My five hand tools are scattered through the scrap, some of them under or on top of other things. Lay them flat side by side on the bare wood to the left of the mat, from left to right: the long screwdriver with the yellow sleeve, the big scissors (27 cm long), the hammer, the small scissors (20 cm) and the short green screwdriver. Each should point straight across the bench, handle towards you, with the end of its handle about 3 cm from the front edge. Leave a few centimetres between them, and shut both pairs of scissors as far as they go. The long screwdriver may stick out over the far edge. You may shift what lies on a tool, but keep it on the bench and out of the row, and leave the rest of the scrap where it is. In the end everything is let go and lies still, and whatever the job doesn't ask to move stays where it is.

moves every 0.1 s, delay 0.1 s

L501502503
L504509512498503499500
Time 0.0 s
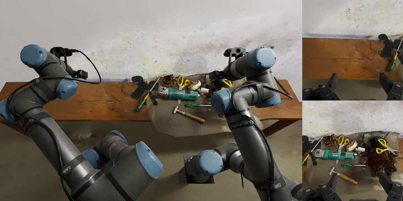C557 R585661391502588548600499499087 L402664393502589545600497503087

L509519525495506498500
L517532538492509497500
L528542549491511498500
L543555557489514499500
L559567560488515500500
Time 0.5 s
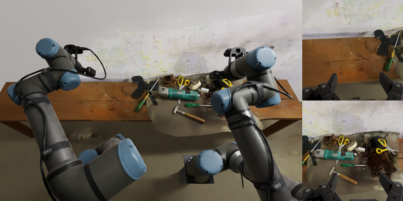C557 R585661391502588548600499499087 L410677407509593535599494492087

L576579558487516501500
L590588550487516503500
L601593538488517505500
L606595523489517507500
L605593508491516507500
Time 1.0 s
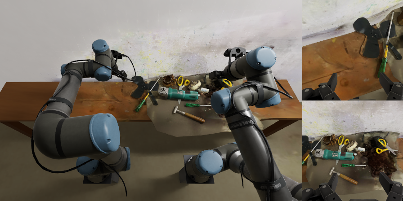C557 R585661391502588548600499499087 L443710427511598515595493471087

L596586496492514507500
L582574488495512506500
L562557486496509505500
L539536489498506504500
L516516494499502502500
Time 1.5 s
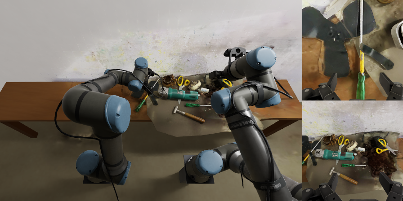C557 R585661391502588548600499499087 L486748424503600503587499451087

L504503499
hold
hold
hold
L500500501500500500460
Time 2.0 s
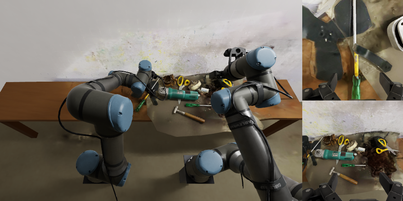C557 R585661391502588548600499499087 L488750423501600502586500450087

L500501500500500500460
L499506500500500500460
L498510499500500500460
L498514499500500500469
L499515499499500500480
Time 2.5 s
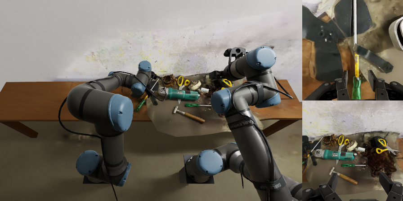C557 R585661391502588548600499499087 L488751423501600503586500450047

L499516499499500500489
L499516499
L500514500
L500513500
L500511500
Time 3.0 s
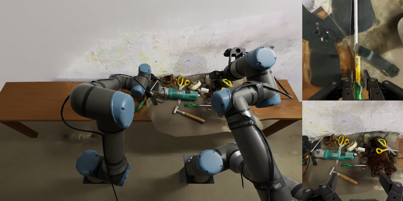C557 R585661391502588548600499499087 L488758423501600502586500450027

L500510499
L500506499500500500473
L500503499500500500473
L500501499500500500474
L500501500500500500489
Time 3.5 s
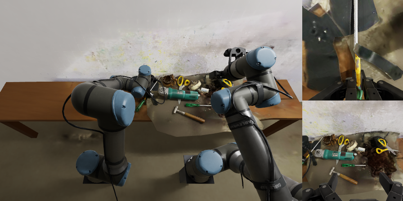C557 R585661391502588548600499499087 L488760423501600502586500450012

L500501500500500500489
L500501500500500500489
L497499501500498500490
L494497503500495500490
L492495504500491500490
L493493504500489500490
L494490504500488500490
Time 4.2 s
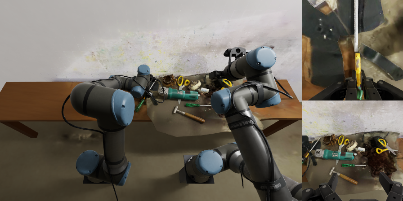C557 R585661391502588548600499499087 L486760424501600502589500454012

L495488504500488500490
L497479503500493500490
L499471502500497500490
L491460498
L483456494
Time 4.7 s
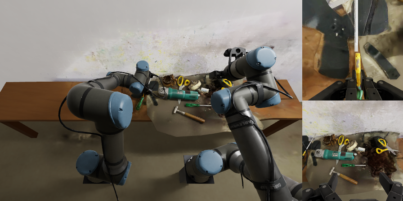C557 R585661391502588548600499499087 L484753425501600502594500467012

L466455487
L456460482
L447462478
L447462478
L447462478
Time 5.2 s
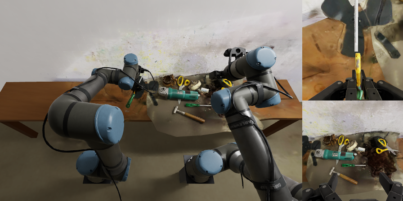C557 R585661391502588548600499499087 L469735419501600502594500467012

L448463478
L448463478
L448462477
L447462478
L447463478
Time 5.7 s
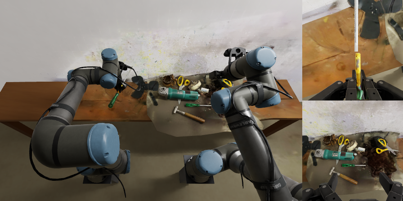C557 R585661391502588548600499499087 L445718410501600502594500467011

L466476486
L486488494
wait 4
L492503506
L468512519
L434527535500501501490
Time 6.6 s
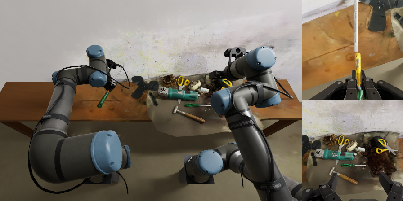C557 R585661391502588548600499499087 L430709406501600502594500467011

L399541543499502501490
L373554539499503501490
L357563526499503500490
L405543511
L408544499499502500490
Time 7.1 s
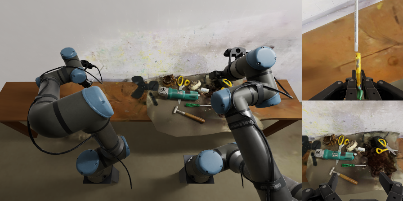C557 R585661391502588548600499499087 L383730422500600501593500464012

L409544490
L391555483499502500490
L431536484
L469517492
L492505498
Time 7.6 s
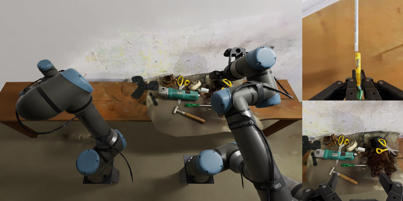C557 R585661391502588548600499499087 L348747419501600500592500461012

hold
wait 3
L498505501499493500490
L496509503499485500490
L495513504500480500490
L495513504500480500490
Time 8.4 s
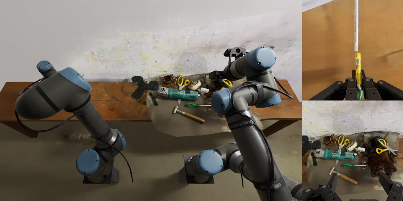C557 R585661391502588548600499499087 L345750420501600500596499472012

L496514503500482500490
L497515503500484500490
L497515502500487501490
L498516502500490500490
L499514500500494500490
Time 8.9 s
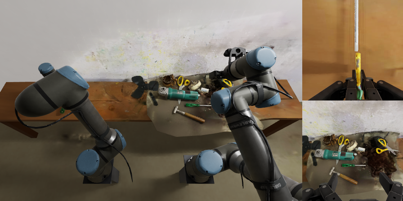C557 R585661391502588548600499499087 L343756421500600500600500495012

L500511500
L500507499
L500506499
L501504499500500500527
L501503499500500499527
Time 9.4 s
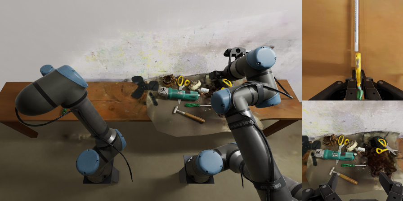C557 R585661391502588548600499499087 L343760421500600500600500501012

L501502500500500499527
L500501500500500499518
L500487500500500500506
L500474499
L502458496500508500540
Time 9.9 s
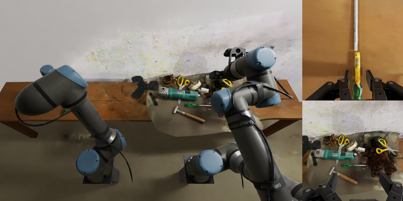C557 R585661391502588548600499499087 L343759421500600500600500501038

L504452492500517500540
L509444483500523500540
L513440477500523501537
L516438472500523501525
L517439472500523500513
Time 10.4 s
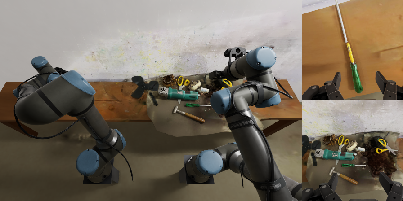C557 R585661391502588548600499499087 L347736415500600500596500474081

L517440472500521500500
L517440472500519500500
L517439473500511500500
L516439472500505500500
L510460483
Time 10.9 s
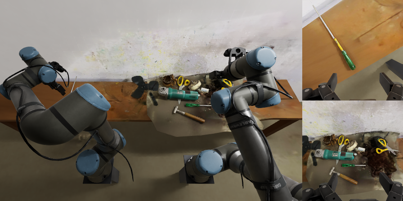C557 R585661391502588548600499499087 L353712404500600500586500448088

L504482492
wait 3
R497506503499498499500
R488522511497492497500
R476546522493484494500
R464571528489475491500
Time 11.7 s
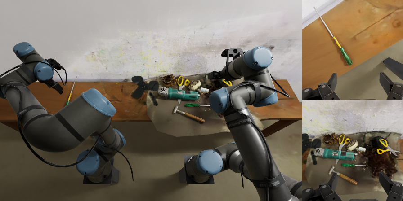C557 R583666393501589546600497505087 L356702399500600500586500448088

R457592528486469489500
R453607520484464489500
R454615509484461489500
R457617496483460490500
R464612485484461492500
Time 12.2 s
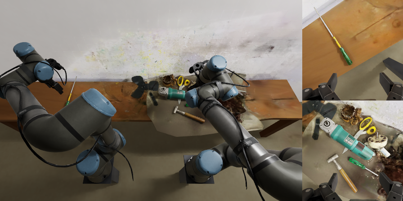C557 R564709403497597524583489555087 L356702399500600500586500448088

R472602476485465494500
R481585472487470495500
R488564474490476496500
R494539482493485498500
R498517491497493500500
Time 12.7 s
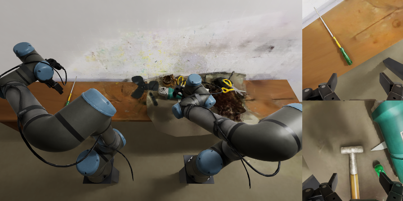C557 R553748393499600502547499588087 L356702399500600500586500448088

R499505497
hold
hold
hold
hold
R500505500500500500460
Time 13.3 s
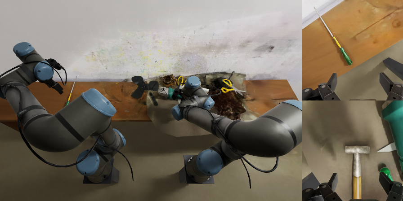C557 R553751392499600500543500590087 L356702399500600500586500448088

R500509501500500500460
R500513501500500500460
R500514500500501500465
R501514500500501500479
R501514500500500500490
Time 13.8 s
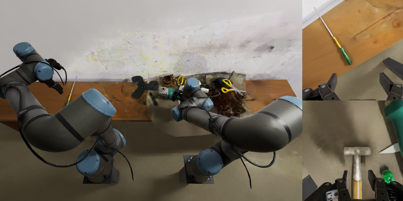C557 R553755392499600501543500590046 L356702399500600500586500448088

R500512500
R500512499
R500510500
R500508500
R500504500500500500463
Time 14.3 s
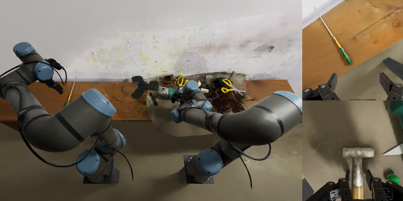C557 R553761392499600501544500590037 L356702399500600500586500448088

R501501500500500500463
R500500500500500500464
R500500500499500500478
R500500500499500500480
R500500500500500500480
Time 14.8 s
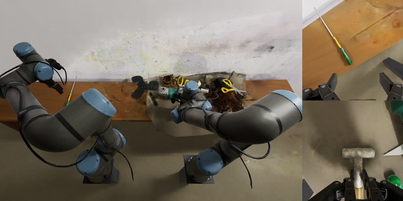C557 R553761392499600500544500590020 L356702399500600500586500448088

R500493500500500500480
R500486500
R493469502500509500490
R487458504500517500490
R471449507501516500490
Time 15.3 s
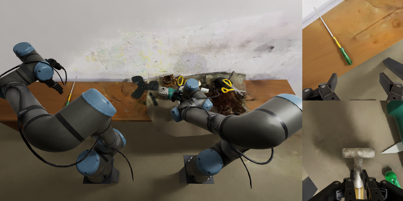C557 R552755392499600500549501587020 L356702399500600500586500448088

R462449508500508500490
R454448510
R455448510
R471466506
R487485503
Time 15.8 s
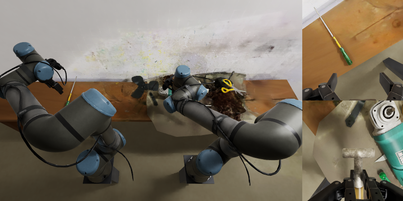C557 R535733396499600500558500582020 L356702399500600500586500448088

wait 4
R497499502500501500490
R488496508500503500490
R474492518500506500490
R458489528500508500490
R444487535500511500490
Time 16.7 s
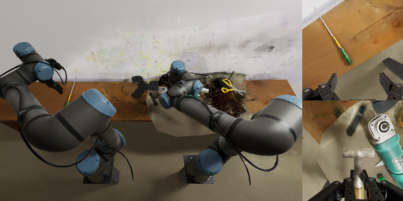C557 R528729401499600500562500579020 L356702399500600500586500448088

R431488539501513500490
R420490542501515500490
R409494543501517500490
R401498542500518500490
R394504537500519500490
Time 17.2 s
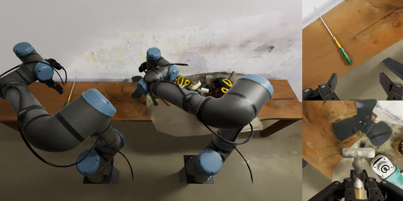C557 R495725420499600502578499563020 L356702399500600500586500448088

R390511532500520500490
R388518524500521500490
R389524517500520500490
R393529509500519500490
R399533502501519500490
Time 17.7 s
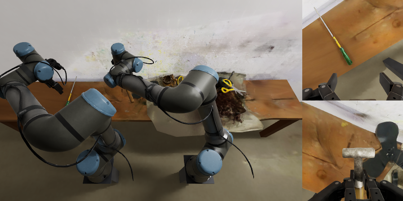C557 R446731434500600502593500536020 L356702399500600500586500448088

R407536496501518500490
R416537491500517500490
R427536487500515500490
R439533485500513500490
R452529485500510500490
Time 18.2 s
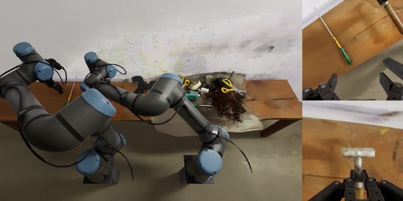C557 R408747433500600503600500510020 L356702399500600500586500448088

R465522488500508500490
R480514492500505500490
R491506496
R498502499
hold
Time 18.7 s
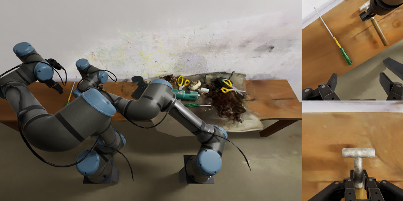C557 R396754430500600503600500500020 L356702399500600500586500448088

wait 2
R499505498
R499509498
R499513498
R500514499
R500513499
R500511500
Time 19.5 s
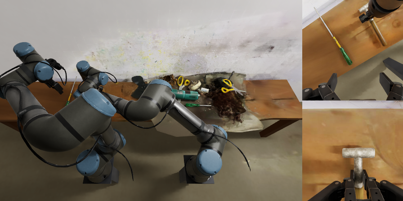C557 R395758429500600503600500501020 L356702399500600500586500448088

R500508500
R500506500
R501504500499499500518
R500502500499499500518
R500501500499500500518
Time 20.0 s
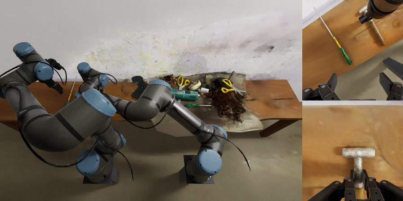C557 R395761429500600503600500501023 L356702399500600500586500448088

R500500501500500500511
R501488500
R501475500
R509459496500500500486
R516453493500501500486
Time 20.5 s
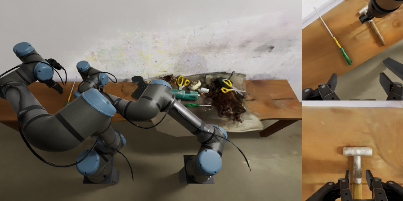C557 R396756429500600502600500502037 L356702399500600500586500448088

R533454485500501500487
R544458481
R533473486
R514486494
R499498501
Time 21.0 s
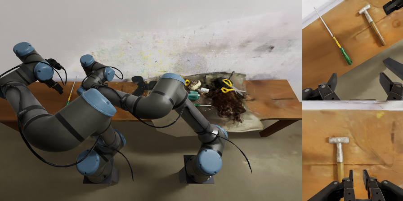C557 R409740422500600502600500501024 L356702399500600500586500448088

hold
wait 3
R507499505500501500500
R526496519500506500500
R557492538499513501500
R589487555498521502500
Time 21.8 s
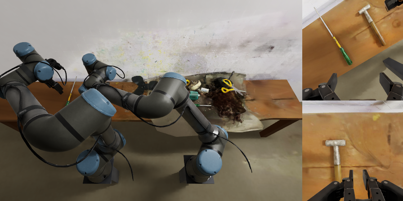C557 R411740424501600502600499499024 L356702399500600500586500448088

R619485562497527502500
R645484561497532502500
R600488538498522501500
R613489530498524502500
R634491521498529503500
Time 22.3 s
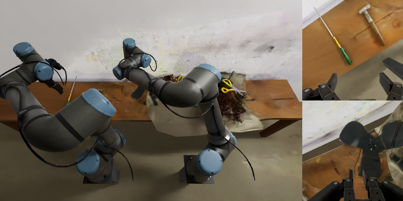C557 R464734448498600499591501459024 L356702399500600500586500448088

R623493517498526502500
R623493503498527502500
R635497488498531502500
R623497487498528503500
R613498474499527503500
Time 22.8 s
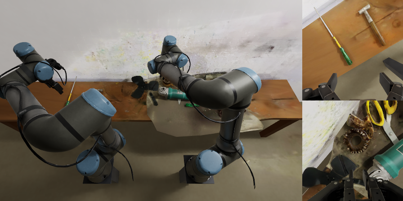C557 R525732449494600497564501423024 L356702399500600500586500448088

R615502459498529503500
R604502462498526502500
R587503456499524503500
R582507448499524503500
R602511427498531503500
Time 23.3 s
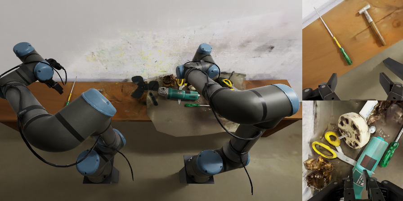C557 R568733431489599498530501405024 L356702399500600500586500448088

R575509435499526503500
R552508448499519502500
R530505467500512502500
R513502485500505501500
R503500496
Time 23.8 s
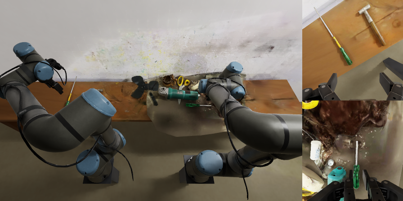C557 R595737407485599500498500400024 L356702399500600500586500448088

hold
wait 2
R498505500
R497511500
R497515501
R497516501
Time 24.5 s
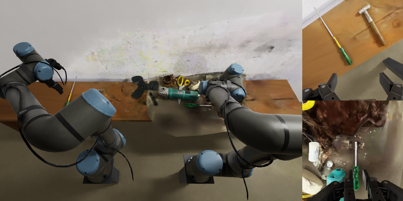C557 R595739406485599501497500400024 L356702399500600500586500448088

R497515501
R496516500
R496515500
R496516500
R496515500
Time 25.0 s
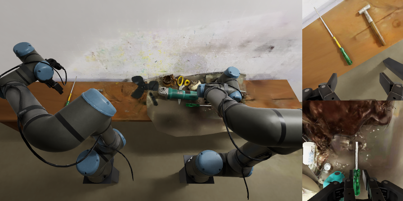C557 R594746407485599501497500400024 L356702399500600500586500448088

R497516500
R497515500
R497516500
R496515500
R497516500
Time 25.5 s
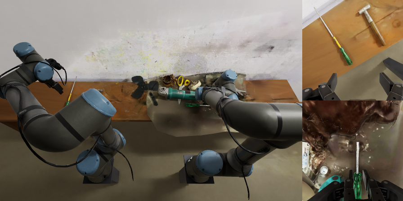C557 R593751407485599501497500400024 L356702399500600500586500448088

R497516500
R497516500
R497514499
R498513499
R498510499
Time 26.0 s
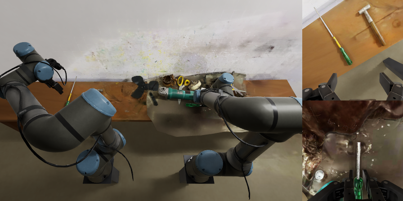C557 R592758407485599501497500400024 L356702399500600500586500448088

R498509500
R499504500499500500476
R499502500499500500476
R500500500500500500476
R499500500500500500491
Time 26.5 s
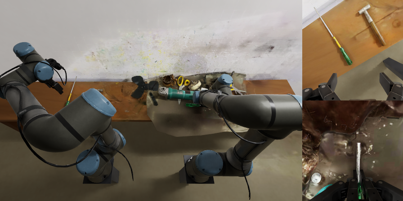C557 R591761407485599500497500400009 L356702399500600500586500448088

R500500500500500500493
R499500500500500500493
R500493501500500500493
R500486501
R493469500500491500493
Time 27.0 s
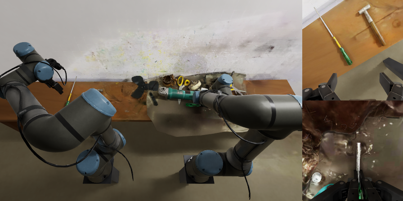C557 R591761407485599500497500400006 L356702399500600500586500448088

R486458501501483500493
R471449502501477500493
R462449502500477500493
R454449502500477500493
R454449503500476500493
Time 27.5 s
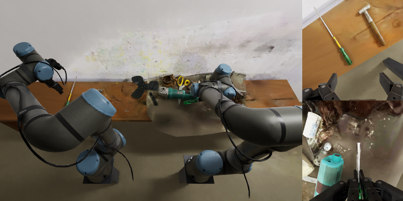C557 R581741407485599496524500403006 L356702399500600500586500448088

R454449503501477500493
R455449503500477500493
R455449502500477500493
R455449502500477500493
R471467501501485500493
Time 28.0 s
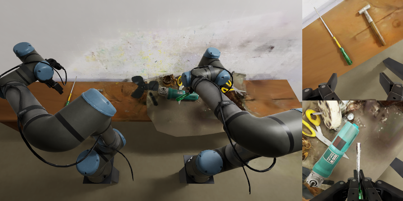C557 R563721409487599491553499415006 L356702399500600500586500448088

R487485501501494500493
hold
hold
hold
hold
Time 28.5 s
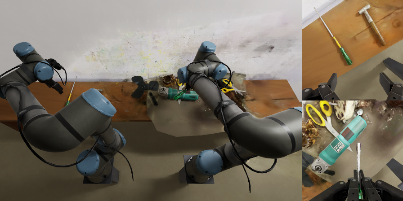C557 R555712409488599490564500423006 L356702399500600500586500448088

R493501504500498500493
R473506514500492500493
R442513528500484500493
R408522538500477500493
R380532539500472499493
R359544530500469499493
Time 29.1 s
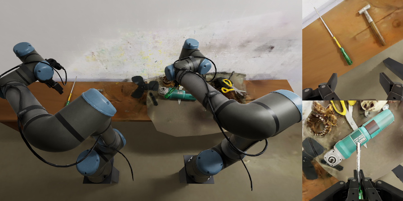C557 R538716418490599489575500434006 L356702399500600500586500448088

R404532515500479500493
R399538504500478500493
R388545493500476500493
R398542493500479500494
R410543483499481500493
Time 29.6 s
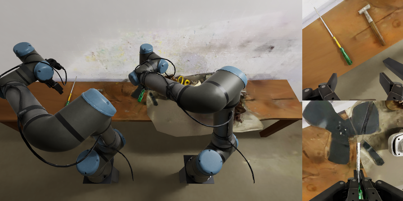C557 R486734427496599486595500469006 L356702399500600500586500448088

R415543477500482500493
R399551468500478500494
R438534476500487500494
R473516488500494500493
R493505497
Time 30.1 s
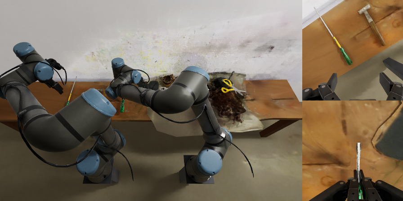C557 R446753417500599485600500498006 L356702399500600500586500448088

hold
hold
hold
R499506500
R498510501
R498514500
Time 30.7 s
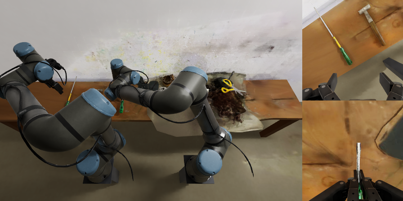C557 R445754417500599485600500498006 L356702399500600500586500448088

R499515499
R499513499
R500512499
R500508499
R501507498
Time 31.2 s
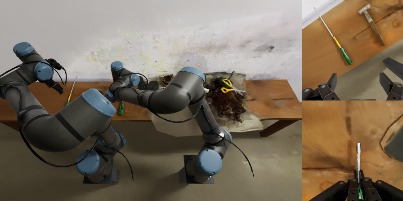C557 R444760417500599485600500499006 L356702399500600500586500448088

R500504499499500500523
R501503499499500500523
R500502499499500500524
R501501500500500500514
R501488500
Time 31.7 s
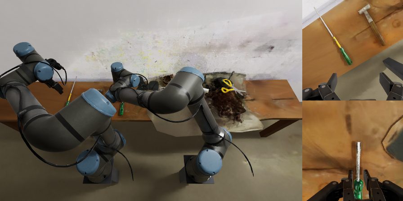C557 R444761417500599485600500499028 L356702399500600500586500448088

R501475500
R509459499500508500540
R517454498500517500540
R536455493500523500540
R548459491500523500540
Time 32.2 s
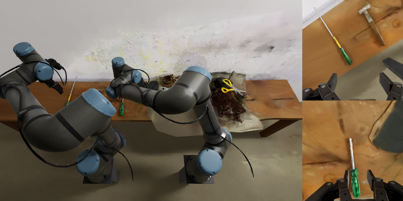C557 R448748416498599485599500486048 L356702399500600500586500448088

R557462489500523500529
R556461490500524500518
R556462489500523500506
R556462490500523500500
R536476493500515500500
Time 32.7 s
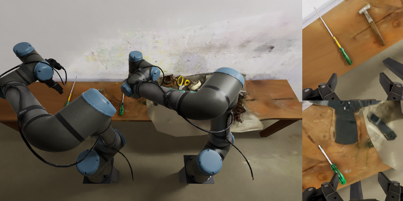C557 R472731410493599487588500452083 L356702399500600500586500448088

R516489497500507500500
hold
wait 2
R504501504500501500500
R516502516500506500500
R534503534500512500500
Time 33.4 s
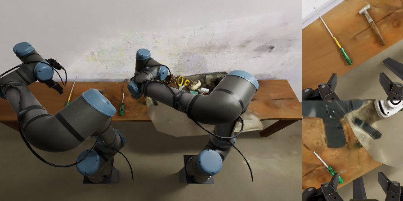C557 R480726410492599487582500443083 L356702399500600500586500448088

R555505552499519500500
R575506564499524499500
R595508570499529499500
R614509570499532499500
R631510567499535500500
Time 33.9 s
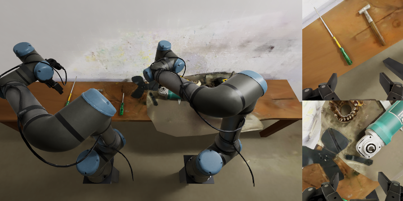C557 R511729433489599490559498419083 L356702399500600500586500448088

R644510558499536500500
R596507534500524500500
R601507525499524500500
R616509518499527500500
R605508515499524500500
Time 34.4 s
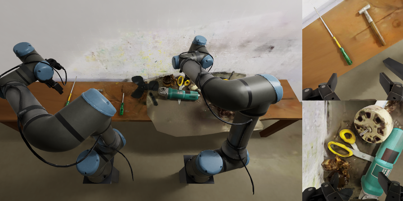C557 R563733451485599494518497402083 L356702399500600500586500448088

R601508504499523500500
R607507497499524500500
R643511489499532500500
R623510481499528500500
R602509478500523500500
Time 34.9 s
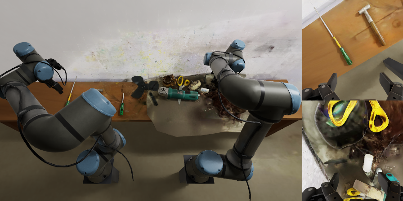C557 R616737450484599499476495403083 L356702399500600500586500448088

R576506480500517500500
R547504486500511500500
R521501494500505500500
R506500499
hold
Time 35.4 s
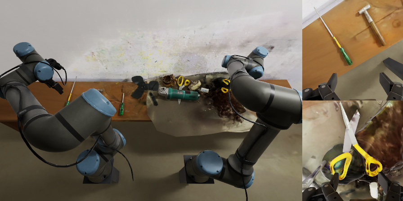C557 R642740442484599502457495410083 L356702399500600500586500448088

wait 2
L503500503
L509501513500503500500
L520502527500507500500
L531503543500511500500
L545505555500513500500
L560507564500516500500
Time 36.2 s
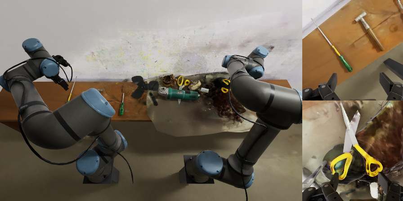C557 R642740442484599502457495410083 L362702407500600500582500442088

L576510570500518500500
L592512572500521500500
L609515571500522500500
L625517565500523500500
L640520555500524500500
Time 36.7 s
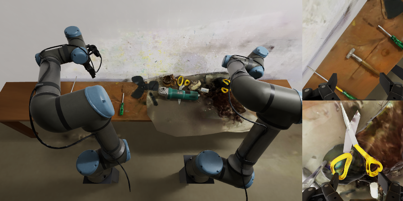C557 R642740442484599502457495410083 L404707439500600500559499419088

L651523542500524500500
L600516523500516500500
L603517513500515500500
L617520504500517500500
L606518503500515500500
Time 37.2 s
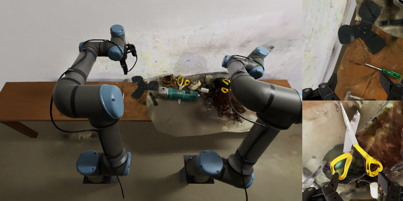C557 R642740442484599502457495410083 L458716451500600499532499405088

L602519493500515500500
L609520483501515500500
L599519483501514500500
L588518476500512500500
L587519471500513500500
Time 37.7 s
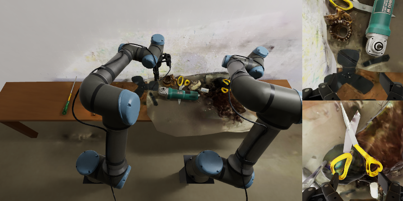C557 R642740442484599502457495410083 L505724445500600500510500401088

L612524458500516500500
L590521460500513500500
L566515467500509500500
L540510479500506500500
L517505491
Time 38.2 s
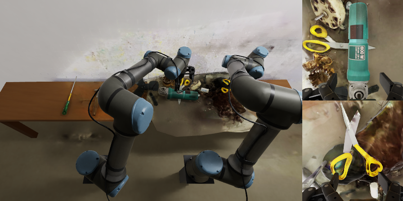C557 R642740442484599502457495410083 L541732429500600500491500400088

L505502498
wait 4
L500506500
L500511501
L500516501
L499517501
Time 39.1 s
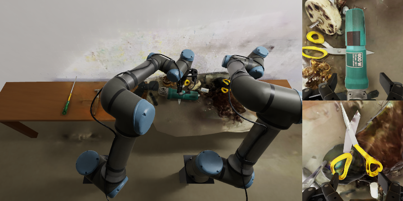C557 R642740442484599502457495410083 L545735427500600500489500401088

L499517500
L499516500
L499516500500499500500
L499516500
L499517500
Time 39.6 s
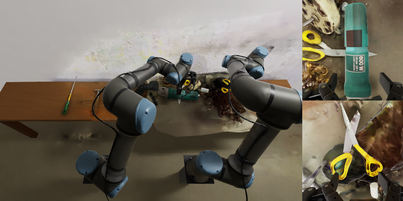C557 R642740442484599502457495410083 L545742427500600500489500401088

L499517500
L499517500
L499516500
L499516500
L499516500
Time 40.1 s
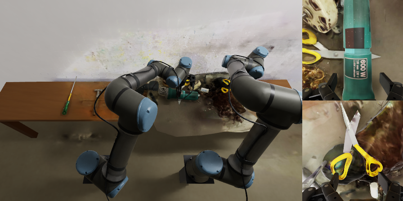C557 R642740442484599502457495410083 L546749427500600500490500401088

L499517500
L499517500
L498515500
L498513500
L499510500
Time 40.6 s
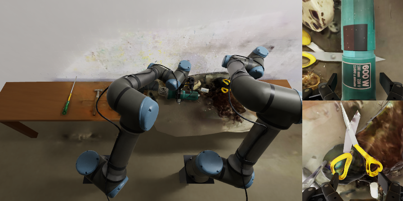C557 R642740442484599502457495410083 L545755427500600500490500401088

L499509500
L499505500499500500460
L499503499499500500460
L499501500500500500460
L500500500500500500460
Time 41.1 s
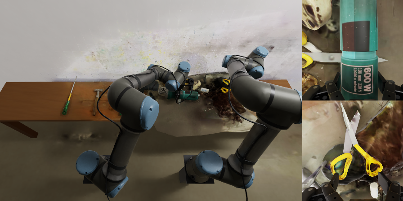C557 R642740442484599502457495410083 L545758427500600499490500401070

L499500501500500500460
L499500501500500500460
L499500501500500500460
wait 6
L499498500
L499495500
L499490499
L500485497
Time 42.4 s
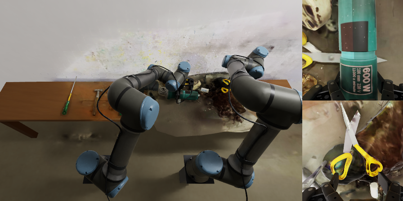C557 R642740442484599502457495410083 L545758427500600499490499401068

L501481491501499500490
L502480486
L502485482
L502490483501499500490
L502494489
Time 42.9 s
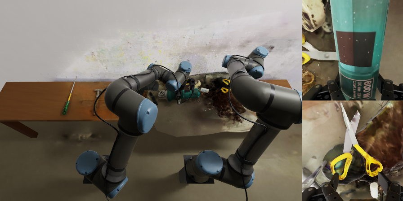C557 R642740442484599502457495410083 L545752422500600499491499400068

L502495490
L502496490
L502496485500499499490
L503497485
L503497485
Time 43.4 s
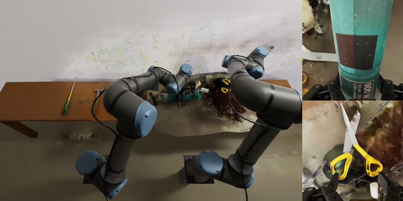C557 R642740442484599502457495410083 L545752416500600500492500400068

L504497485
L503497484500499500490
L504497484
L503497484
L502497484501499500490
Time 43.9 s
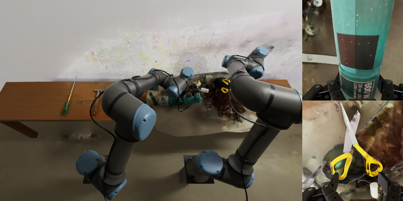C557 R642740442484599502457495410083 L546752411500600499493499400068

L501497489
L501497490
L501497491
L501497490
L501497491
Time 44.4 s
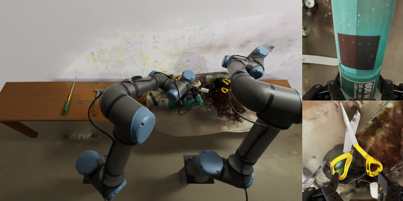C557 R642740442484599502457495410083 L547752405499600500494500400068

L501497491
L501498490500499499490
L501498492
L501498493
L501499493
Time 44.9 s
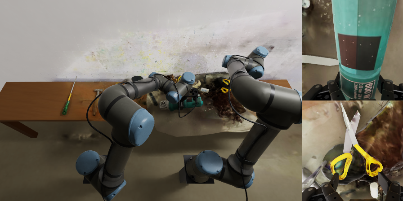C557 R642740442484599502457495410083 L547752402500600500495500400068

L500500493
L500500493
L500500493
L500500493
L500500495
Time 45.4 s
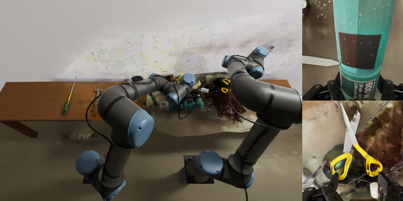C557 R642740442484599502457495410083 L547752400500600500495500400068

L500501495
L500501495
L500501494
L499501494
L499501494499499501490
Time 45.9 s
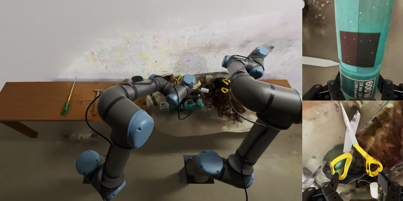C557 R642740442484599502457495410083 L547752398501600501495501400068

L499501494
L500501494
L500500500
hold
hold
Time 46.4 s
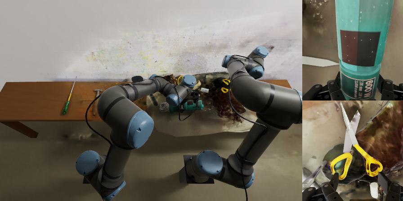C557 R642740442484599502457495410083 L547752397500600500496500400068

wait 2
L502503500
L504507500
L505510500
L504510500
L502509499
L501508499
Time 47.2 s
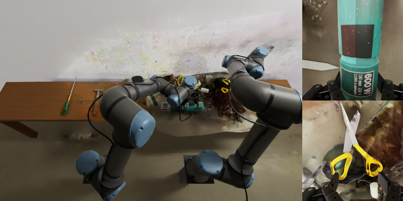C557 R642740442484599502457495410083 L549755398500600500496500400068

L500507499
L500506499
L499504499500500500520
L499502499500500500520
L499502499500500500520
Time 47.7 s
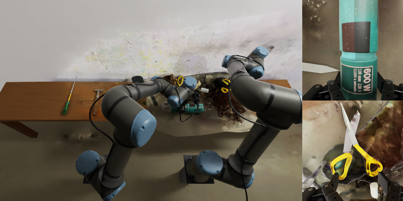C557 R642740442484599502457495410083 L549756398500600500496500400068

L499500499500500500515
hold
hold
hold
hold
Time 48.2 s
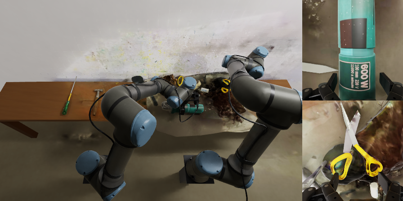C557 R642740442484599502457495410083 L549757397500600500496500400088

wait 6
L500486500
L500472500
L500462504500498500500
L500463507500497500500
L500469517500489500460
L500474525500483500460
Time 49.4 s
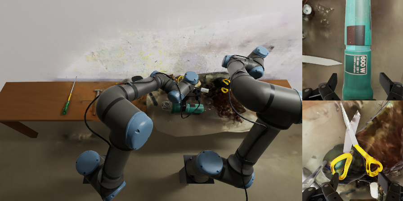C557 R642740442484599502457495410083 L549745399500600500499500400087

L500485526500481500460
L499494520500485501474
L500498516500487501489
L500498515500489500500
L500500515499488500500
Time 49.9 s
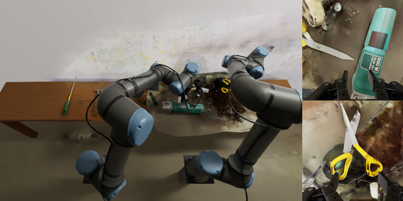C557 R642740442484599502457495410083 L549738408500600501523501403046

L500502514499487500500
L501502516500485500500
L501502510500490500500
L501504511500490500500
L501505513499489500500
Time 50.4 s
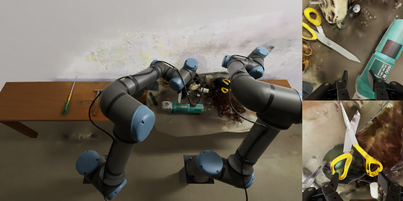C557 R642740442484599502457495410083 L550738414500600501541501409046

L501506517500485500500
L501504511500490500500
L502505510500491501500
L502505512500490500500
L502506516499487500500
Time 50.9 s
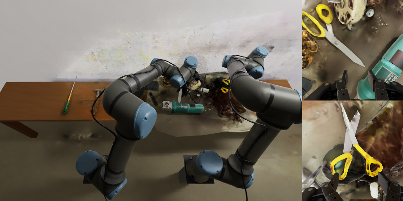C557 R642740442484599502457495410083 L550739419500600501554501416046

L500505513499489500500
L502505513499490500500
L502505513500489500500
L502506516500487500500
L501505513500489501500
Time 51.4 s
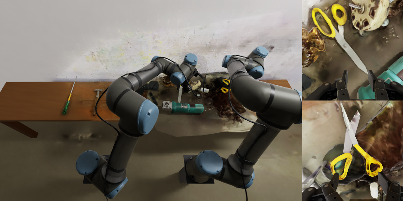C557 R642740442484599502457495410083 L551741426500600501569500428046

L501506513499489501500
L502506513500489500500
L503507515500488500500
L502506512500490500500
L502505511499490500500
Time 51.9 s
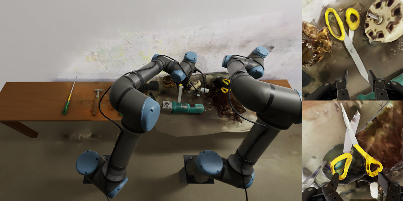C557 R642740442484599502457495410083 L552742431500600501580501440046

L501506510499490500500
L502506510500490500500
L502506508500492500500
L501505507500493500500
L501504506500495500500
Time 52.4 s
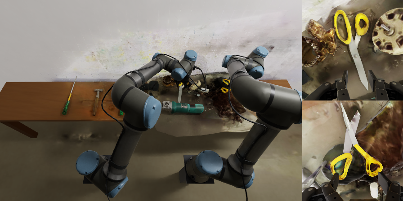C557 R642740442484599502457495410083 L553744436500600501589501454046

L501505505499494501500
L502505504499494501500
L502505505499493500500
L501505504500494500500
L501505504500494500500
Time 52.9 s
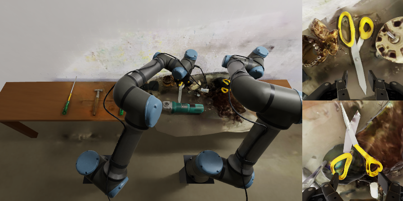C557 R642740442484599502457495410083 L554745439500600501592501462046

L501505504500494500500
L501504503500495500500
L501504503500496500500
L501503502
L501504502500497500500
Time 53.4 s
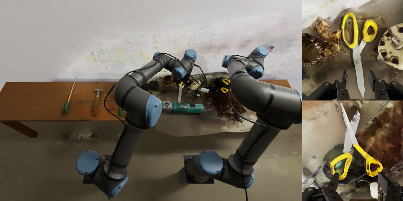C557 R642740442484599502457495410083 L554746440500600501595501469046

L501504502500496500500
L501504502500495500500
L501504502500495500500
L501504502500495500500
L502505502499495500500
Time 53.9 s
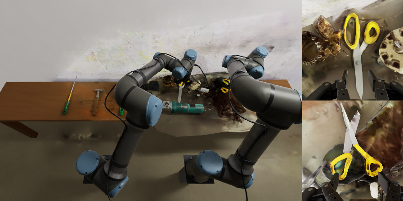C557 R642740442484599502457495410083 L554747440500600501597501475046

L502505502499495500500
L501505501499495500500
L501505501500495500500
L501504501500496500500
L501504500
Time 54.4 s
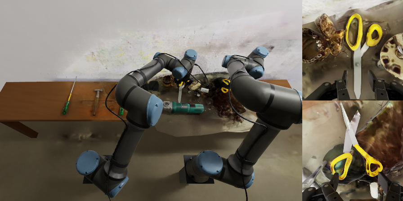C557 R642740442484599502457495410083 L555748441500600501598500483046

L500503500
L500503500
L500503500
hold
hold
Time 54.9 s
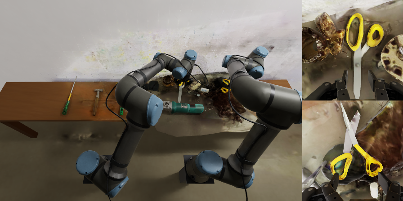C557 R642740442484599502457495410083 L555749441500600501599501484046

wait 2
L500501500
L500502500
L500503500
L500503500
L500503500
L500504500
L500504500
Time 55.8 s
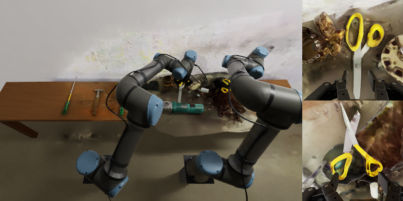C557 R642740442484599502457495410083 L555750441500600501599501484046

L500504500
L500503500
L500504500
L500504500
L500503500
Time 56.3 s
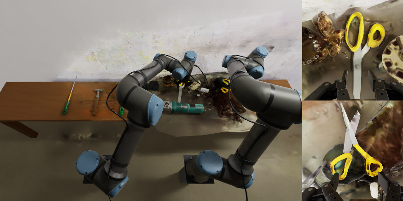C557 R642740442484599502457495410083 L555751442500600501599501484046

L499503499
L499503499
L500503499
L500503500
L500504500
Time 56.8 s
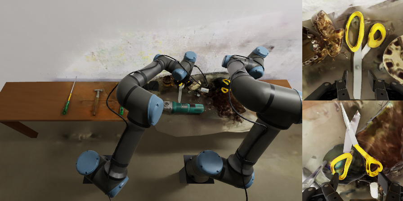C557 R642740442484599502457495410083 L555752442500600501599501484046

L500504500499501500500
L500503500
L500503500
L500503500
L500503500
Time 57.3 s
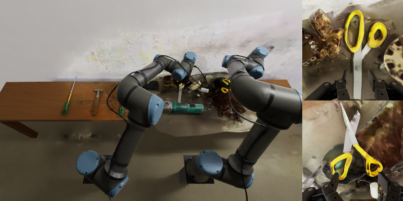C557 R642740442484599502457495410083 L555753442499600500599500483046

L500503500
L500503500
L500503499
L500503499
L500503499
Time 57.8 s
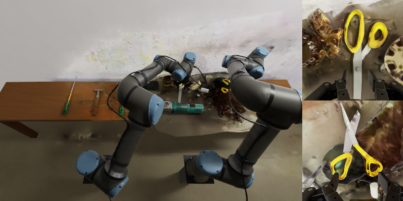C557 R642740442484599502457495410083 L555754442500600500599500483046

L500503500
L500504500
L500504500
L500504499
L499504499
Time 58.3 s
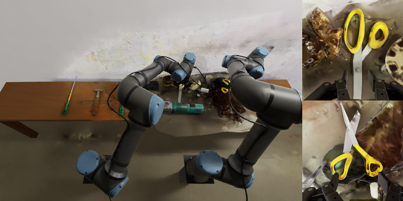C557 R642740442484599502457495410083 L555755442500600500599500483046

L499504499
L500503500
L500503500
L500503500
L500502500
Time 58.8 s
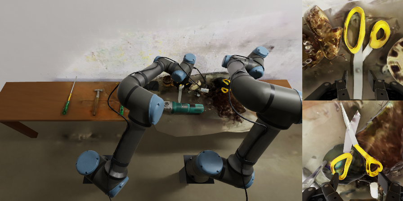C557 R642740442484599502457495410083 L555757442499600500599500483046

L500503499
L500504499
L500504500
L500504500
L500504500
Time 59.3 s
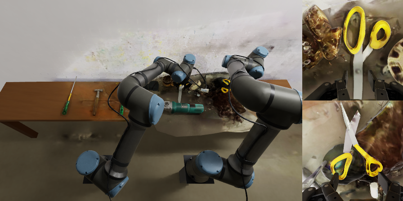C557 R642740442484599502457495410083 L555758442500600500599500483046

L500503500
L500504499
L499504499
L500504499
L500503500
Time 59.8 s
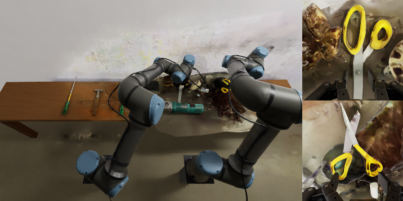C557 R642740442484599502457495410083 L555759442500600500599500483046

L500503500
L500502500
L500502500
L500503499
L500504499
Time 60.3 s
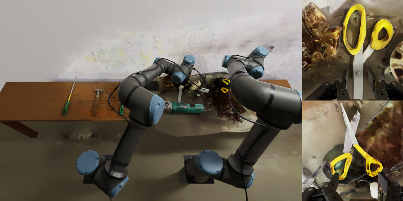C557 R642740442484599502457495410083 L555760442500600500599500483046

L500503499
L500503500
L500503500
L500503500
L500502500
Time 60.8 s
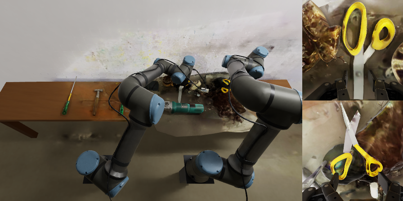C557 R642740442484599502457495410083 L555761442499600500599500483046

L500502500
L500502499
L499502499
L499502499
hold
hold
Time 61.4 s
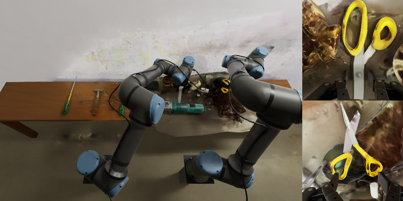C557 R642740442484599502457495410083 L555762442499600500599500483046

hold
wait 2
L500500500500500499460
L500500500500500499460
L501499500500500500460
L501500500500500500470
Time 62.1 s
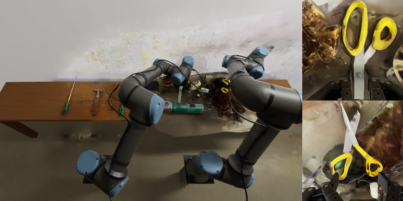C557 R642740442484599502457495410083 L555762442500600500599500483031

L500500500500500501478
L500500500500500501478
L500500499500500500478
hold
hold
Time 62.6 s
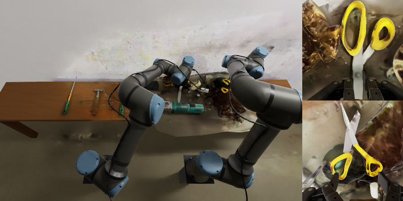C557 R642740442484599502457495410083 L555762442500600500599500483022

hold
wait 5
L500496500
L501493500
L501483501
L502474502
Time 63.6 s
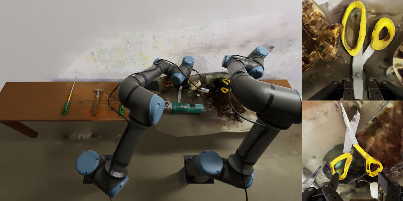C557 R642740442484599502457495410083 L555761441500600499599500483022

L498463502
L494459502
L495450502
L498446503
L495445495501491500490
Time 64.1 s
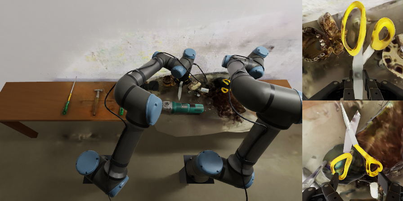C557 R642740442484599502457495410083 L553745441500600499599500483022

L489449487501483500490
L478454472500477500490
L471459463500477500490
L465461455500477500490
L465461456501477500490
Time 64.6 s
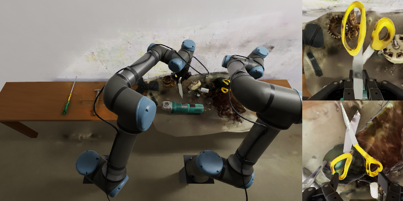C557 R642740442484599502457495410083 L545724431500600499599500510022

L478474473501485500490
L491488489501493500490
hold
hold
hold
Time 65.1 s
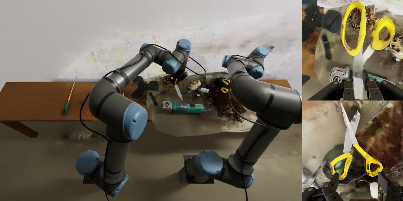C557 R642740442484599502457495410083 L537716422500600500596500527022

hold
L498501503500499500490
L490503508500495500490
L478506516500489500490
L464509523500482500490
L451511529500476500490
L439512532500471500490
L428514534500466500490
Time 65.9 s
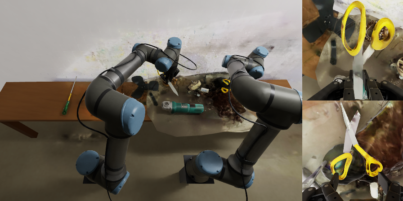C557 R642740442484599502457495410083 L527719430500600500589500545022

L418516534501462500490
L409518533501458500490
L401519529501456500490
L395520523500453499490
L391521516500451499490
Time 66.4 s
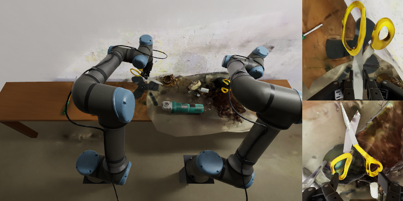C557 R642740442484599502457495410083 L485728447499600500542500591022

L389521508500449500490
L389521501500449500490
L390521492500449500490
L393521485501449500490
L398520478501450500490
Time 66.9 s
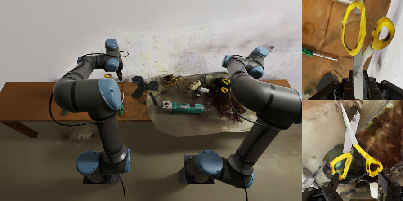C557 R642740442484599502457495410083 L436738450499600500465500594022

L404519472500451500490
L411518467500453499490
L420517465500456499490
L429516464501459499490
L439514464500463500490
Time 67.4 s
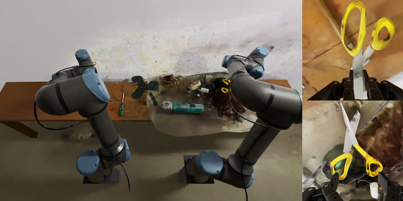C557 R642740442484599502457495410083 L395746438500600500411500545022

L448512465500467500490
L458510469500472500490
L466508474501477500490
L477505480501483500490
L486503488500490500490
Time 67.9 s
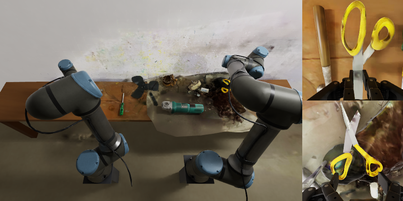C557 R642740442484599502457495410083 L374752425500600500400500501022

L494501495500496499490
L498500499
hold
hold
hold
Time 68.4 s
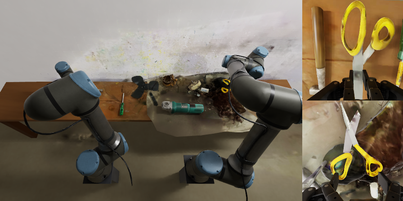C557 R642740442484599502457495410083 L371752423501600500400501495022

L500505499
L500510499
L500515499
L500516498500500501490
L500516498
L501516498
L501514499
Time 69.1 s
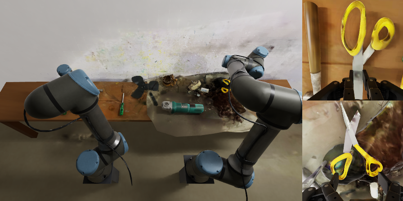C557 R642740442484599502457495410083 L371758423500600501400500494022

L501512499
L501508500
L501506500
L501504499499500500518
L500503499500500500518
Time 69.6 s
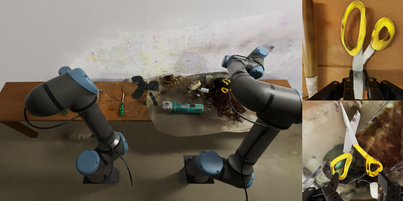C557 R642740442484599502457495410083 L371762423500600501400500494022

L500502499500500500518
L500501500500500500511
L501488499
L501475499
L500458496500500500540
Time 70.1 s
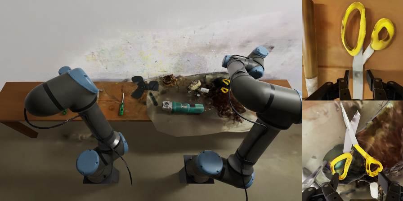C557 R642740442484599502457495410083 L371760422500600500400500494040

L500452492500500500540
L500444481501500500540
L500441474501500500536
L500439468501500500524
L501440468500500500512
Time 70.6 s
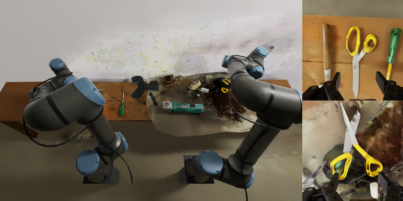C557 R642740442484599502457495410083 L371740417500600500400500494076

L500439469
L501439469
L500461480
L500482491
hold
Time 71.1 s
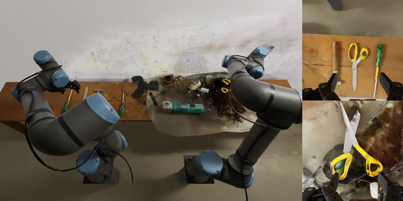C557 R642740442484599502457495410083 L371715403500600500400500494088

hold
R499505500
R497510501500500501500
R496515501501499501500
R495515502
R496515501
R496515501
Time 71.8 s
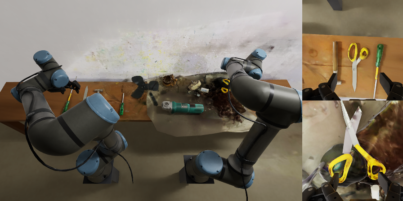C557 R642743443483599503457495410083 L371714403500600500400500494088

R497515500
R497513501
R497510501
R497508501
R498506500
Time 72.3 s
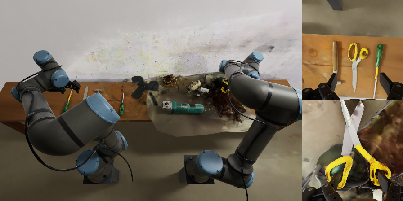C557 R640749443483599503457496410083 L371714403500600500400500494088

R498505500
R498503500
R498503500
R499499500
R500497500
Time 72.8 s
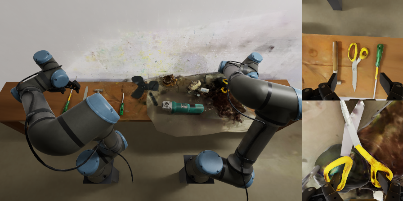C557 R640751443483599503457496410083 L371714403500600500400500494088

R500495500500500501485
R501494501501500501485
R501495501501500500471
R501495500500500500484
R501496500500500500470
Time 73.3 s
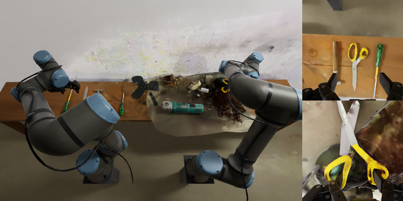C557 R640749443482598503457495410061 L371714403500600500400500494088

R500497500500500500483
R500498501500500500460
R500499500500500500460
R499499500500500500462
R500499500500500500471
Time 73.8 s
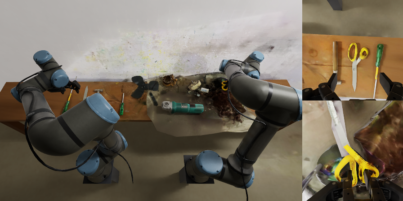C557 R641748443482598503457495410029 L371714403500600500400500494088

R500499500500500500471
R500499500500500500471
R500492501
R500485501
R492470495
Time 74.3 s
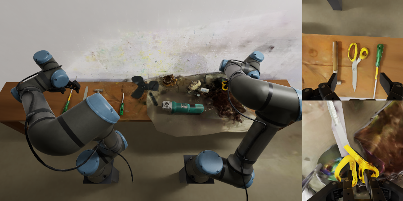C557 R640747443482598503457495410028 L371714403500600500400500494088

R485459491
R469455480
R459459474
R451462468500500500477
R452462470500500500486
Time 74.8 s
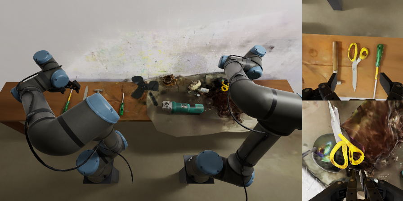C557 R631732437483598503457496410013 L371714403500600500400500494088

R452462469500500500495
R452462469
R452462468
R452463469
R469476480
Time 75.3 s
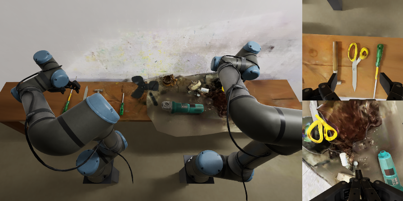C557 R607714423483598503457496410000 L371714403500600500400500494088

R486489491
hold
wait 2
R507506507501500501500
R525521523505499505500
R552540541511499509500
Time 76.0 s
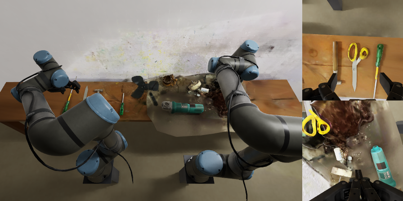C557 R603711421482598504457496410000 L371714403500600500400500494088

R577556548516498511500
R590562543518498510500
R586558529517498507500
R561540516513499504500
R529519506507500501500
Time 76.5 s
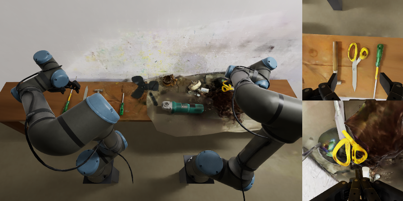C557 R636734437469591526459512409000 L371714403500600500400500494088

R508504502
hold
hold
hold
R500500501500500500537
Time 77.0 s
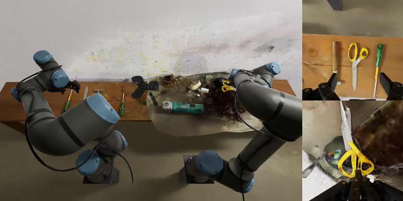C557 R641737437469590530459516410000 L371714403500600500400500494088

R499501501500500500537
R499502501500500500537
R499503501500500500525
R498504501500500500513
R498503501
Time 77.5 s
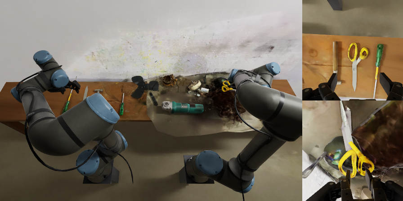C557 R641738438469590530459516410036 L371714403500600500400500494088

R498503501
R499503501
R498504502
R498504502
R498503501
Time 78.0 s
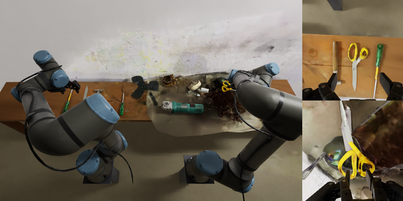C557 R641739438469590530459516410037 L371714403500600500400500494088

R498503501
R498503501
R498504501
R499504501
R498504501
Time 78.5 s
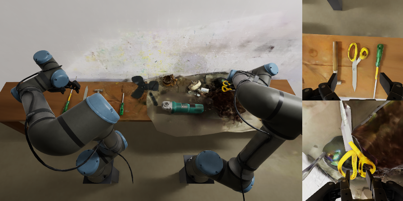C557 R640740438469590530459516410037 L371714403500600500400500494088

R498503501
R498503502
R499503501
R498504501
R498503501500499499500
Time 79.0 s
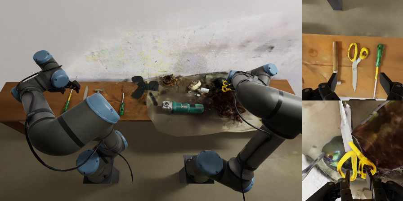C557 R640741439469590530459516410037 L371714403500600500400500494088

R498504501
R499503501
R499503501
R498503501
R498504502
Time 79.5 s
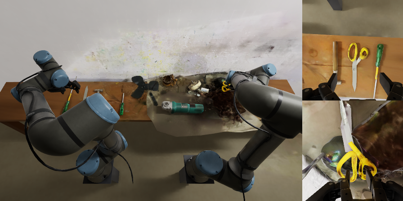C557 R639742439469590530460516410037 L371714403500600500400500494088

R498504501
R499504501
R498503501
R498503501
R498503501
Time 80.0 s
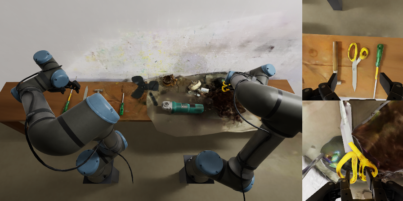C557 R639743439469590530460516410037 L371714403500600500400500494088

R499504501
R498504501
R498504501
R498503501
R498503501
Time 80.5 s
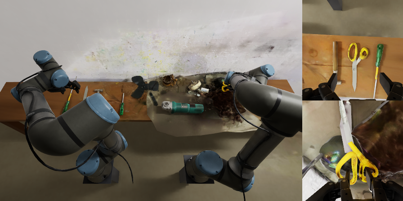C557 R639744440469590530460516410037 L371714403500600500400500494088

R498503501
R498504501
R499504501
R499503501
R499502501
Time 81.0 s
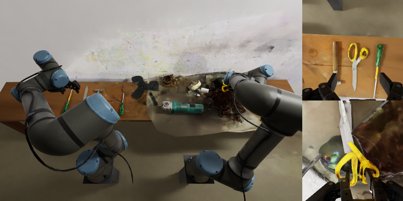C557 R638745440469590530460516410037 L371714403500600500400500494088

R498503501
R498503502
R498503501
R499503501
R499502501
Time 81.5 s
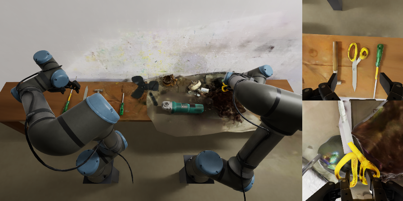C557 R638746441469590530460516410037 L371714403500600500400500494088

R499502501
R499502501
hold
hold
hold
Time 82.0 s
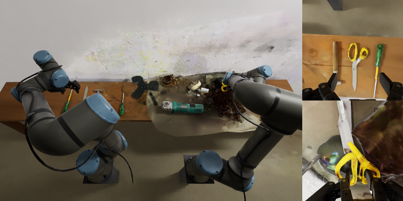C557 R638747441469590530460516410037 L371714403500600500400500494088

hold
R500501500497499501500
R501501500494497502500
R501501501494497502500
R501501501495498502500
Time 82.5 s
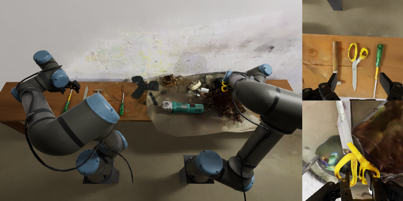C557 R638747441467591525462512408037 L371714403500600500400500494088

R500502501495498502500
R500501501495498502500
R500500501497498501500
hold
hold
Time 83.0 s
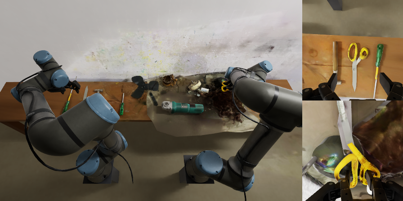C557 R638748441464592519464505407037 L371714403500600500400500494088

hold
hold
R500500500500500500463
R500500500500500500463
R500500500500500500463
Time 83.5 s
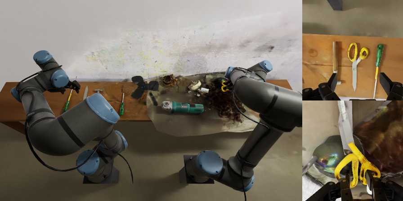C557 R638748441464592518464505407033 L371714403500600500400500494088

R500500500500500500471
R500500500500500500471
R500500500500500500471
R501494501
R501488503
R501473502
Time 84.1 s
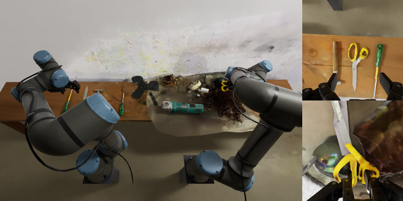C557 R638747441464592518464504407029 L371714403500600500400500494088

R501463501
R491454498
R483453497
R464455493
R453460489
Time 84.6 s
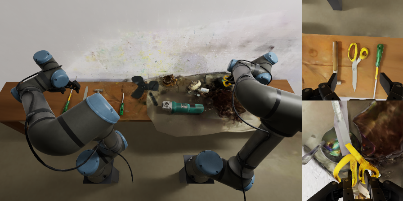C557 R634731441464592518464505407029 L371714403500600500400500494088

R444462487
R445461487
R444462487
R444462487
R444462487
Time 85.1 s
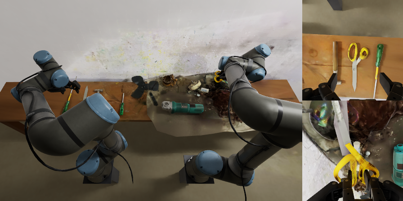C557 R610713437464592518464505407029 L371714403500600500400500494088

R445462487
R445463487
R445463487
R464476491
R484489495
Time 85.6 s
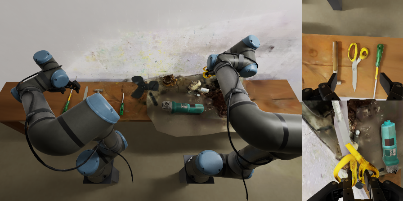C557 R585697432464592518464505407029 L371714403500600500400500494088

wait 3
R496501502500498499490
R482505508500493498490
R459511516500486497490
R435518523500478496490
R413524526500472495490
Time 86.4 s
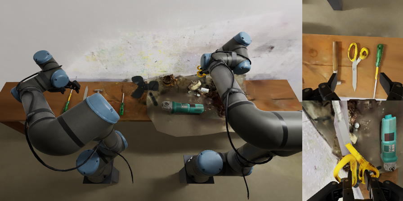C557 R574698435465593514475505403029 L371714403500600500400500494088

R393531524500466494490
R374537517500461493490
R360542506501457493490
R350546491501455493490
R402531489501471496490
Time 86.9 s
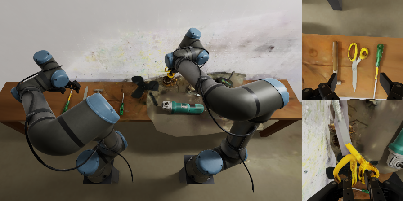C557 R522714444471596496532505405029 L371714403500600500400500494088

R400534479501471496490
R391539467501467495490
R400535469501470496490
R408535460501471496490
R407537449502470496490
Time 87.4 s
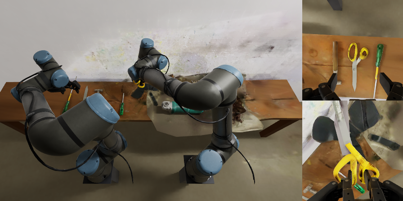C557 R476729435483597486572503430029 L371714403500600500400500494088

R416533454501473497490
R429531452501476497490
R433531449501477497490
R418539432501471496490
R442530446501478497490
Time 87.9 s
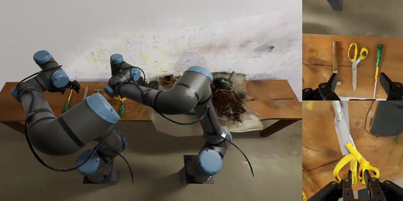C557 R438745412495598483594499467029 L371714403500600500400500494088

R465519465500487499490
R485509484500494500490
R495502496
hold
hold
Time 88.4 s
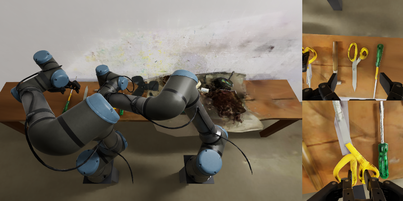C557 R426751401499598482599498483029 L371714403500600500400500494088

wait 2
R497504496
R495507492501500499490
R494510489
R495511489
R495512489
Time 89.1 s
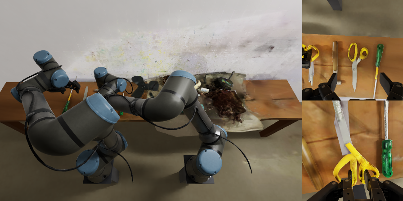C557 R424753399500599483599497483029 L371714403500600500400500494088

R495512489
R496514491
R498515493
R499513495
R500511497
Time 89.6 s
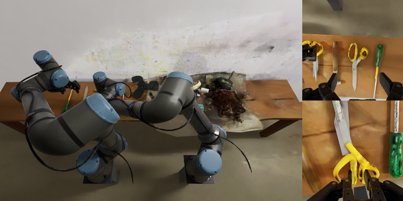C557 R422759394500599483599497483029 L371714403500600500400500494088

R500508498
R500506499
R500504499501500500514
R501503500500500500507
R501502500500500500507
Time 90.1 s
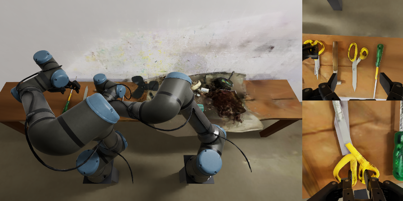C557 R422762394500599484599497483031 L371714403500600500400500494088

hold
R500494501
R500488502
R500476502
R500467502
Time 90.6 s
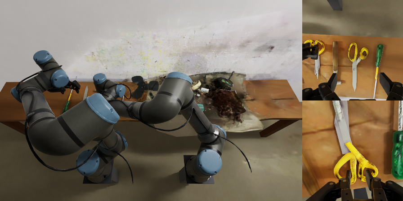C557 R422760393500599483599497483035 L371714403500600500400500494088

R504456501501500500540
R509450500501500500540
R518443499500500500540
R525439497500500501539
R529437497500500501528
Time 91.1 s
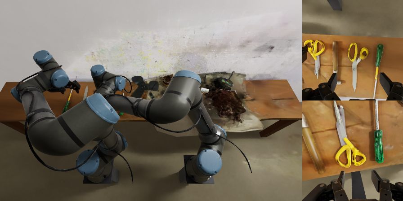C557 R426740393501599484599497483065 L371714403500600500400500494088

R530437496500500500516
R530438497
R530437496
R519459498
R509481500
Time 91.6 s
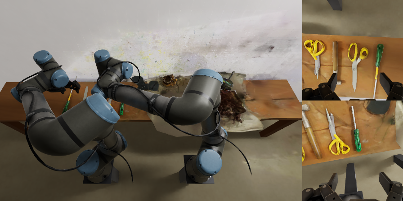C557 R439712391501599483599496483087 L371714403500600500400500494088

hold
hold
hold
hold
hold
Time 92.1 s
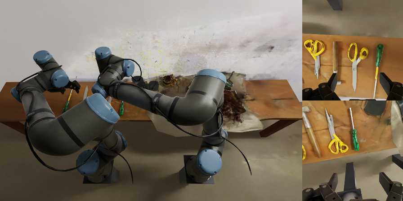C557 R440710391501599483599497483087 L371714403500600500400500494088

hold
hold
hold
hold
hold
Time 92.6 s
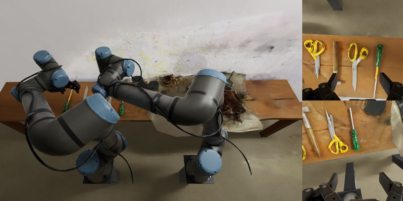C557 R440710391501599483599497483087 L371714403500600500400500494088

hold
hold
hold
hold
hold
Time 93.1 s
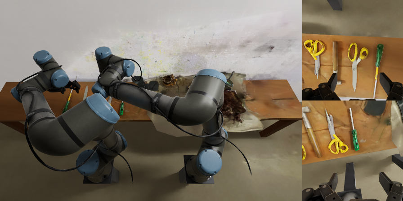C557 R440710391501599483599497483087 L371714403500600500400500494088

done
